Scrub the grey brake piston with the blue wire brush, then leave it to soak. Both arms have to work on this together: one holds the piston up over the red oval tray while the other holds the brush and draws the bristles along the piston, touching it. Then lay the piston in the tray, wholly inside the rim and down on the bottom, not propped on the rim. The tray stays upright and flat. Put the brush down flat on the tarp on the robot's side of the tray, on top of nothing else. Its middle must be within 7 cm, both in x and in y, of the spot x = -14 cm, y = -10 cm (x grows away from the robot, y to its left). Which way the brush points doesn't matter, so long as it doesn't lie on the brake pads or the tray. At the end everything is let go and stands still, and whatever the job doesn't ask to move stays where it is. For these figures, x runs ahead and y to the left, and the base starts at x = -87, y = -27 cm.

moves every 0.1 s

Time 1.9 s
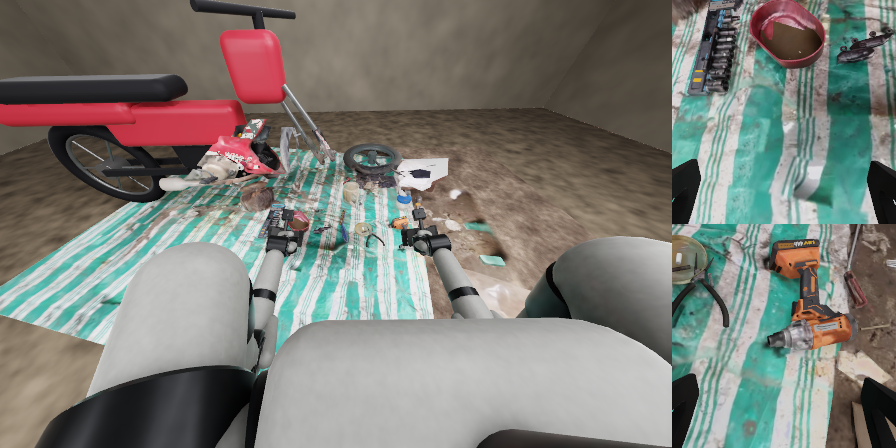C545 R582656385512564576598480501089e573605266 L445655385488564576598522497089e454605266

R500507500e500507500 L500507500e500507500
R501516499e501514499 L499515500e500514500
R502521499e501520499 L499520500e500520500
R501522499e500522499 L499521500e500522500
R500523499e500522499 L499522500e500522500
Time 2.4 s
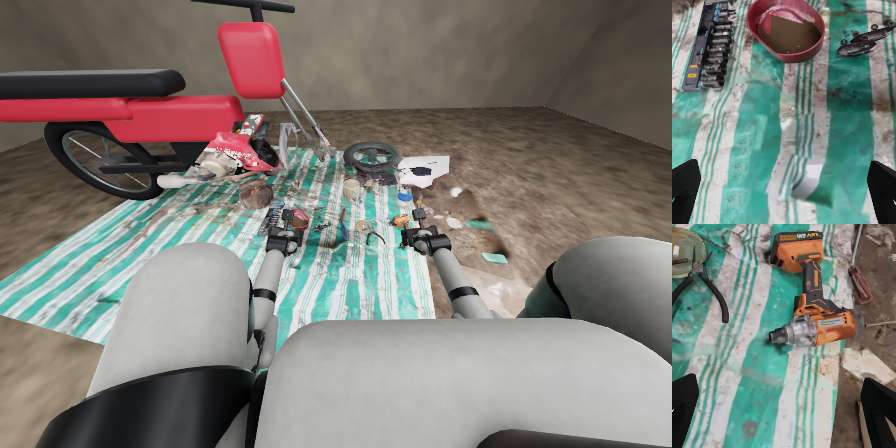C545 R582656385512564576598480501089e573605266 L445655385488564576598522497089e454605266

R501523499e500522499 L499523500e500522500
R501523499e500522499 L499523500e500522500
R501524499e500522499 L499522500e500522500
R502523499e501522499 L500522500e500522500
R502523499e501522499 L499522500e500522500
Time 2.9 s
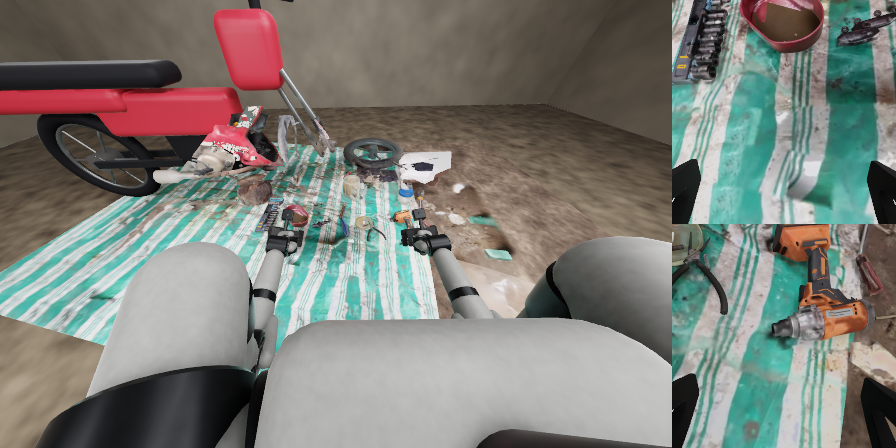C545 R582656385512564576598480501089e573605266 L445655385488564576598522497089e454605266

R501523499e500522499 L499523500e500522500
R501523499e500522499 L499523500e500522500
R501523499e500522499 L499522500e500522500
R502524499e501522499 L500521500e500522500
R502523499e501522499 L500522500e500522500
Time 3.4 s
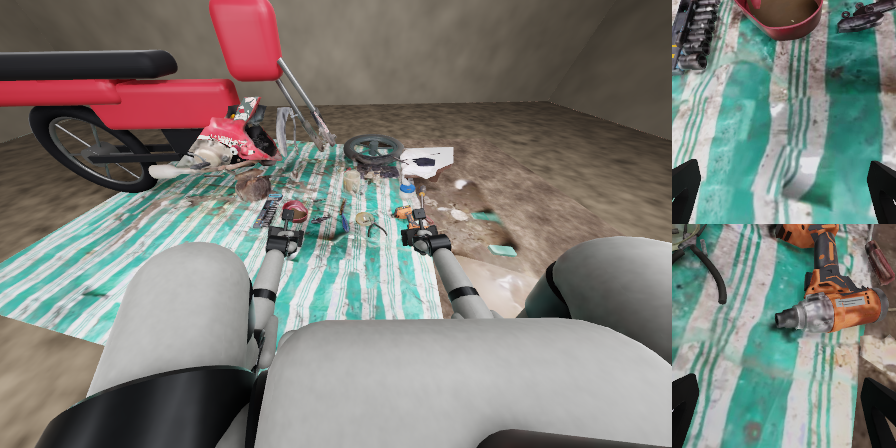C545 R582656385512564576598480501089e573605266 L445655385488564576598522497089e454605266

R501522499e500522499 L499522500e500522500
R501523499e500522499 L499522500e501522500
R501523499e500522499 L499522500e501522500
R502523499e501522499 L499523500e500522500
R502517499e501516499 L499517500e500516500
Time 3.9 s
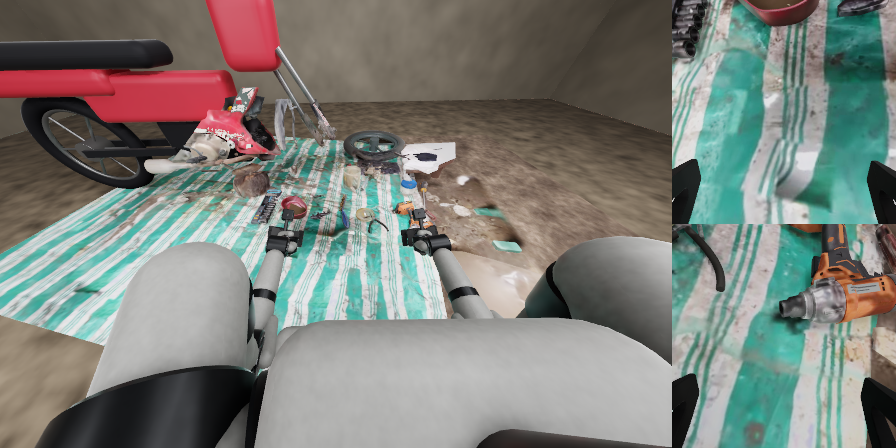C545 R582656385512564576598480501089e573604266 L445655385488564576598522497089e454604266

R501512499e500510499 L499510500e500510500
R501506499e500506499 L499505500e500505500
R502505499e501505499 L499504500e500505500
R501504499e501505499 L499505500e500505500
R501505499e501506499 L499505500e500506500
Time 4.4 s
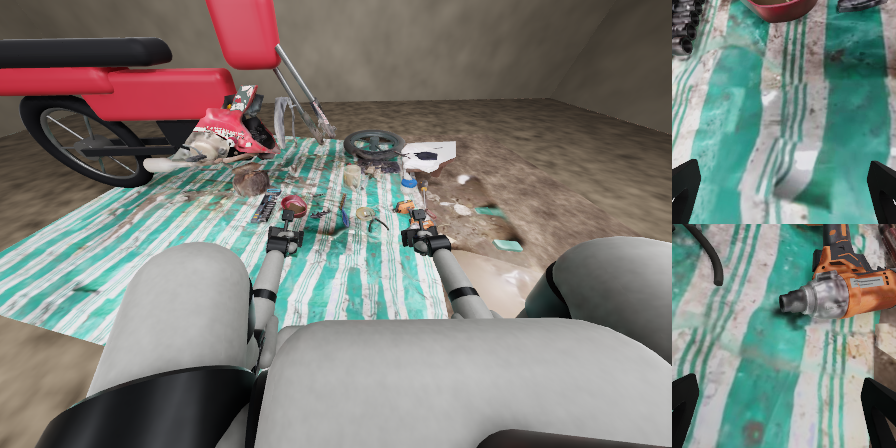C545 R582657385512564576598480501089e573605266 L445655385488564576598522497089e454605266

R501505500e501507499 L499505500e499507500
R501506500e501507499 L499505500e500507500
R501505499e500505499 L499504500e500505500
R501505499e501506499 L499503500e500505500
R501505499e501506499 L499503500e499506500
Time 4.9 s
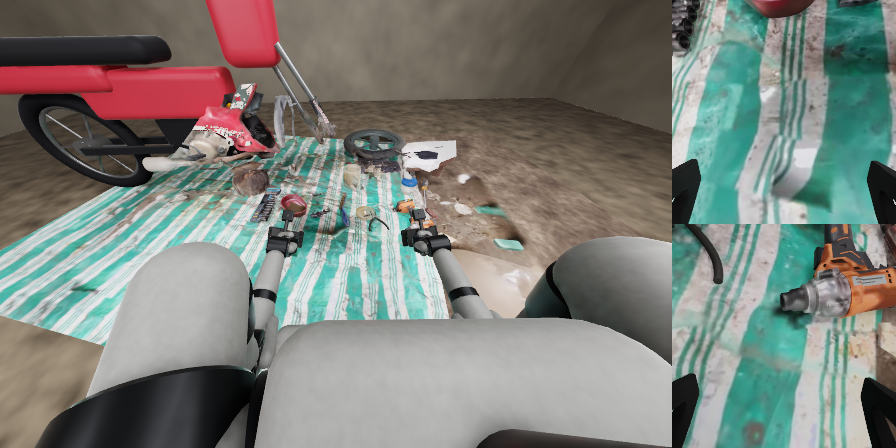C545 R582657385512564576598480501089e573605266 L445655385488564576598522497089e454604266

R501505499e501506499 L499505500e500506500
R501504499e500505499 L499504500e500505500
R501505499e501505499 L499503500e500505500
R501505499e501506499 L499503501e499505500
R501505500e501507499 L499504501e499506500
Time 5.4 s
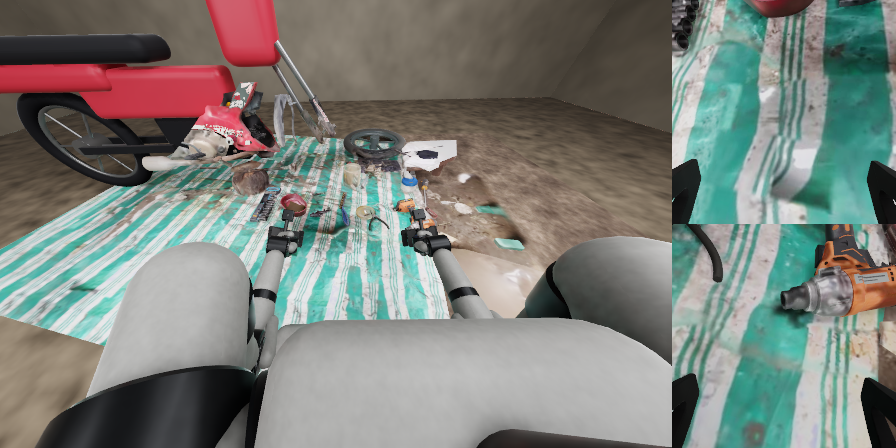C545 R582657385512564576598480501089e573605266 L445655385488564576598522497089e454605266

R501505499e501505499 L499504500e500505500
R501503499e501503499 L499502500e500503500
R501502499e501502499 Le500502500
R501502499e500502499 L499502499e500502500
R500502499e500502499 Le500502500
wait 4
R488502491497498500471 L501503497497504500460
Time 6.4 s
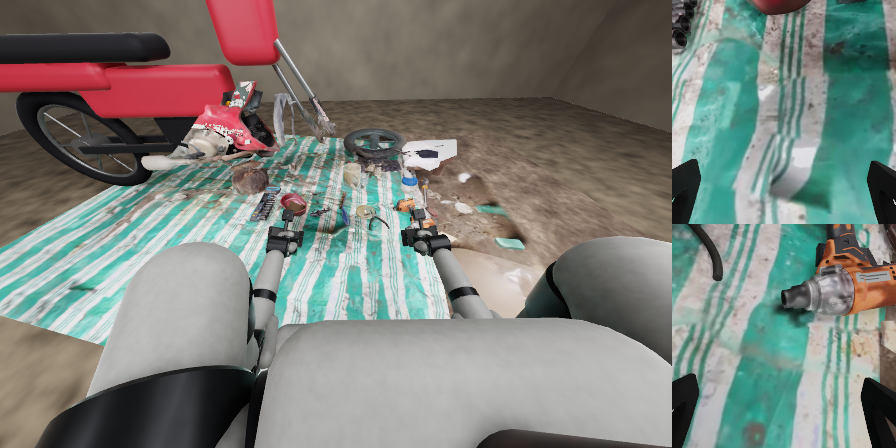C545 R582656384512564576598480501083e573605266 L445656384489565575598522496082e453604266

R476503481494495501471 L503506493495509501460
R469505477493493501484 L503505492495511502460
R473510474492494501500 L503504492495511502481
R473509474492494500500 L503505492494511502500
R472506476492494501500 L503504493494510502500
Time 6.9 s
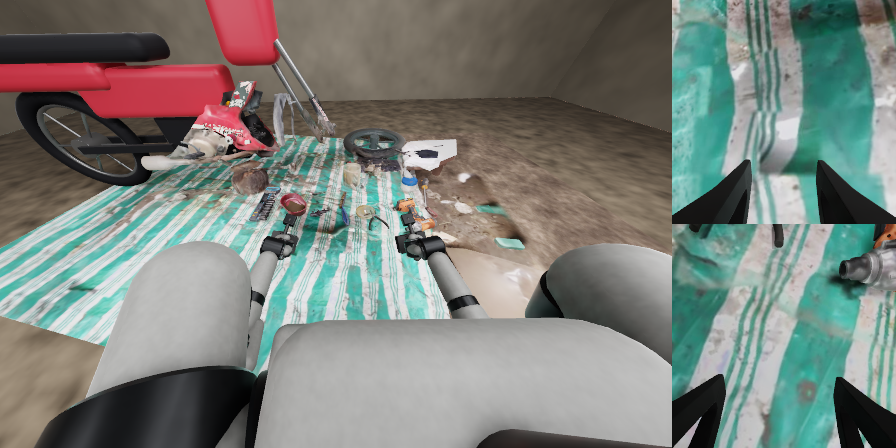C545 R567657374504572569597482513059e573607260 L447660379500573569595522477034e446602264

R472506476492494501500e495506489 L503503493495510502500
R473506475492495500500e493506489 L504503493495511502500
R471507475492495500500 L503505492495511503500
R468506477493494501500 L502505492495510503500
R471504478493494501500 L502504492495511503500
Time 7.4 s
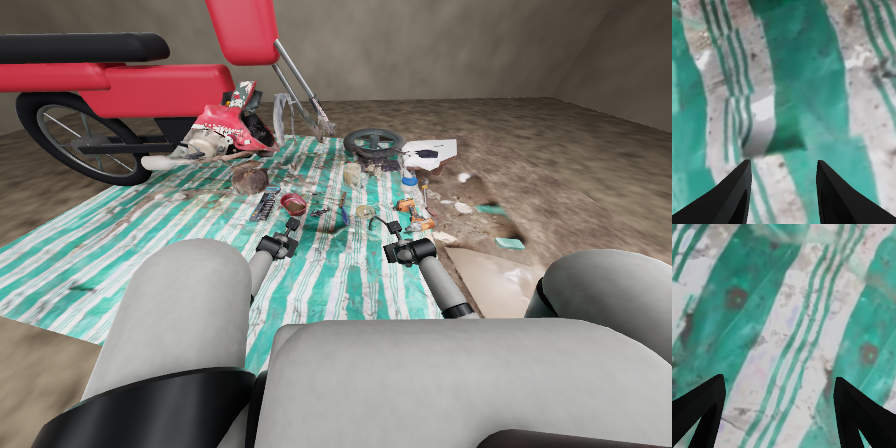C545 R555659363498580560596485524059e572608256 L449662375508578562589522460034e440598264

R472504477493495500500 L502504492495511503500
R472505476493495500500 L501504493495510504500
R472505475492495500500 L502505493495510504500
R473504477492495500500 L503505493495510503500
R474503478493496499500 L501505492495511504500
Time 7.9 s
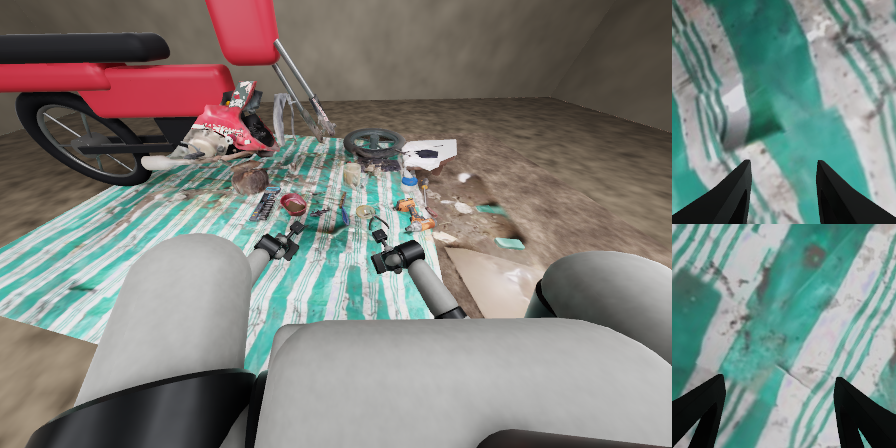C545 R540661350492588547593489536059e570609255 L451664371515585551578522441034e434593266

R471503478493495500500 L500506491495511505500
R470503478493495501500 L500506492496510504500
R472503478493496500500e485504498 L500506492496510504500
R471502478493496500500 L501506492495510505500
R471502479493496501500 L501506493496509504500
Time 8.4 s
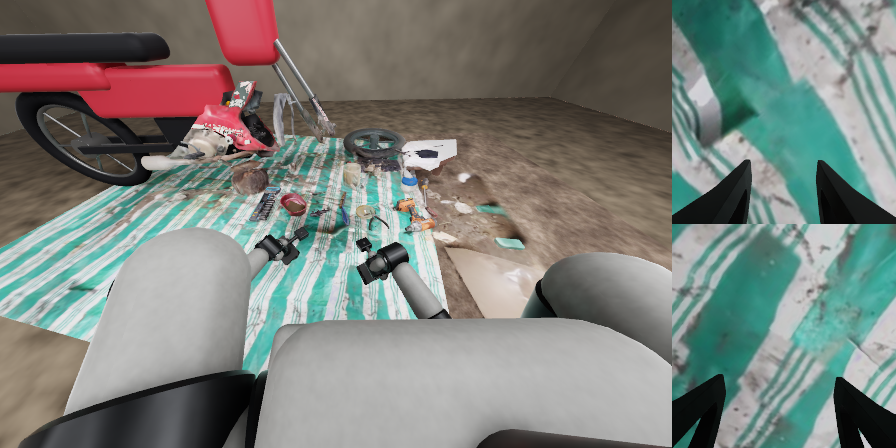C545 R528662340490593536590493543059e565610254 L453667366517590541565521427034e431589267

R481502487496497501500 L500503497498506503500
R486502490497498500500 L498503496498505503500
R486504489496498499500 L500504495498505502500
R486504489496498499500 L500504496498505502500
R490503491497499499500 L500504496498504502500
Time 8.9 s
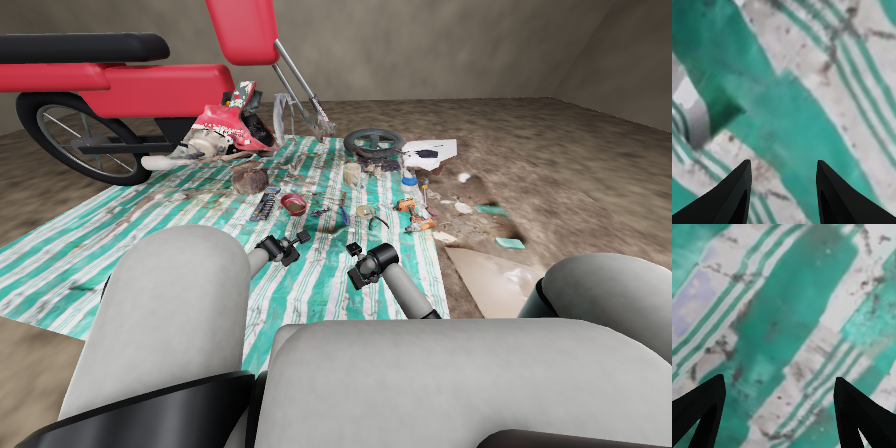C545 R518663334487595528588498548059e561610255 L453669364517592536557521421034e429586269

R493502493 L500502498499504502500
R492502493498499499500 L500502498499503502500
R493503493 L499502498499503501500
R495503495498499499500 L499503497
R495502495 L498503498499502502500
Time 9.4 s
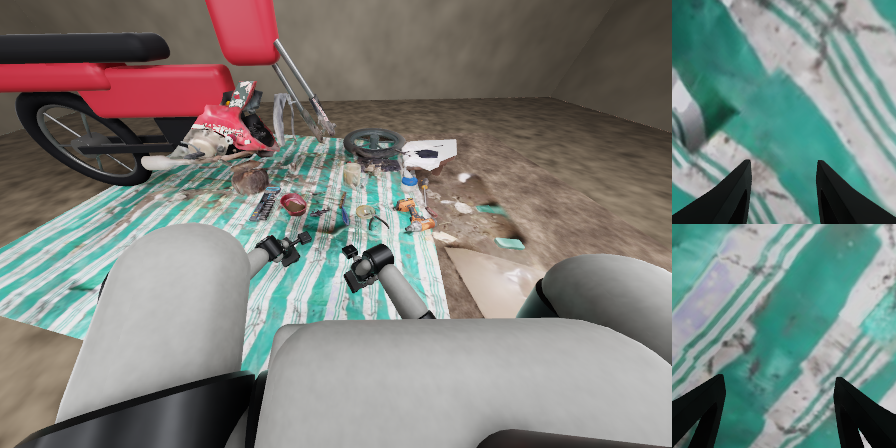C545 R515663331487596525587499549059e559610255 L454669363516593534553521418034e429585269

R495502495498499499500 L499503498499502502500
R496501497 L501502498
R499502499
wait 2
B505502497
B509505495
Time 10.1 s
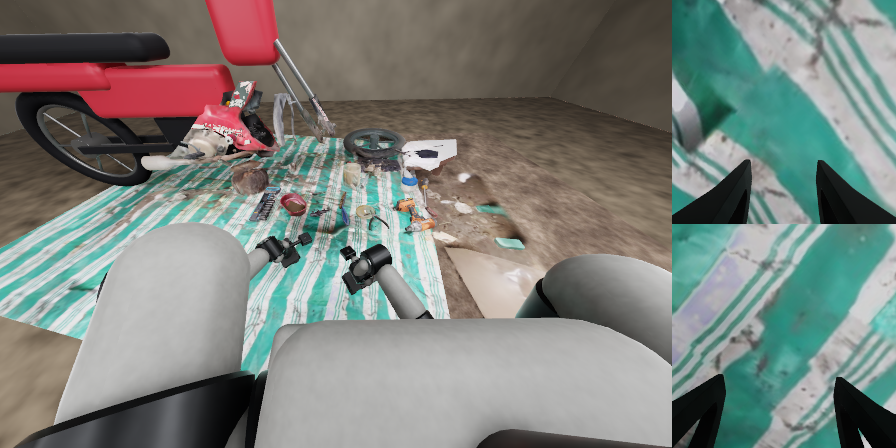C545 R514663330487596523587500550059e558610255 L454670362516593533552521417034e429585270

B513507494
B516509494
B516510493
B517510493
B517510492
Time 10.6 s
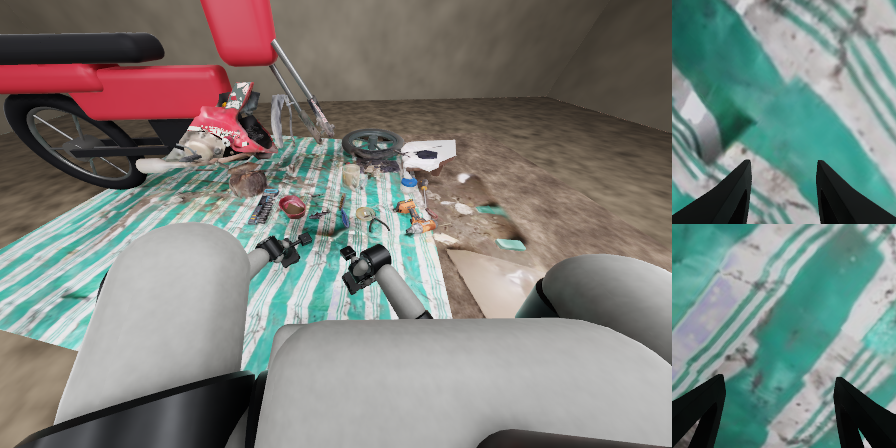C545 R514663330488596524587499550059e558610255 L454670362516593533552521417034e429585269

B517510492
B517510493
B516510493
B516510493
B516510493
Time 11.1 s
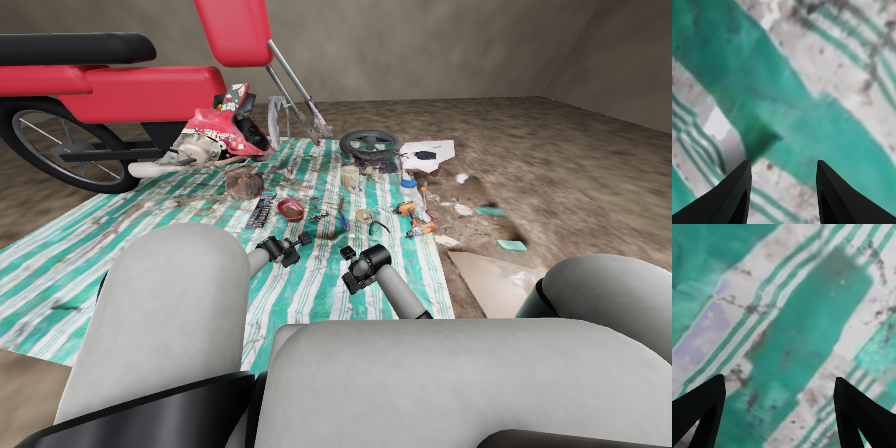C545 R514663330488596524587499550059e558610255 L454670362516593533552521417034e429585269

B516510492
B517510492
B517510493
B517510493
B517510493
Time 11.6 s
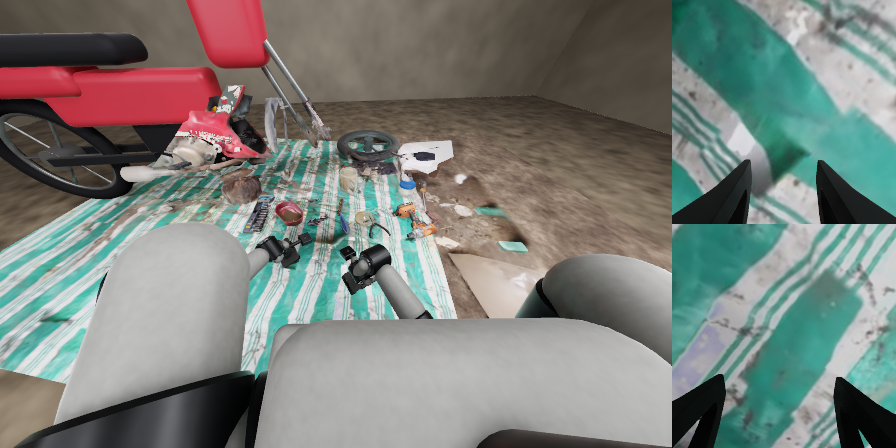C545 R514663330488596524587499550059e558610255 L454670362516593533552521417034e429585269

B516510493
B516510492
B516510492
B517510493
B517510493
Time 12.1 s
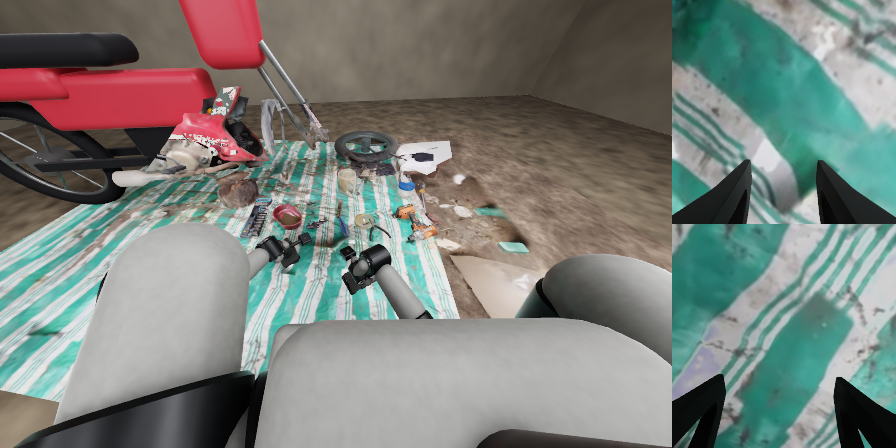C545 R514663330488596524587499550059e558610255 L454670362516593533552521417034e429585269

B517510493
B517510493
B516510492
B516510492
B516510492
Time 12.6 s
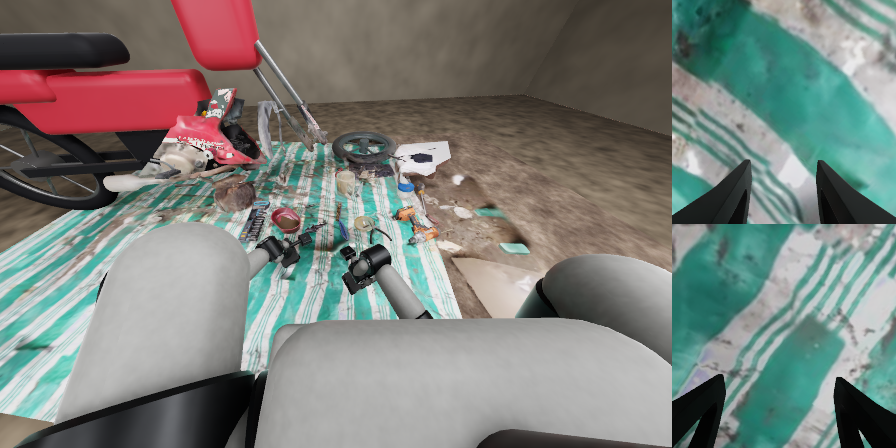C545 R514663330488596524587499550059e558610255 L454670362516593533552521417034e429585269

B516510493
B517510493
B517510493
B517510493
B517510493
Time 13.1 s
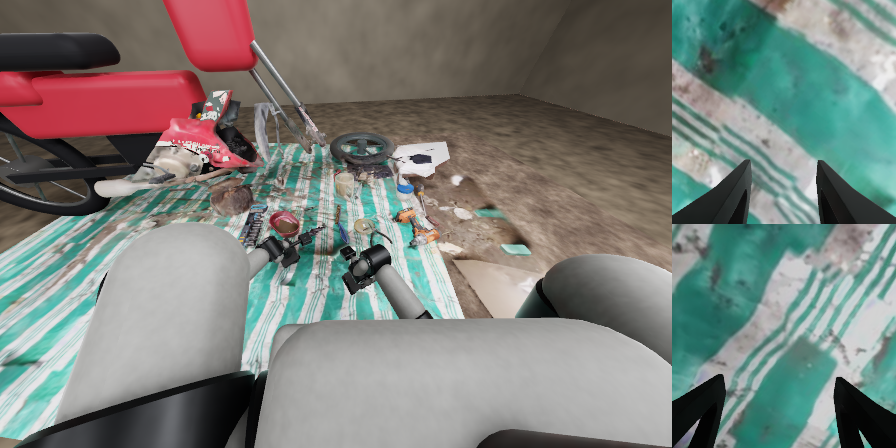C545 R514663330488596524587499550059e558610255 L454670362516593533552521417034e429585269

B516510493
B516510492
B516510492
B516510492
B517510493
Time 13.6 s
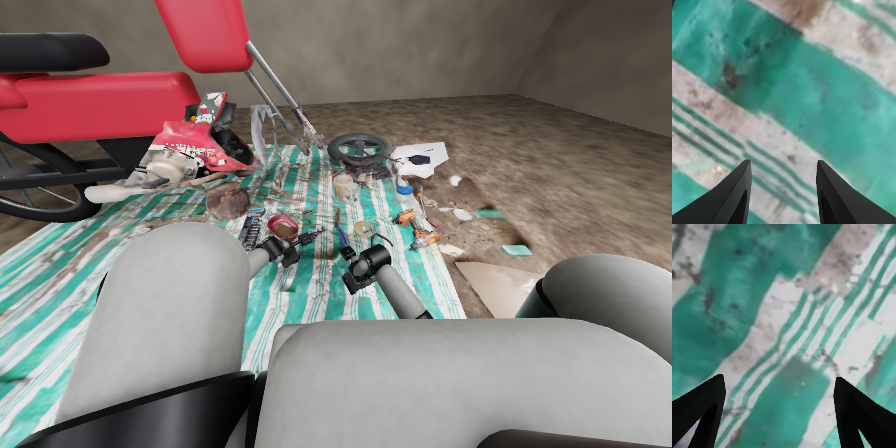C545 R514663330488596524587499550059e558610255 L454670362516593533552521417034e429585269

B517510493
B517510493
B517510493
B516510492
B516510493
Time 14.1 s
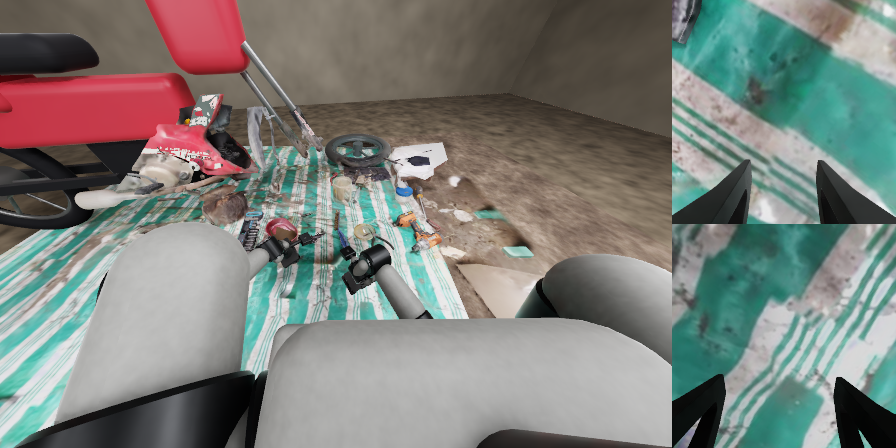C545 R514663330488596524587499550059e558610255 L454670362516593533552521417034e429585269

B516510493
B516510493
B517510493
B517510492
B517510492
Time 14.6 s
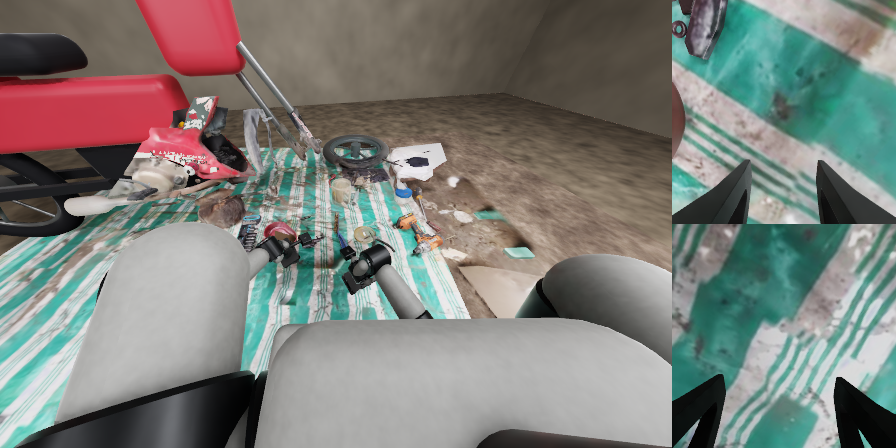C545 R514663330488596524587499550059e558610255 L454670362516593533552521417034e429585269

B517510493
B516510493
B516510493
B516510493
B516510492
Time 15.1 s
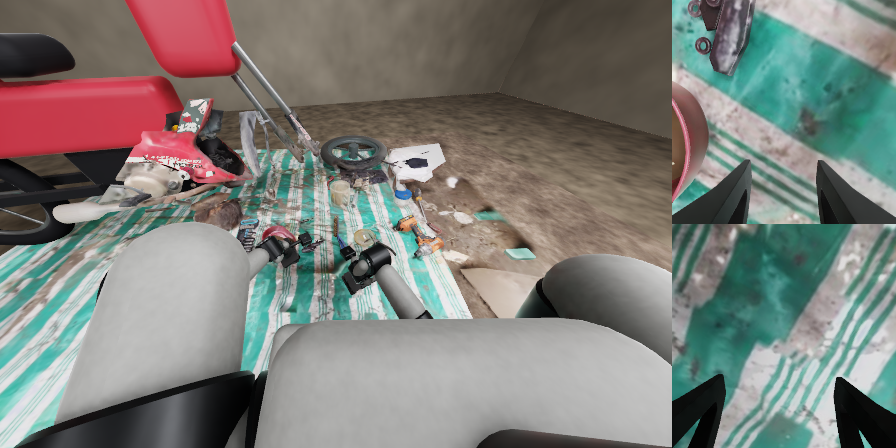C545 R514663330488596524587499550059e558610255 L454670362516593533552521417034e429585269

B516510492
B517510493
B517510493
B517510493
B517510493
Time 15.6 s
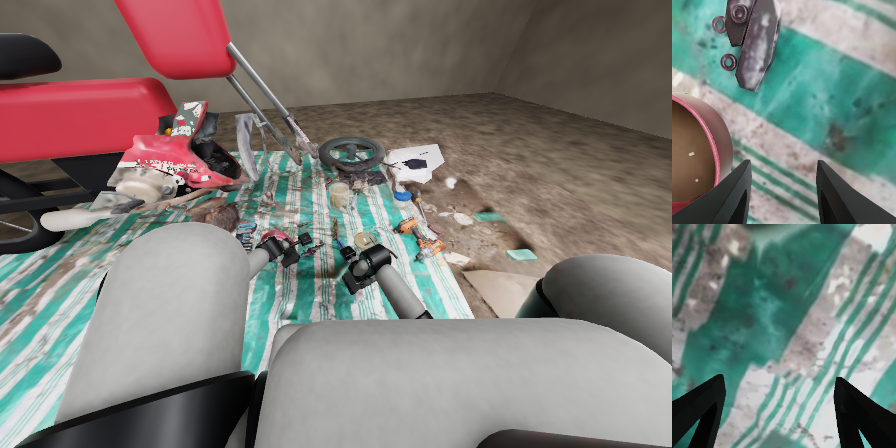C545 R514663330488596524587499550059e558610255 L454670362516593533552521417034e429585269

B516510492
B516510493
B516510493
B516510493
B516510492
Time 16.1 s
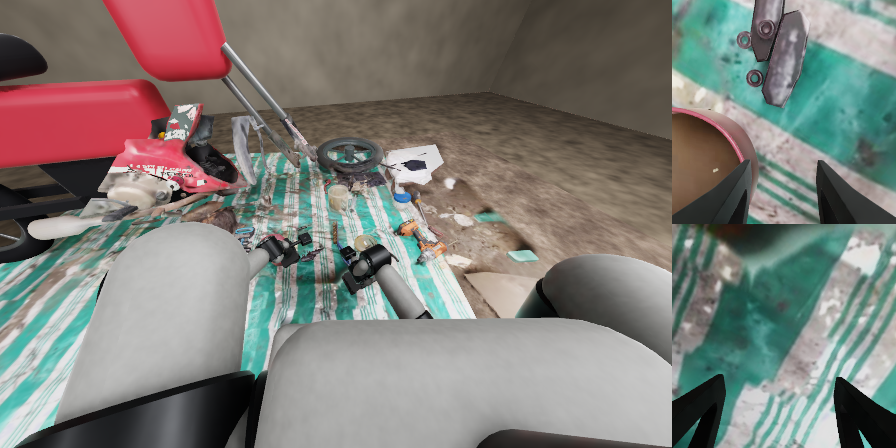C545 R514663330488596524587499550059e558610255 L454670362516593533552521417034e429585269

B517510492
B517510492
B517511493
B516511493
B516511493
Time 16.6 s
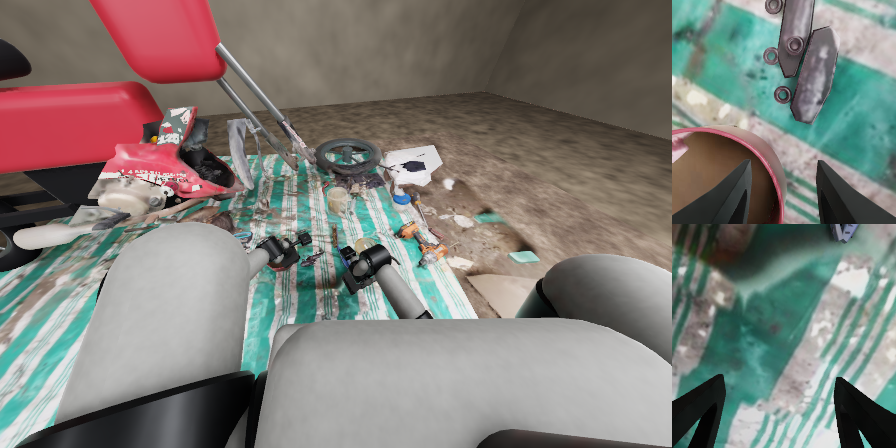C545 R514663330488596524587499550059e558610255 L454670362516593533552521417034e429585269

B516510493
B516510492
B517510492
B517510492
B517510493
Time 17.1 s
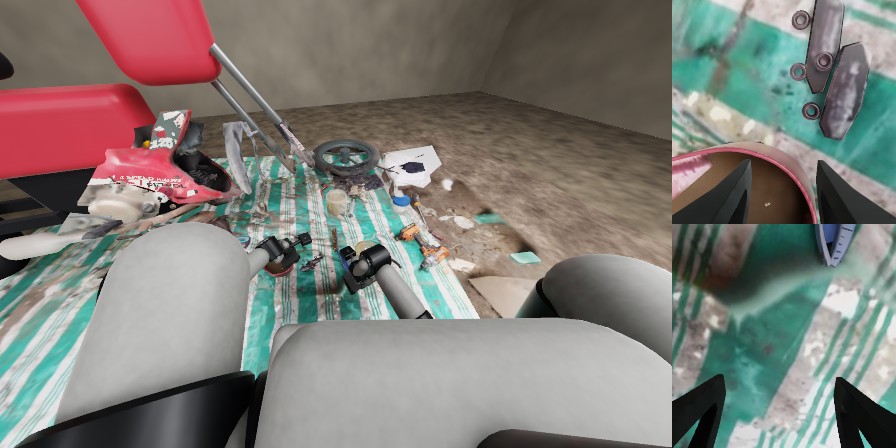C545 R514663330488596524587499550059e558610255 L454670362516593533552521417034e429585269

B516510493
B516510493
B516510493
B516510493
B516510493
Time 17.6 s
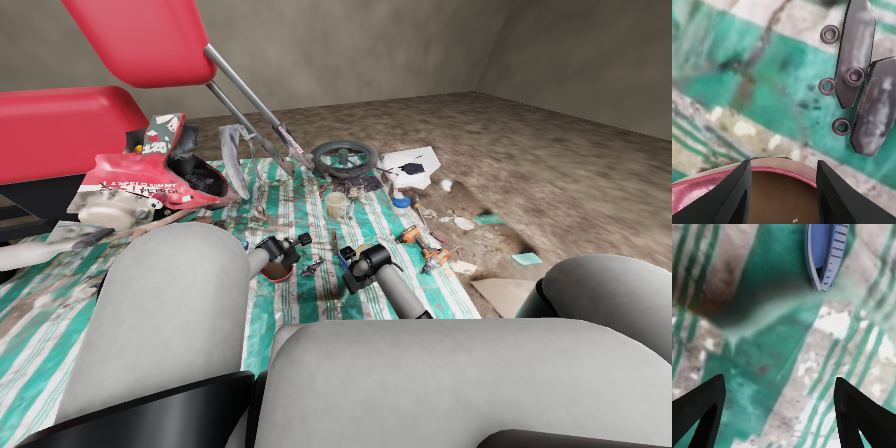C545 R514663330488596524587499550059e558610255 L454670362516593533552521417034e429585269

B516510492
B516510492
B517510493
B517510493
B517510493
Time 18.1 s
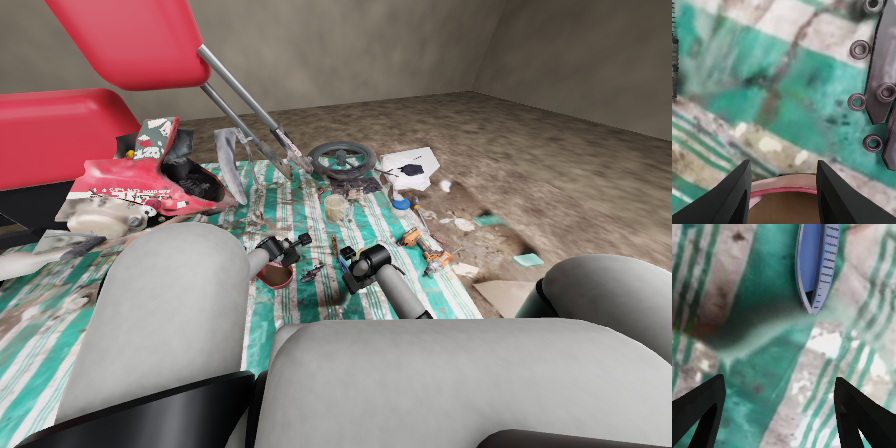C545 R514663330488596524587499550059e558610255 L454670362516593533552521417034e429585269

B516510493
B516510492
B516510492
B516510493
B516510493
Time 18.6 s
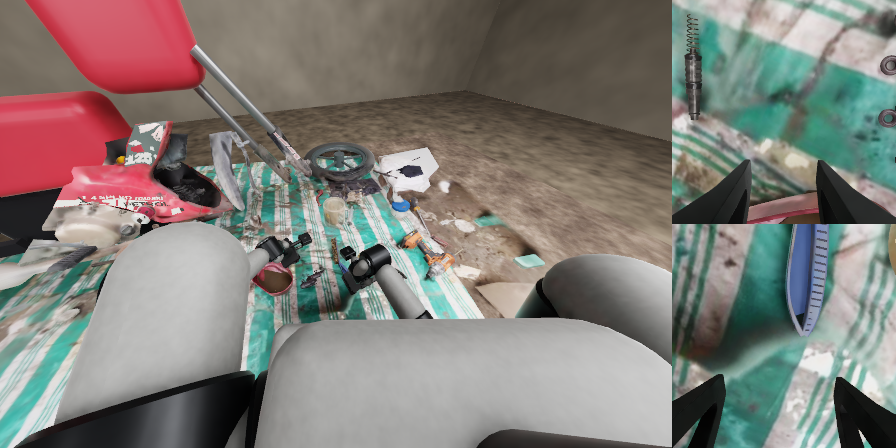C545 R514663330488596524587499550059e558610255 L454670362516593533552521417034e429585269

B516511493
B516511493
B517511493
B517510492
B517510492
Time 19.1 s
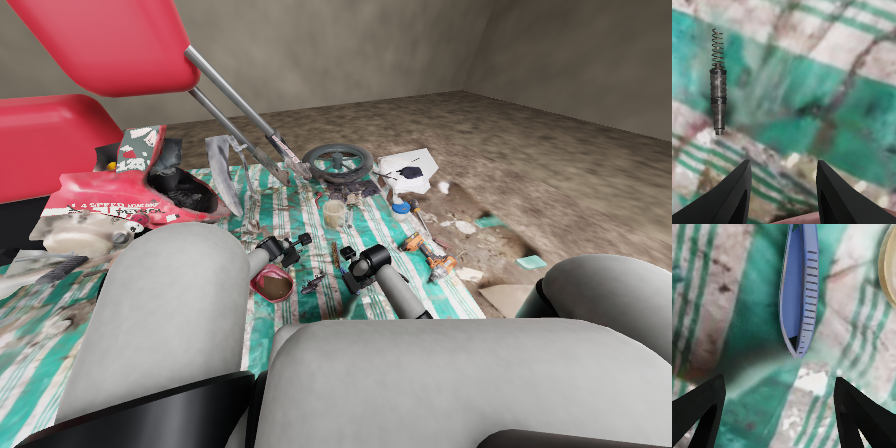C545 R514663330488596524587499550059e558610255 L454670362516593533552521417034e429585269

B516510492
B516510493
B516510493
B516510493
B516510493
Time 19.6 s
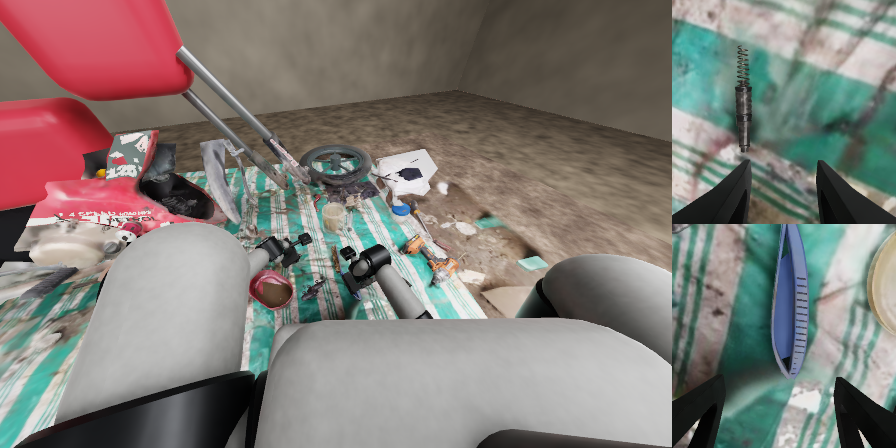C545 R514663330488596524587499550059e558610255 L454670362516593533552521417034e429585269

B516510492
B516510492
B517510493
B517510493
B517510493
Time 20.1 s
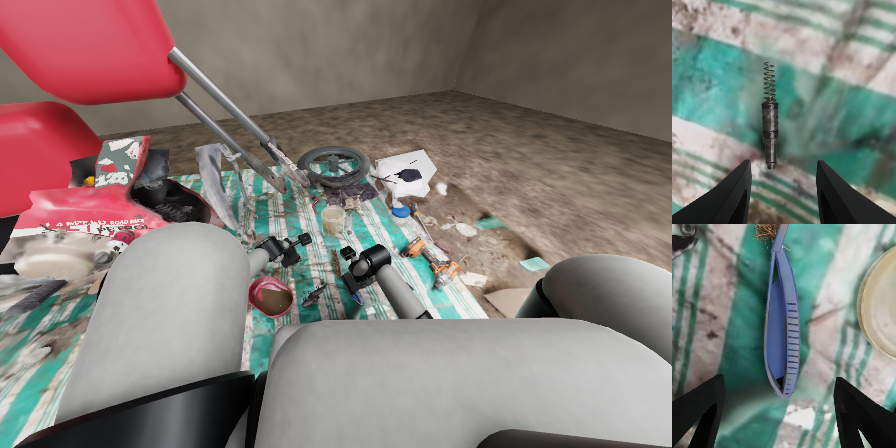C545 R514663330488596524587499550059e558610255 L454670362516593533552521417034e429585269

B512508495
B507506497
hold
hold
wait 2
L498511502495500497500
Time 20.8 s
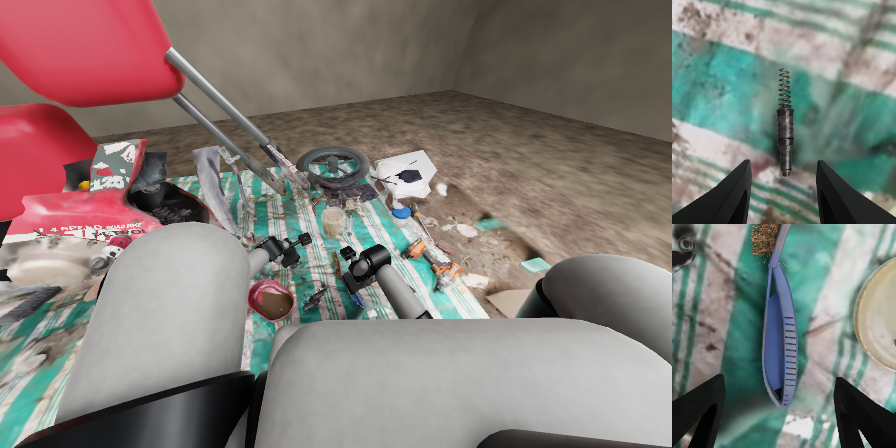C545 R514663330488596524587499550059e558610255 L454671362517593532552519417034e429585270

L496518503492500495500
L496518505493499495500
L501507506497500497500
L502505505497500498500
L500508504497500498500
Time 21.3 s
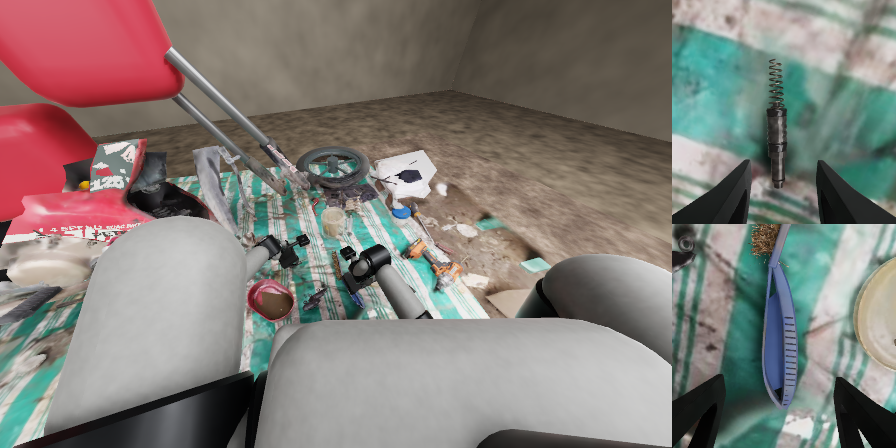C545 R514663330488596524587499550059e558610255 L452677363521595523553508415034e433586275

L498509504497499497500
L499507503497499497500
L500506503497500498500
L500506504497500498500
L500506504497500498500
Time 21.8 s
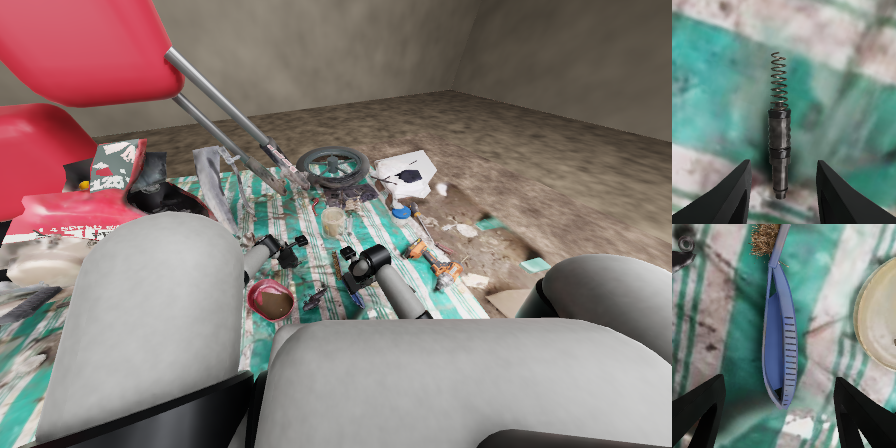C545 R514663330488596524587499550059e558610255 L451681364525595517554500416034e438586279

L500504503
L501501502
hold
hold
hold
L500503502
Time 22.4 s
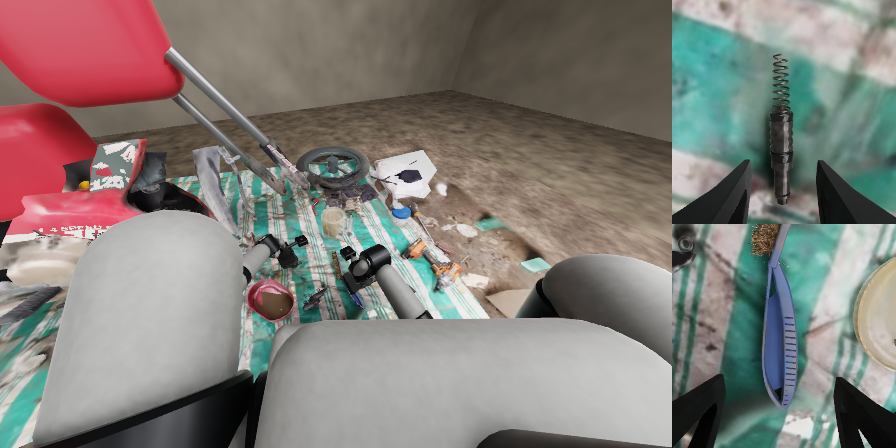C545 R514663330488596524587499550059e558610255 L451682364526595516554499416034e439586281

L500506502501499499500
L501506501
L501506500
L500508500
L500508500
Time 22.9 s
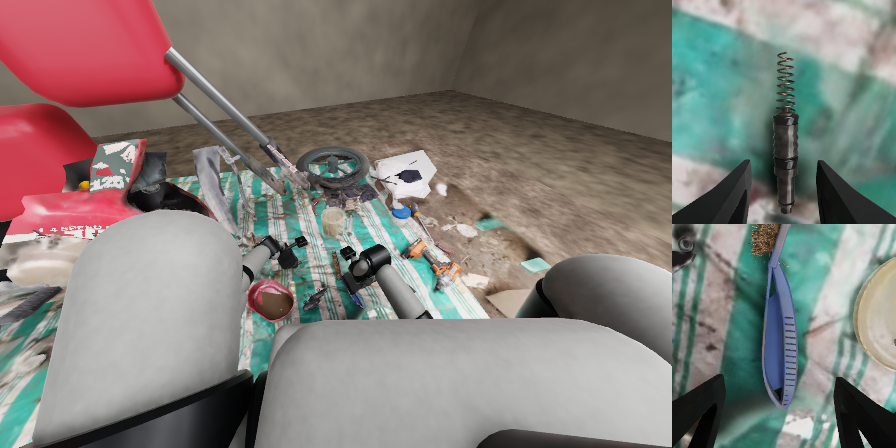C545 R514663330488596524587499550059e558610255 L451684364527595516554499416034e441587282

L501507501
L501505502
L500505502
L500504502
L500504502
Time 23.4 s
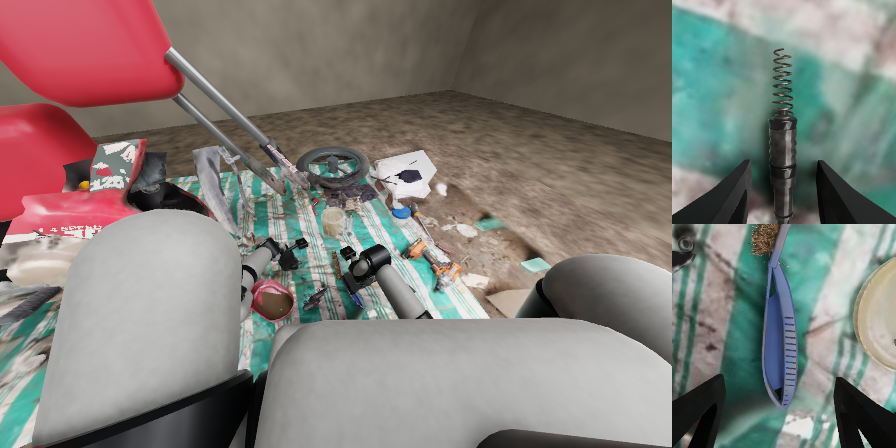C545 R514663330488596524587499550059e558610255 L451687364527595516554499416034e443587283

L501505502
L500500500
L500500500500500500500
L502500499
hold
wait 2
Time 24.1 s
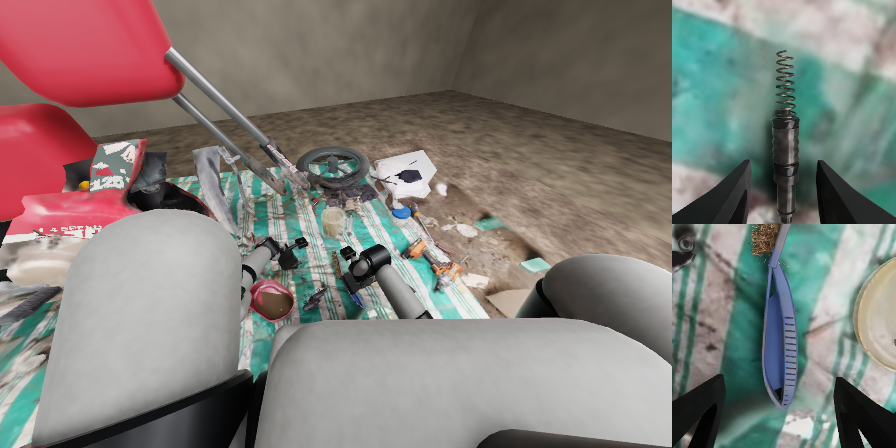C545 R514663330488596524587499550059e558610255 L451686365527595516554499416034e443587283

L501500499500500500465
L501500500500500500465
L500501500500500500480
L500502499500500500488
L500501500500500500488
L500501500500500500488
L499489497502500501490
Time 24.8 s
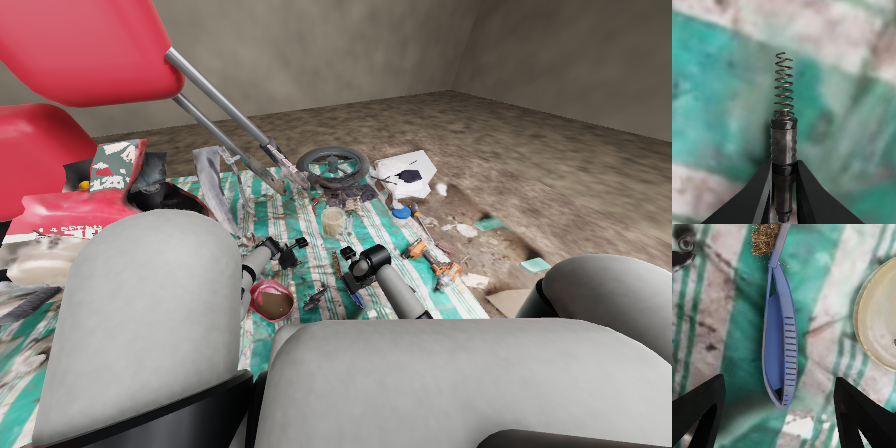C545 R514663330488596524587499550059e558610255 L452685364527595516554499416013e441586281

L497477493503500502490
L490472482505502504490
L482475472506503506490
L481485463503506505490
L482494459500509503490
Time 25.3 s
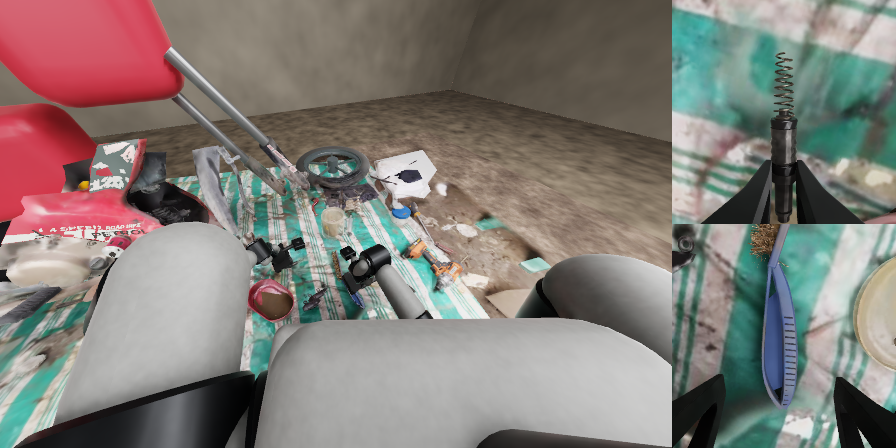C545 R514663330488596524587499550059e558610255 L450673356524594522549507413013e426582268

L485495464500509501490
L487495466500510500490
L487496465498512500490
L486497463497512500490
L487497463497513500490
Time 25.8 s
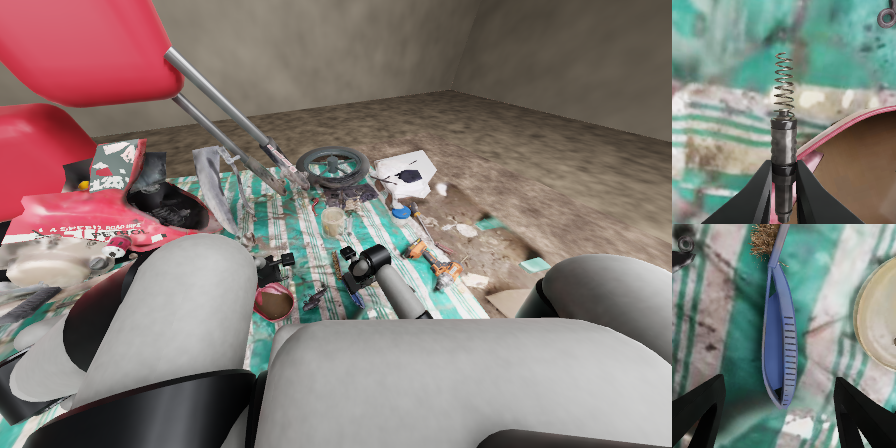C545 R514663330488596524587499550059e558610255 L443670337528595515530506405013e414571258

L489497463497513500490
L489498465496511500490
L493499477497507500490
L494499481498506500490
L497498482499507499490
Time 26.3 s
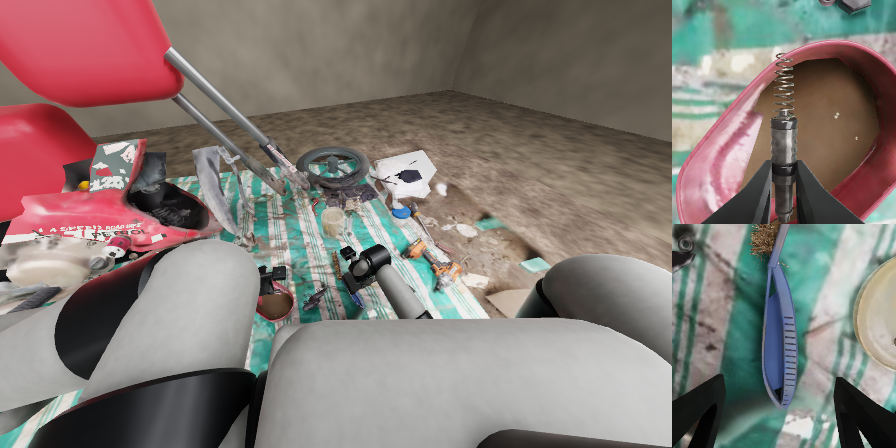C545 R514663330488596524587499550059e558610255 L439668324530595506514502401013e409562255

L496499481498506499490
L495499485498505500490
L498499489499504500490
L500499491499504499490
L500500491499503499490
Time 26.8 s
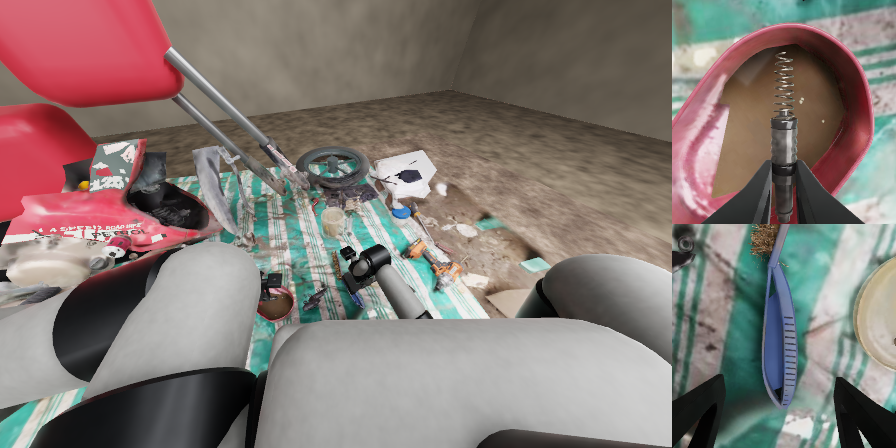C545 R514663330488596524587499550059e558610255 L437667318531595502507500400012e408558254

L498500491499503500490
L498500491
L500500492500503500490
L501500495
hold
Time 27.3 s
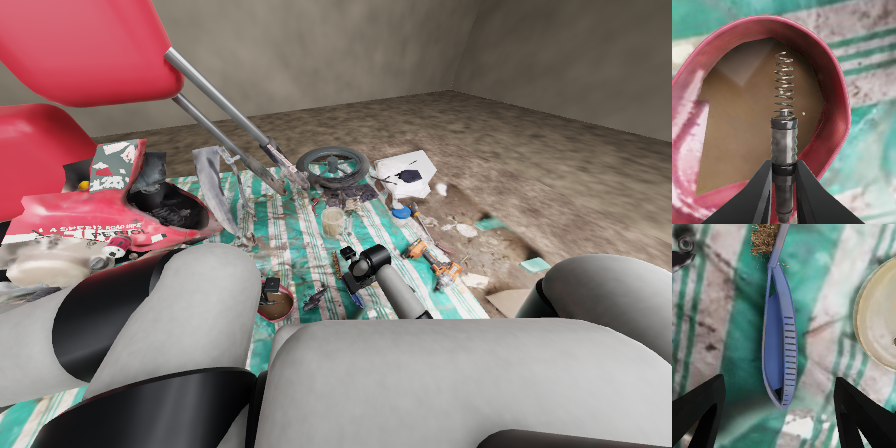C545 R514663330488596524587499550059e558610255 L436667315531595499504498400012e407555253

hold
hold
R498511502
R496519504
R497520505500499501500
R498509505
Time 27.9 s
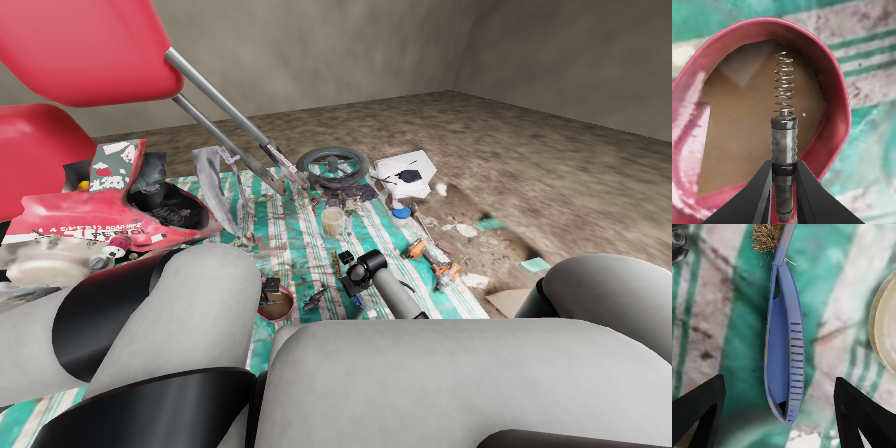C545 R513670330488597522586499550059e558610255 L436667315531595500503498400012e407555253

R499507505
R499510504
R499512502
R499508504
R499505506
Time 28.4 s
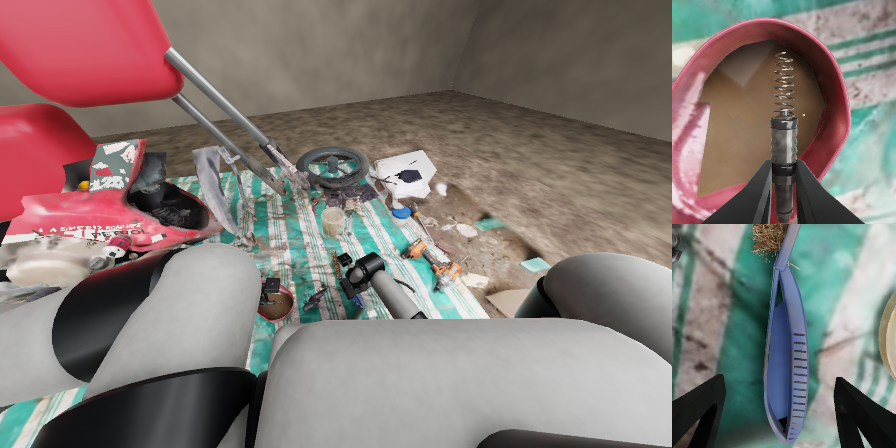C545 R512674330487597522586500551059e558610256 L436667315531595500503498400012e407555253

R499506506
R500507505
R500506504
R500502504
R500500504
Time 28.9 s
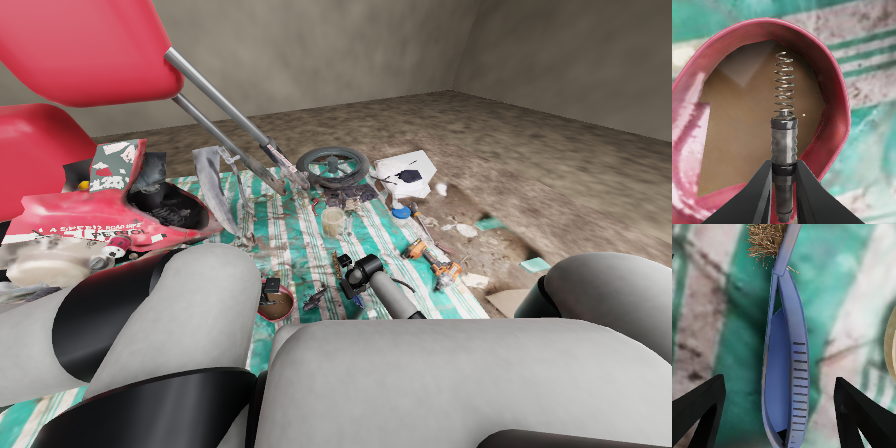C545 R512677331487597522586500551059e557610257 L436667315531595500503498400012e407555253

R500499504
R501500503
R501500503
R501500503
R500500503
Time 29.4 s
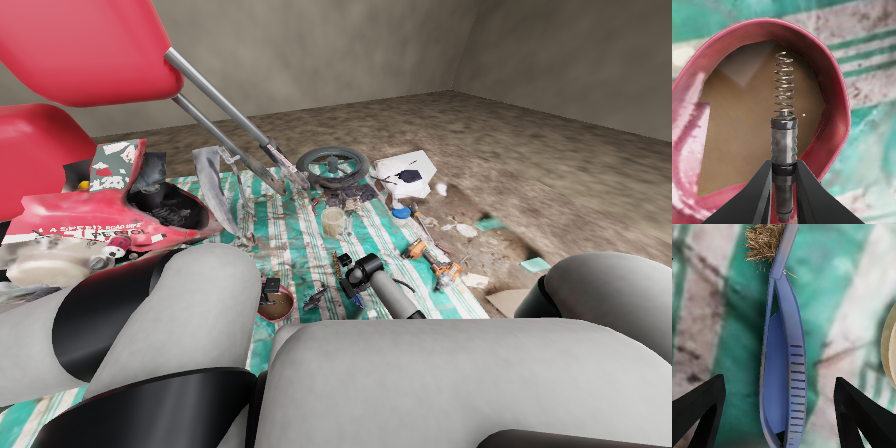C545 R512677332487597523586500551059e557610257 L436667315531595500503498400012e407555253

hold
hold
hold
hold
R501508500500499500500
R501515500
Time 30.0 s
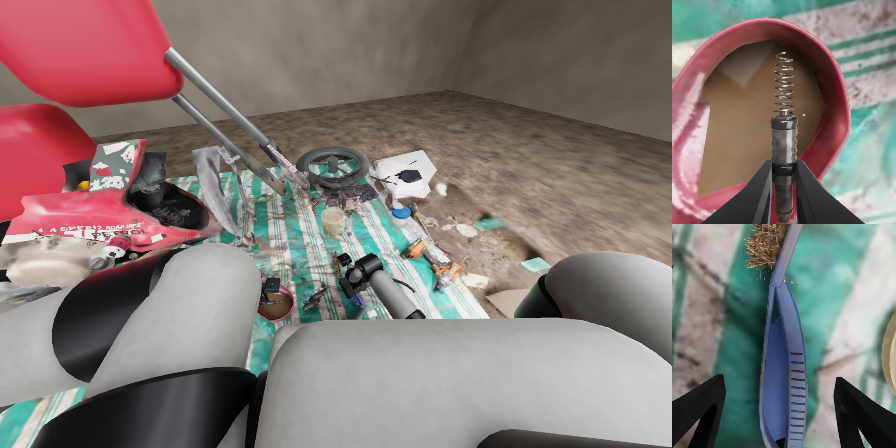C545 R511678333486596523586500551059e557610258 L436667315531595500503498400012e407555253

R502519498
R502518498500500499500
R501515499
R500513500
R499508500500499500460
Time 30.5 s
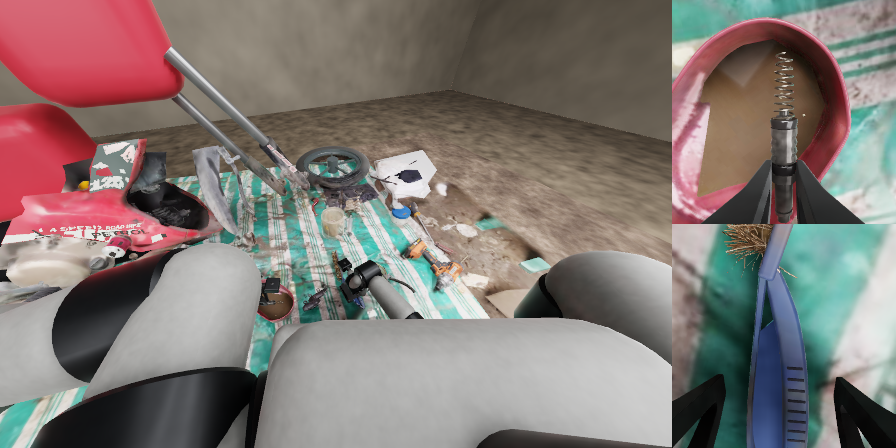C545 R512685332487596523586499551059e557610258 L436667315531595500503498400012e407555253

R500503500500499500460
R499500501500500500460
R499500499500500500469
R499500499500500500469
R500501499500500500469
R499490499500498499490
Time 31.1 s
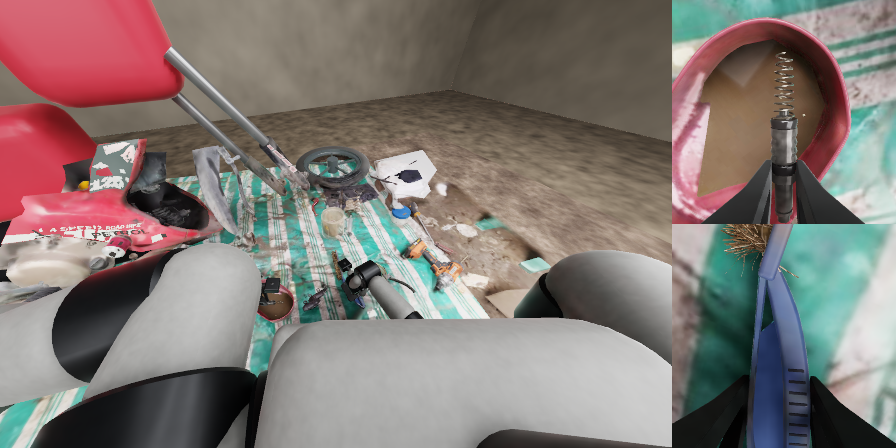C545 R512685332487597523586499552032e557609259 L436667315531595500503498400012e407555253

R497479500500496499490
R493470504501490500490 L495501506
R492469504500486501490 L490501512
R492471504500483500490 L486501516500499500490
R491473506501481500490 L484500517501498501490
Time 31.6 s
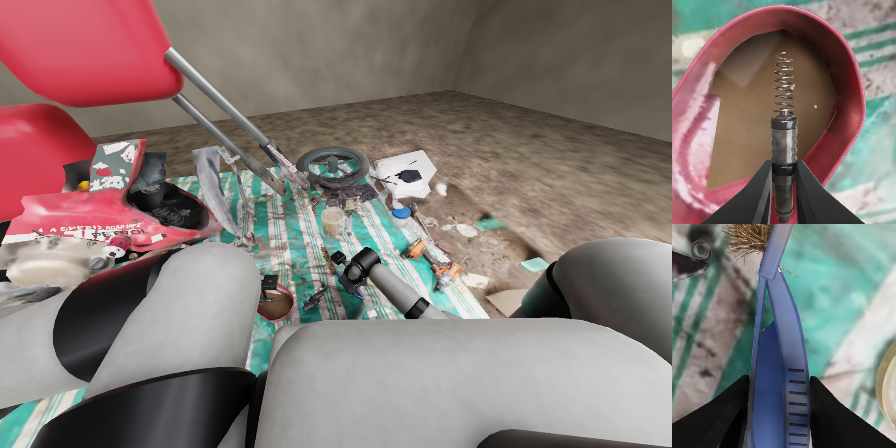C545 R508672333482596520573499569032e564605266 L434667318532595500503499400012e408557254

R491481507500480500490 L491500511
R493487508500481499490 L497500505
R493495509501481499490 L499501502
R492499507500481500490 L498500502
R493501508500482499490 L498500502
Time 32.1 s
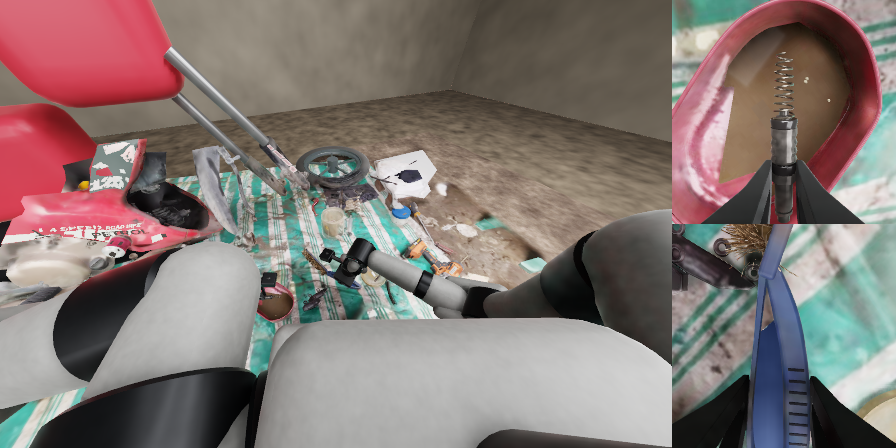C545 R502667336476596513545499589032e571594281 L433667319532595500504499400012e408558254

R494500510500482499490 L497500502
R492499510501481500490 L497500502
R492498510501481500490 L498500501
R490498509501482499490
R488498509501482499490
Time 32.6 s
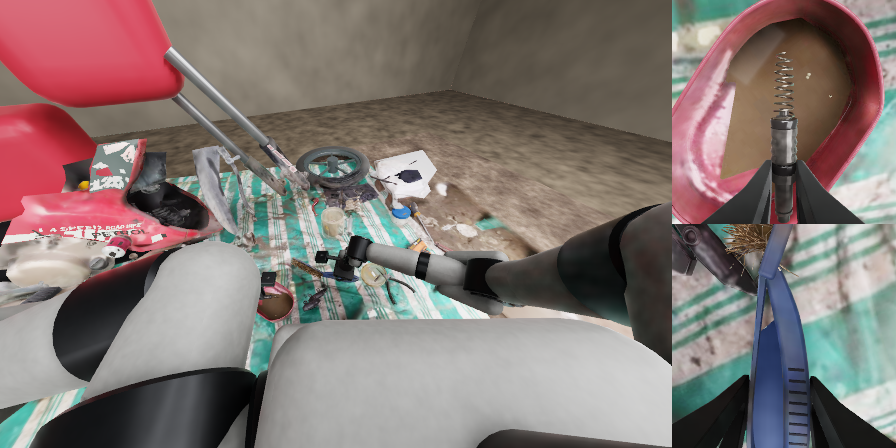C545 R499668339475597505515499599032e570583291 L432667320531595500504499400012e408558254

R486497509501481500490
R487497509500481501490
R488498507500481500490
R489499505501482500490
R491499501500489500490
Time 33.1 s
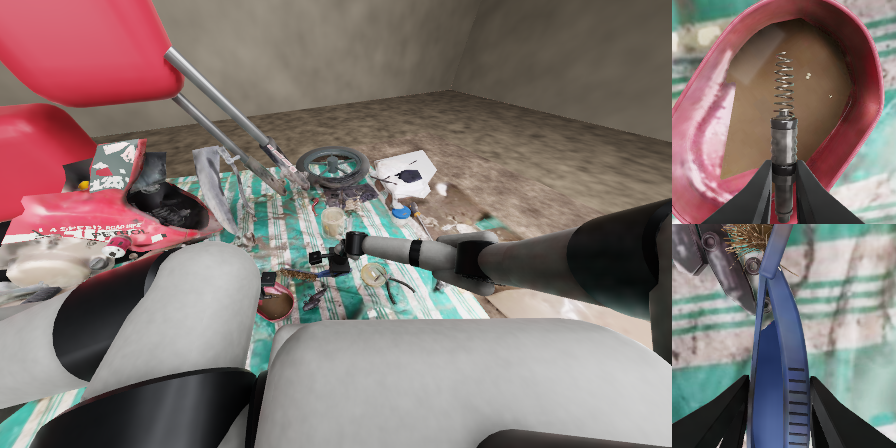C545 R493667343474597497484499599032e566576296 L432667320531595500504499400012e408558254

R492499499500491500490
R492500497500489500490
R493500496500489500490
R493500496500491500490
R493500495500490500490
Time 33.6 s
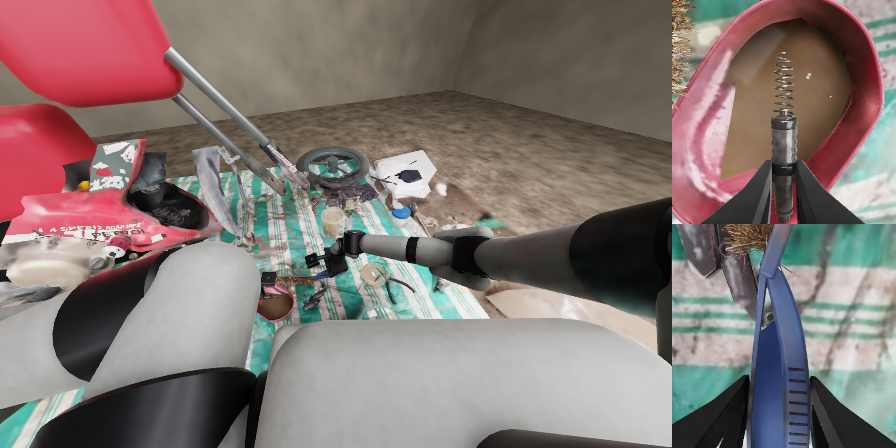C545 R491667342475597493470499595032e564575298 L432667320531595500504499400012e408558254

R493500494500489500490
R495500496500493500490
R498500499
hold
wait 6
R492502496500499500490
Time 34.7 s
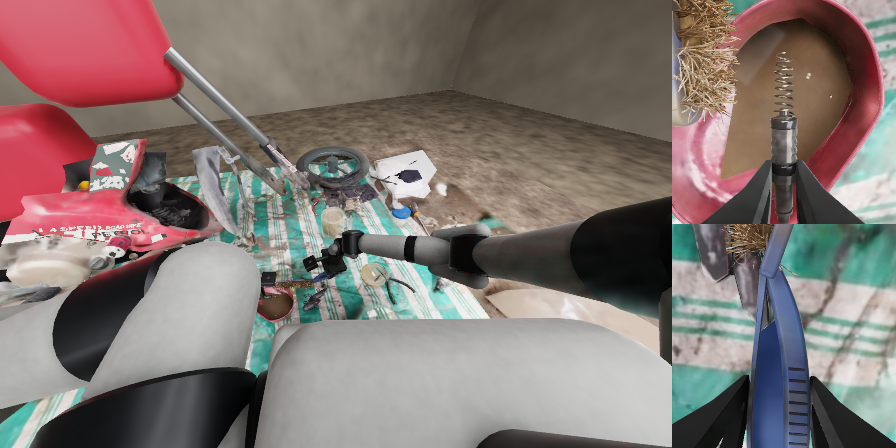C545 R489667341476597491461499592032e562574298 L432667320531595500504499400012e408558254

R485503490500497499490
R483501489500496500490
R487500493500496501490
R494501497500497500490
R498502496499497500490
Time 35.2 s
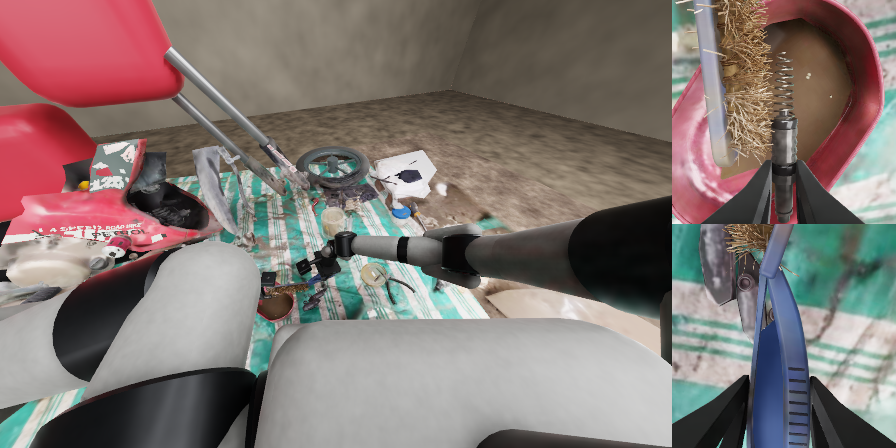C545 R484667338477597491455498589032e559574298 L432667320531595500504499400012e408558254

R504501495
R509501495
R516501495
R524503495
R526504494499502499490
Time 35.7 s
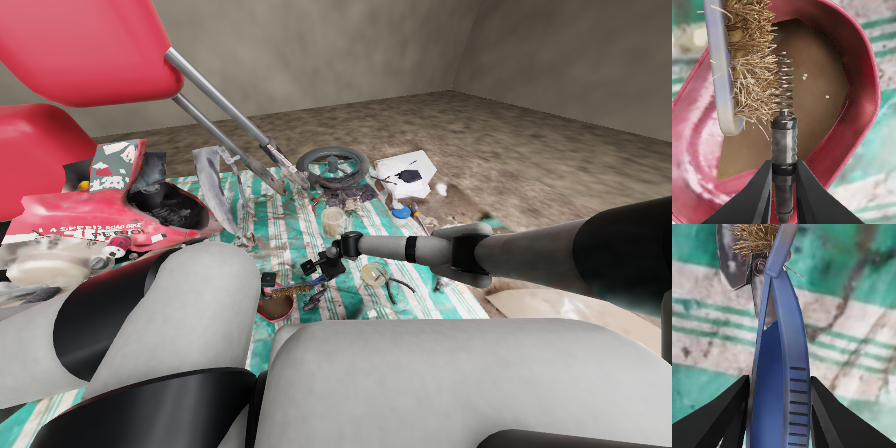C545 R489666337477597490453498588032e564573298 L432667319531595500504498400012e408558254

R523504491499504500490
R510502487499507500490
R502503484499509500490
R489502488500507501490
R481502491500504501490
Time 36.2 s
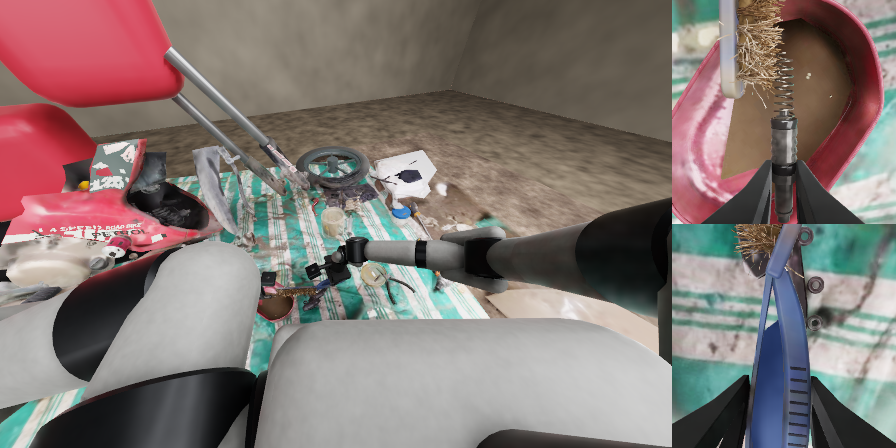C545 R492667333477597492462499593032e568574296 L432667320531595500504499400012e408558254

R479501496500500501490 L500502499
R477499501500497502490
R484501507500495501490
R488500509499493501490
R496499509499493501490
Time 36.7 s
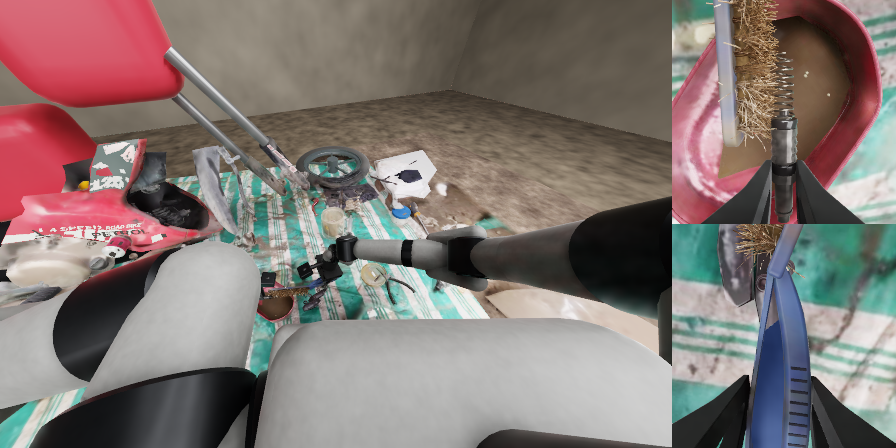C545 R486668335477597491456499590032e562575298 L432667319531595500504499400012e408558254

R503499506499495501490
R513499502
R520500499
R523502496499502500490
R524503494499504500490
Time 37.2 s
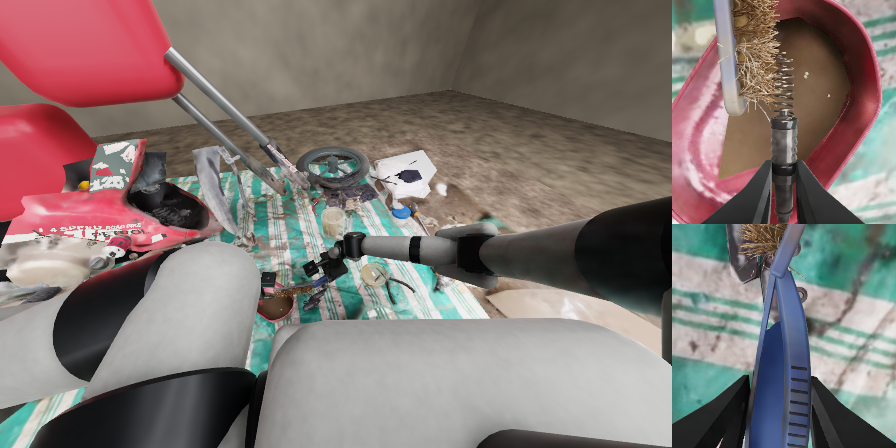C545 R491666336477597490453498588032e566573298 L432667320531595500504499400012e408558254

R512502487499507500490
R502503484499509500490
R489502486499507501490
R481502489500504501490
R478501494500500501490
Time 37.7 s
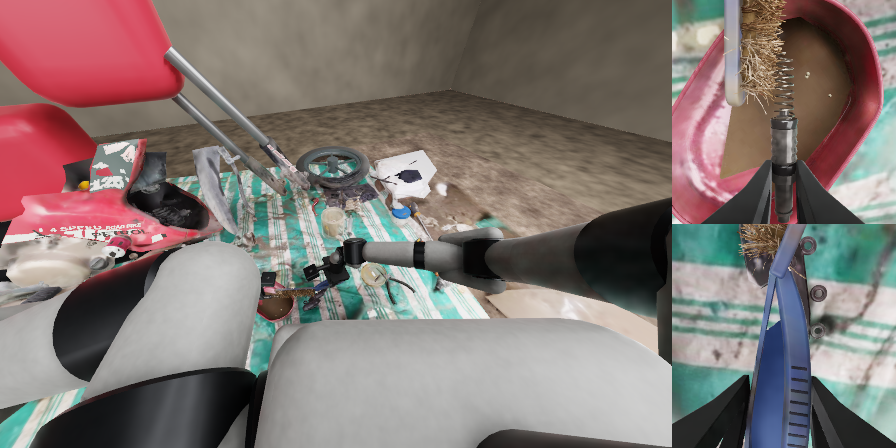C545 R490667332477597492462499592032e567574296 L432667320531595500504499400013e408558254

R477500498500498501490
R483500503500494501490
R488500506499492501490
R496500506498493501490
R503499506499495501490
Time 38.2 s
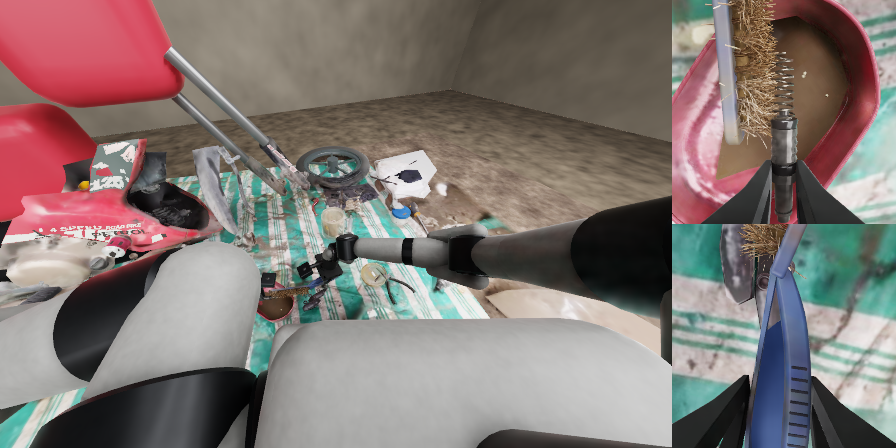C545 R486666336478597491454498589032e562574298 L432667319531595500504498400013e408558254

R512500502499497501490
R519501498
R523502495498502500490
R523503492498504500490
R512503488499507500490
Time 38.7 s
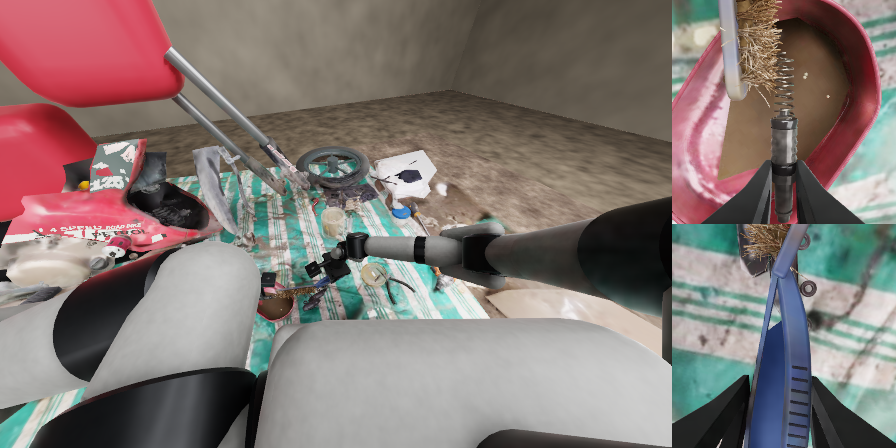C545 R493666335477597490454498589032e568573297 L432667320531595500503499400013e408558254

R502503484499508500490
R489502488499506501490
R482502491499504501490 L501502498
R483501494 L501502498
R484500496500500502490 L500502498
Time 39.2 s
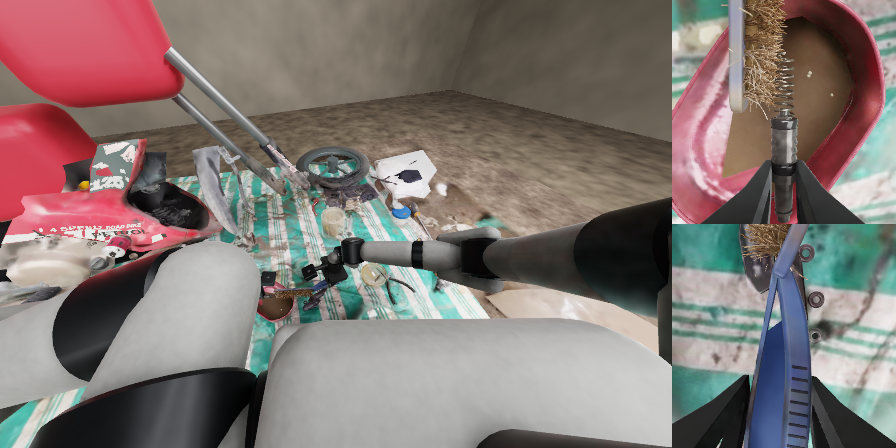C545 R490666332478597491461499592032e567574297 L432667320531595500504499400013e408558254

R487501499500498501490 L500502498
R486501498 L501502498
R488500496 L501502499
R493501496499498501490
R494502498499496501490
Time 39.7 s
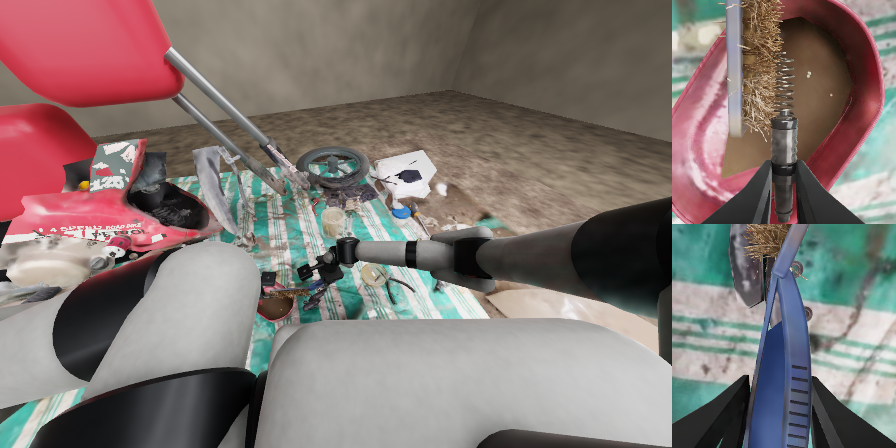C545 R486666333477597492459498591032e564575297 L432667320531595500504499400013e408558254

R493501500499495501490
R493499503499495501490
R493499501498497501490
R494499498 L500499502
R494498498 L499499502
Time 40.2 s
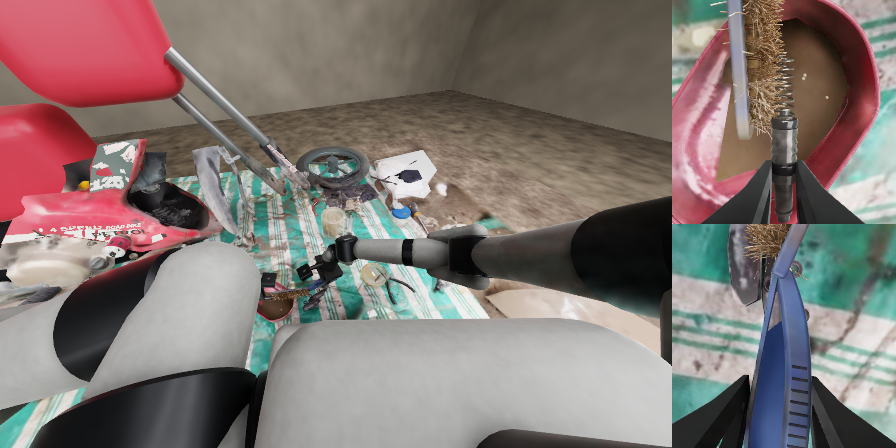C545 R486667334479597490454499589032e562574298 L432667319531595499504498400013e408558254

R495499498 L498500501
R495499498
R500500500500500500490
R500500500
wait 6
R508501500
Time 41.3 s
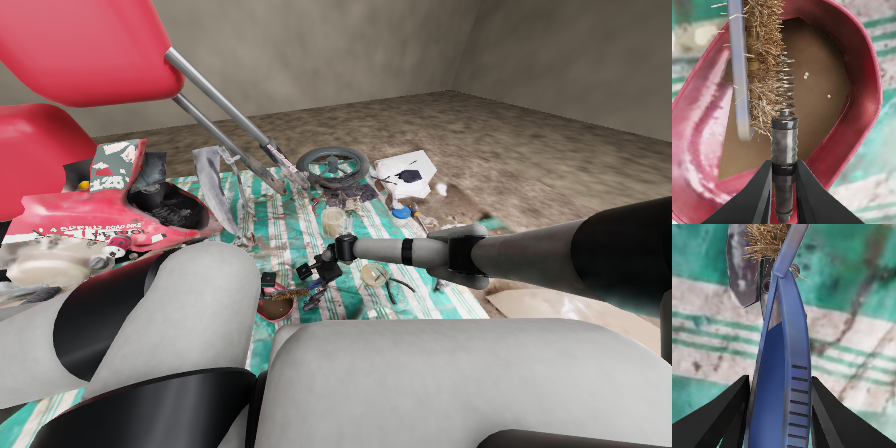C545 R485666334478597490454499589032e562574298 L432667320531595500504499400013e408558254

R515501500
R520501499
R523503499
R527504500 L500501498
R530505502 L501502496
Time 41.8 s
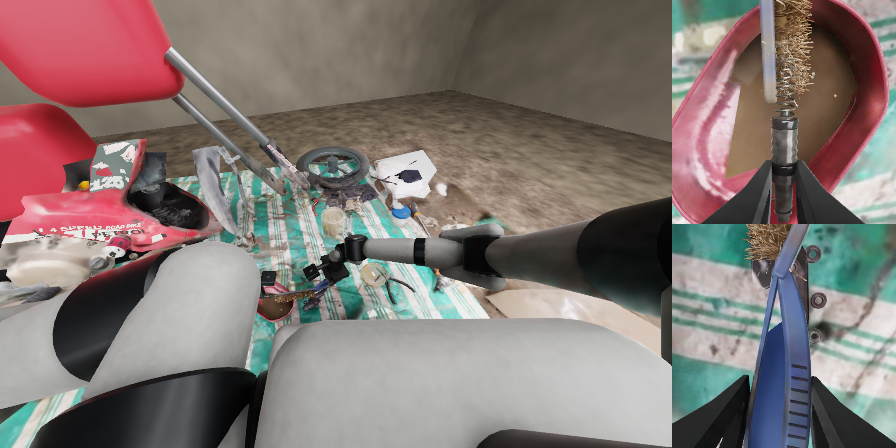C545 R492665332477597488453500588032e569573297 L432667321531595501504500400013e408559254

R534504500501502499490 L501503497
R536503497501504499490 L501502498
R536503487501506500490 L502505500499506500490
R536502481501508500490 L502508502499512500490
R528503485500507499490 L502508503500510499490
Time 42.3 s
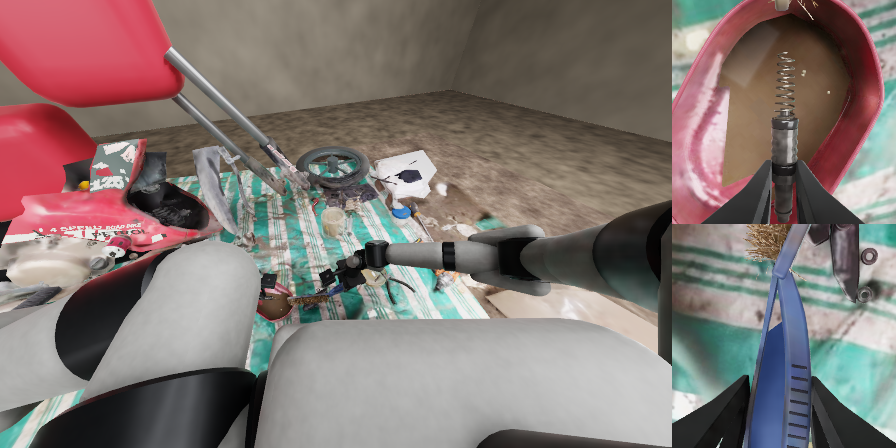C545 R505665326476596489458500591032e582570293 L432669320531595497494499400012e409562255

R525503484500508499490 L503506505501509499490
R525502478501510500490 L502507504500512500490
R522502474500508500490 L502507505500511500490
R520507486499505498490 L503508506500512500490
R512505500501503499490 L503509506500515500490
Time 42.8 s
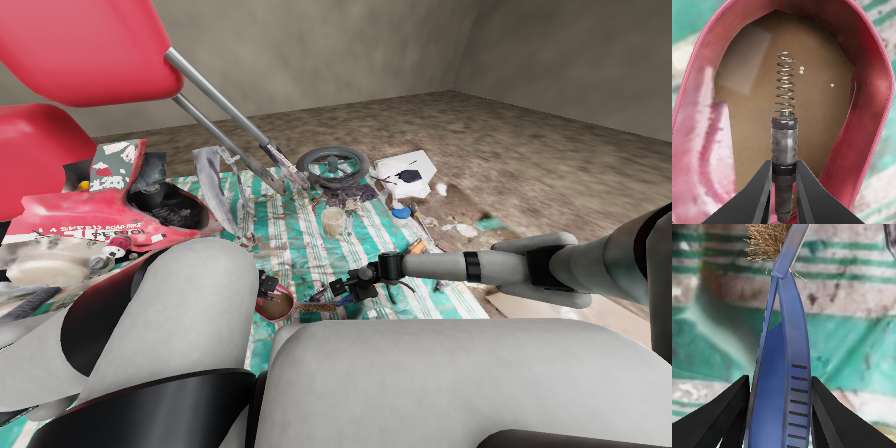C545 R512665317475596490466501594032e590569288 L432672322529595491474499404012e412568257

R506503503 L504512506500514499490
R504502503 L505515506501513499490
R505503503 L504519504501509499490
R505503503 L504521503500506499490
R505503502 L503520502
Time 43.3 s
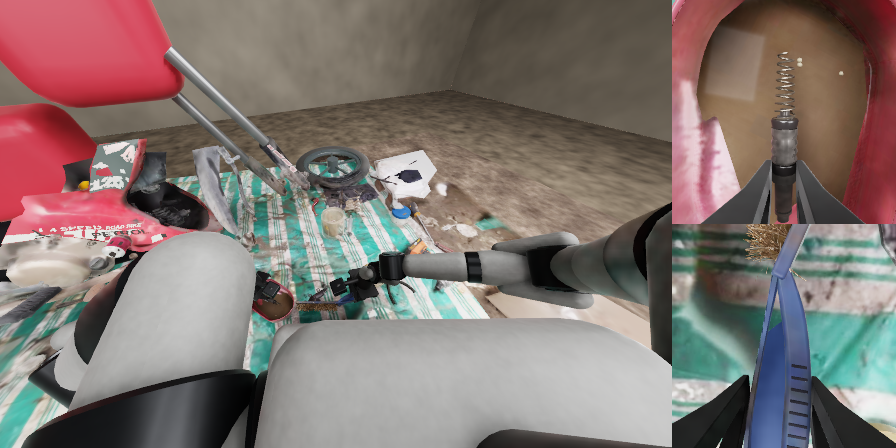C545 R513665317474596492467499594032e590569288 L433681323528595486458499409012e419578261

R504502501 L504518502
R502501501 L504509502500500500515
L503503502500500500515
L501501502500500500513
hold
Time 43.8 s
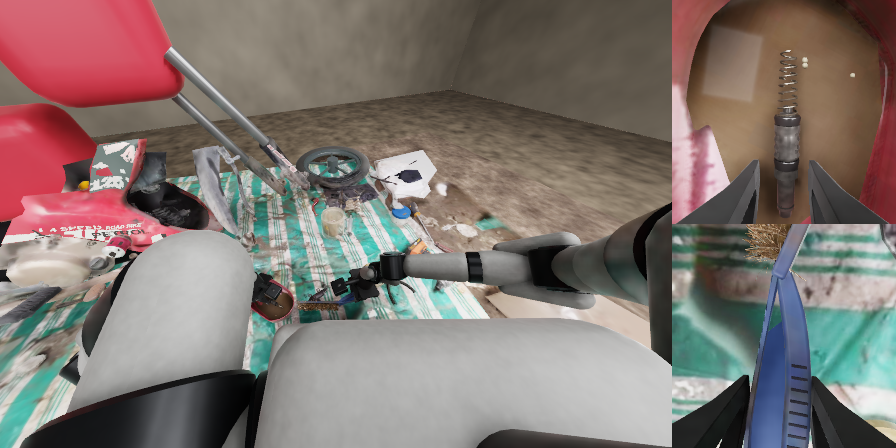C545 R513665317475596492468499595032e591569288 L433684324528595486458499409026e421580263

hold
hold
hold
L501488498
L502477496
L499474494
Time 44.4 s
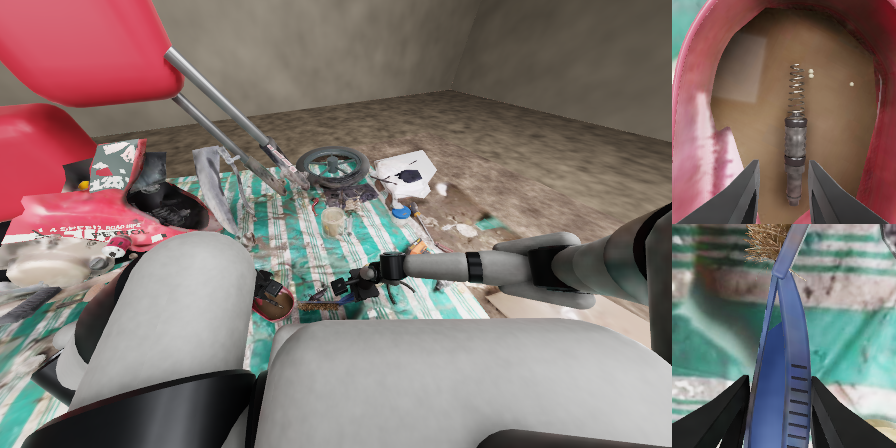C545 R513665317475596492468499595032e591569288 L435678324528595487458500409026e418577261

L495487494
L499494489
L504494488
L504492489
L500493493
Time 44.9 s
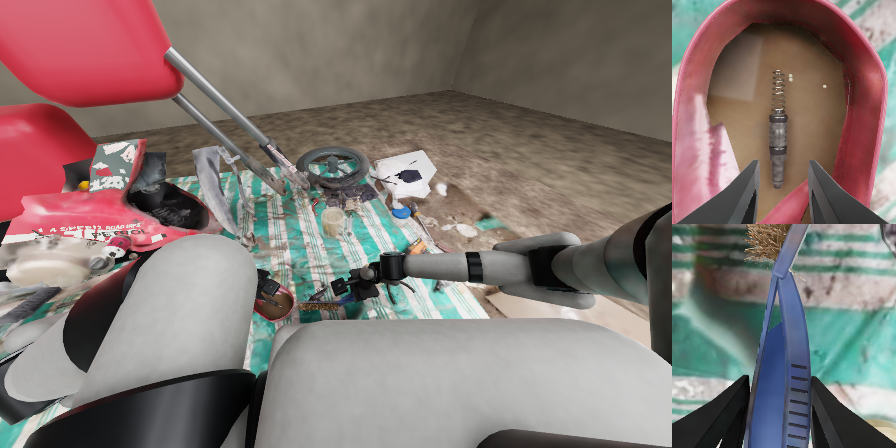C545 R513665317475596492468499595032e591569288 L434672321527595486458499409026e414570258

L501495493
L503496492
L503496493
L502495494
L502497495
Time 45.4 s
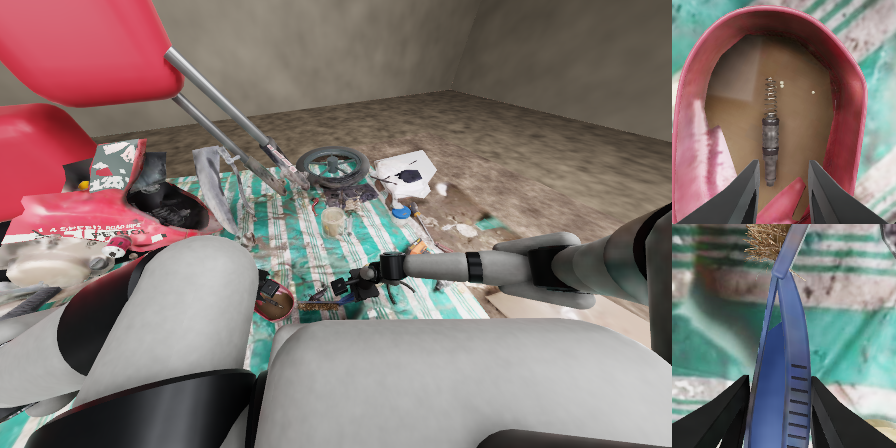C545 R513665317475596492468499595032e590569288 L435669319527595486457499410026e412567257

L501500496
L502502496
L502502497
L502502497
L502501498
L502501498
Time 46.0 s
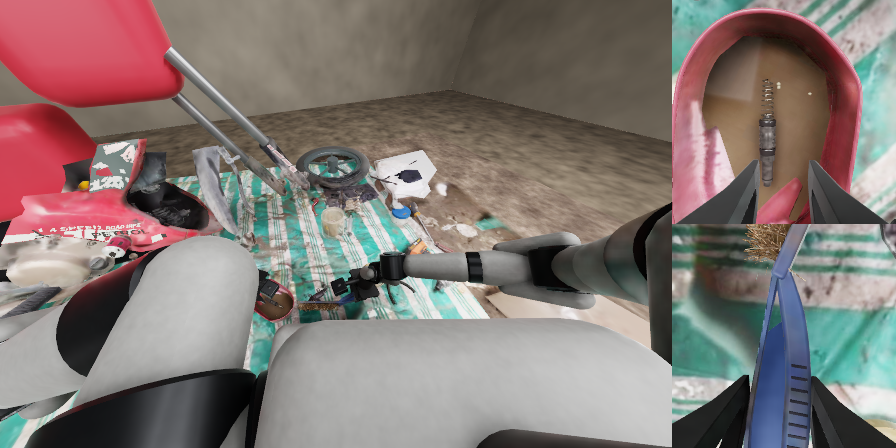C545 R513665317475596492468499595032e591569288 L435669319527595486458499409026e411566257

L502501498
hold
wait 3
B496499501
B491498503
B487498504
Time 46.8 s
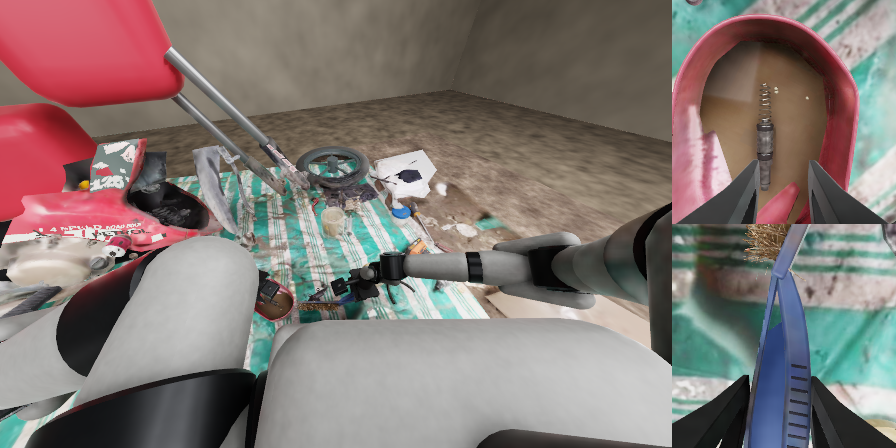C545 R513665317475596492468499595032e590569288 L435669318527595486458499409026e411566257

B484497504
B482497504
B482497505
B482497505
B482497505
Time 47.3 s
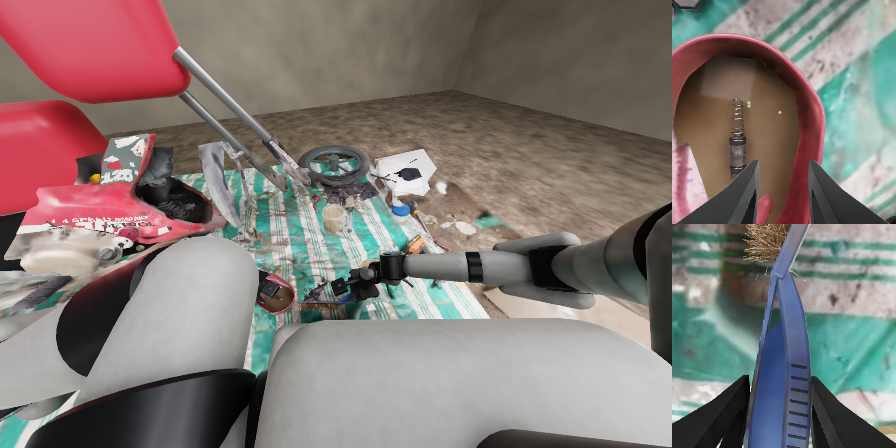C545 R513665317475596492468499595032e590569288 L435669318527595486458499409026e411566257

B482497505
B482497505
B482497505
B482497505
B482497505
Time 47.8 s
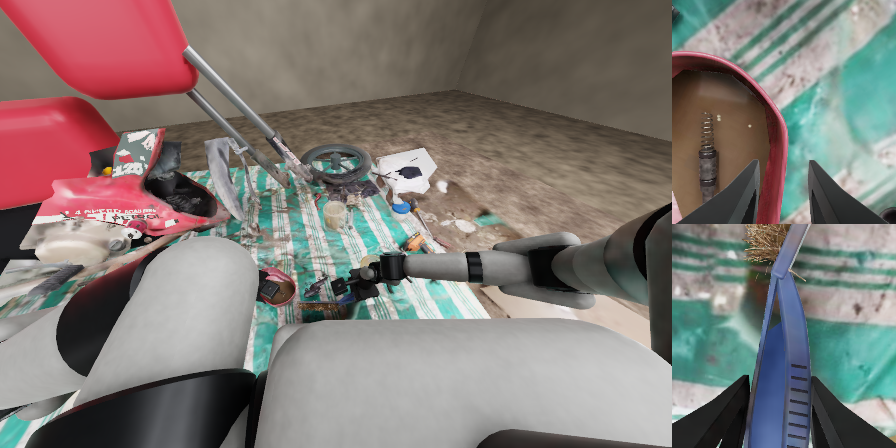C545 R513665317475596492468499595032e590569288 L435669318527595486458499409026e411566257

B482497505
B482497505
B482498505
B482498505
B486498503
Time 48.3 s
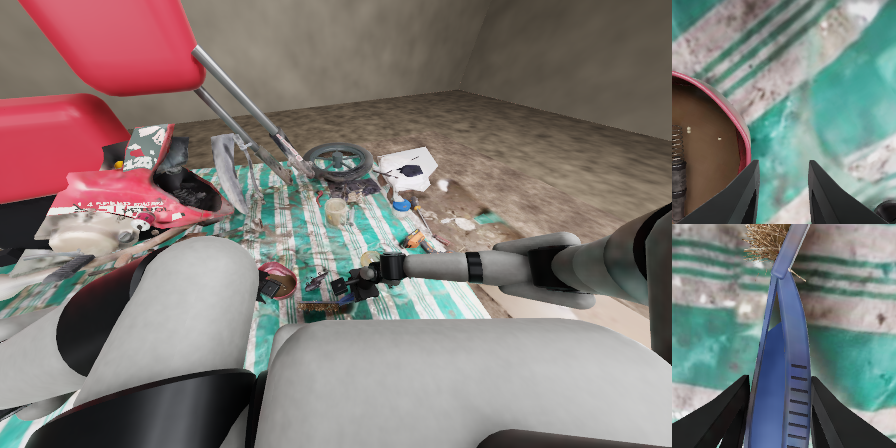C545 R513665317475596492468499595032e590569288 L435669318527595486458499409026e411566257

B491499502
hold
hold
hold
hold
R491511496
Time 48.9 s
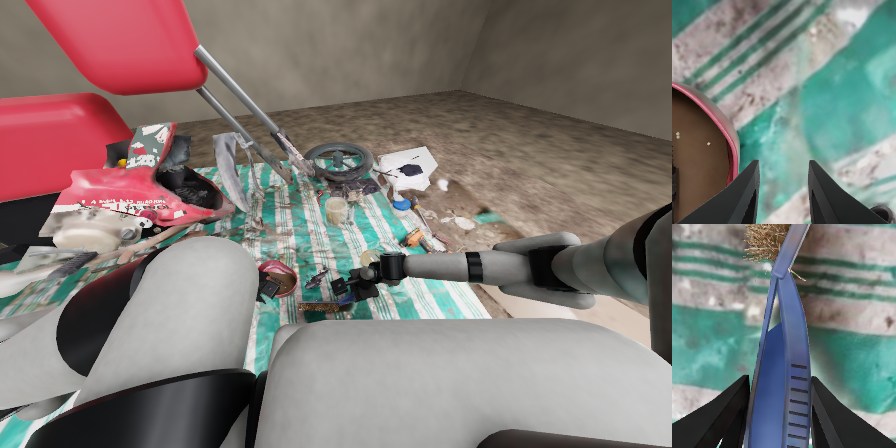C545 R513665318475596493468499595032e590569288 L436669318527595486458499409026e411566257

R482521491
R477526488
R474523487
R481521493
R488521496
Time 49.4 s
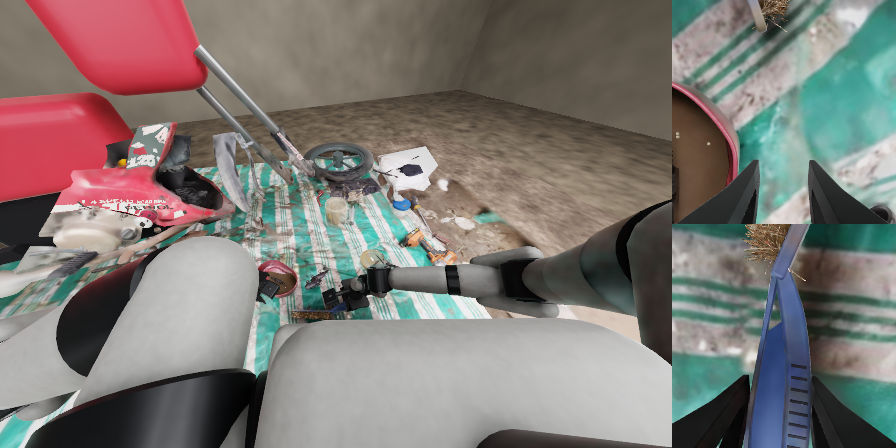C545 R507677314476597492469500595032e583578287 L436669318527595486458499409026e411566257

R493519498
R495518498
R497516500
R498516500
R497509500500500500529
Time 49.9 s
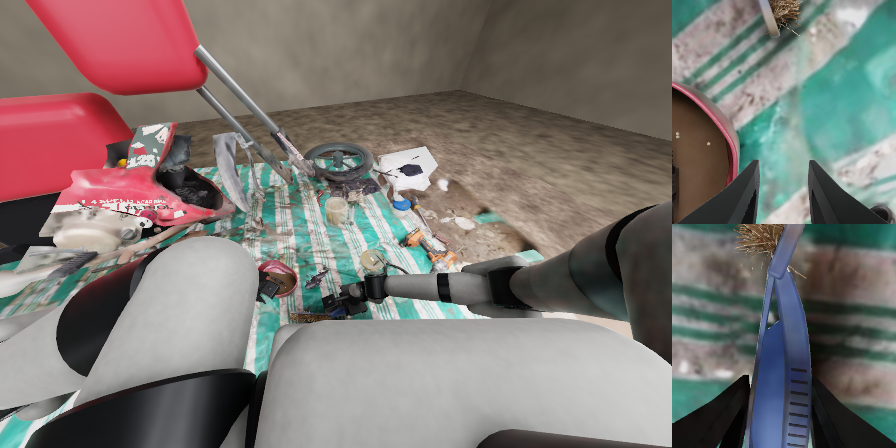C545 R506684313476597492469500595032e579582286 L436669318527595486458499409026e411566257

R496503500500500500529
R496500502501499500526
R497500502501499500507
R498501501
R499501501
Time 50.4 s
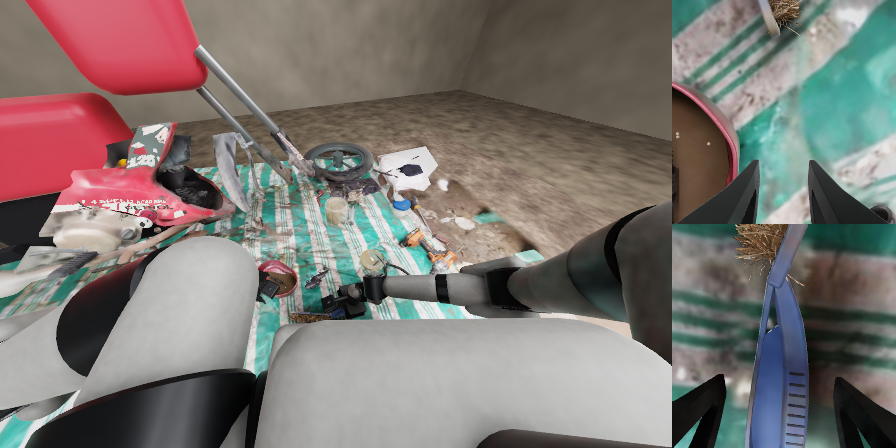C545 R505685313475597492468499595059e579583286 L436669318527595486458499409026e411566257

hold
R500488500
R501476500
R502468501
R510471502
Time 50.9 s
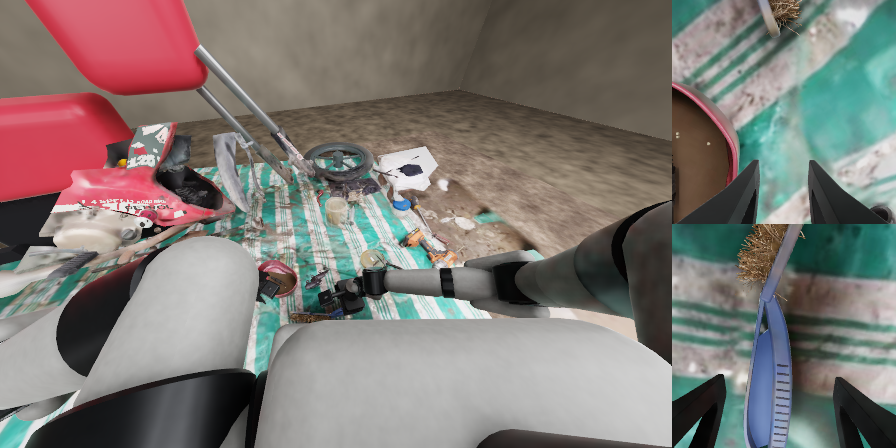C545 R503675314474596494468497595059e582579287 L436669318527595486458499409026e411566257

R515473500
R513472500
R510483500
R507496499
R505503496
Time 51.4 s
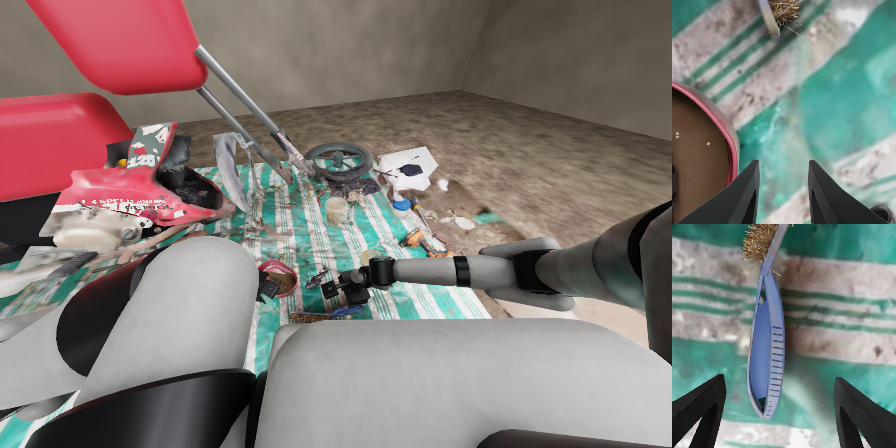C545 R506665316474596495468496595059e587572288 L436669318527595486458499409026e411566257

R504503494
R504503494
R504503494
R502502496
R501501498
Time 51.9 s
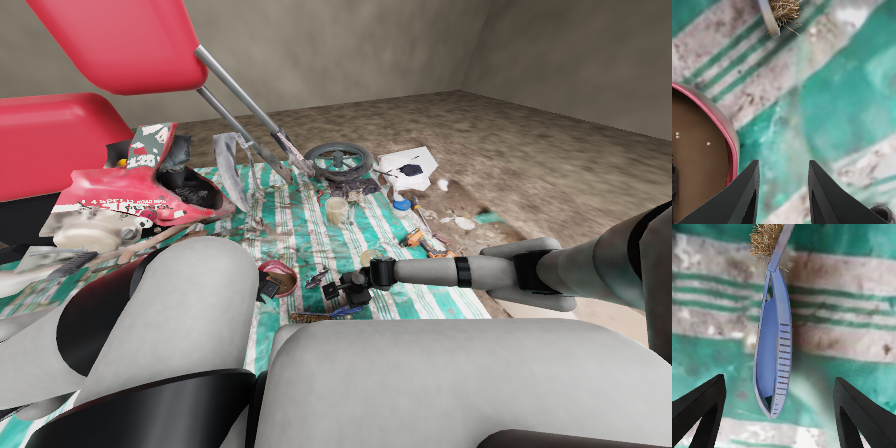C545 R507666315475597494468498595059e587572288 L436669318527595486458499409026e411566257

hold
hold
hold
hold
hold
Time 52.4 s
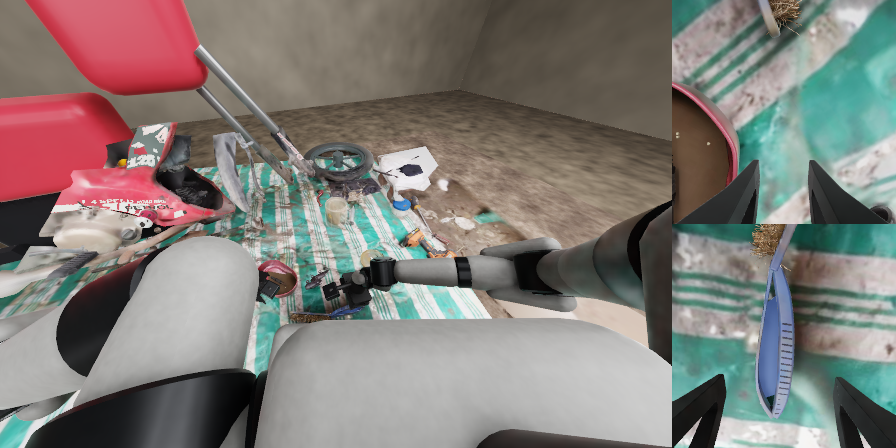C545 R507666315475597493468498595059e587572288 L436669318527595486458499409026e411566257

hold
hold
hold
hold
hold
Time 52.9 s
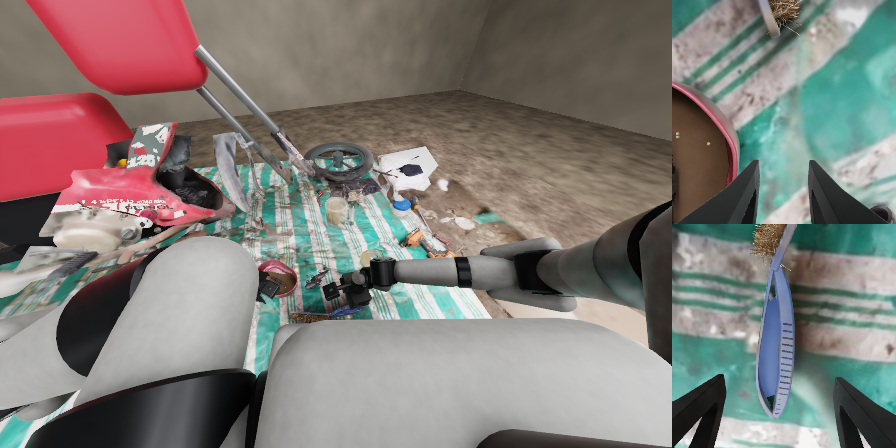C545 R507666315475597493468498595059e587572288 L436669318527595486458499409026e411566257

hold
hold
hold
hold
hold
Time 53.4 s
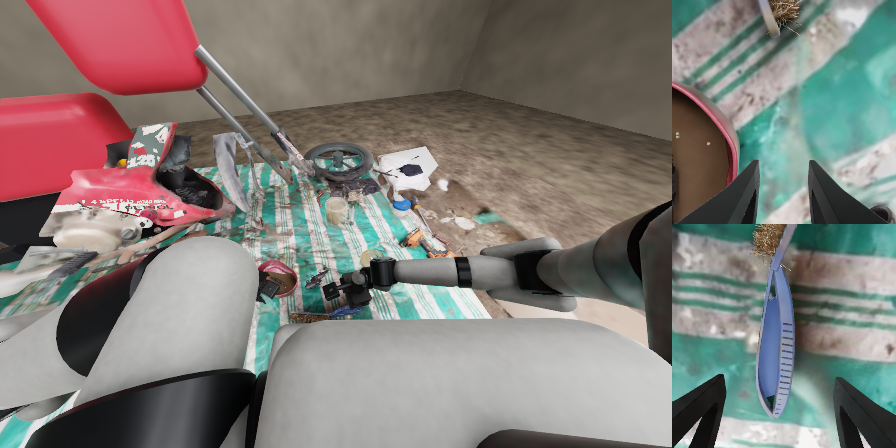C545 R507666315475597493468498595059e587572288 L436669318527595486458499409026e411566257

done
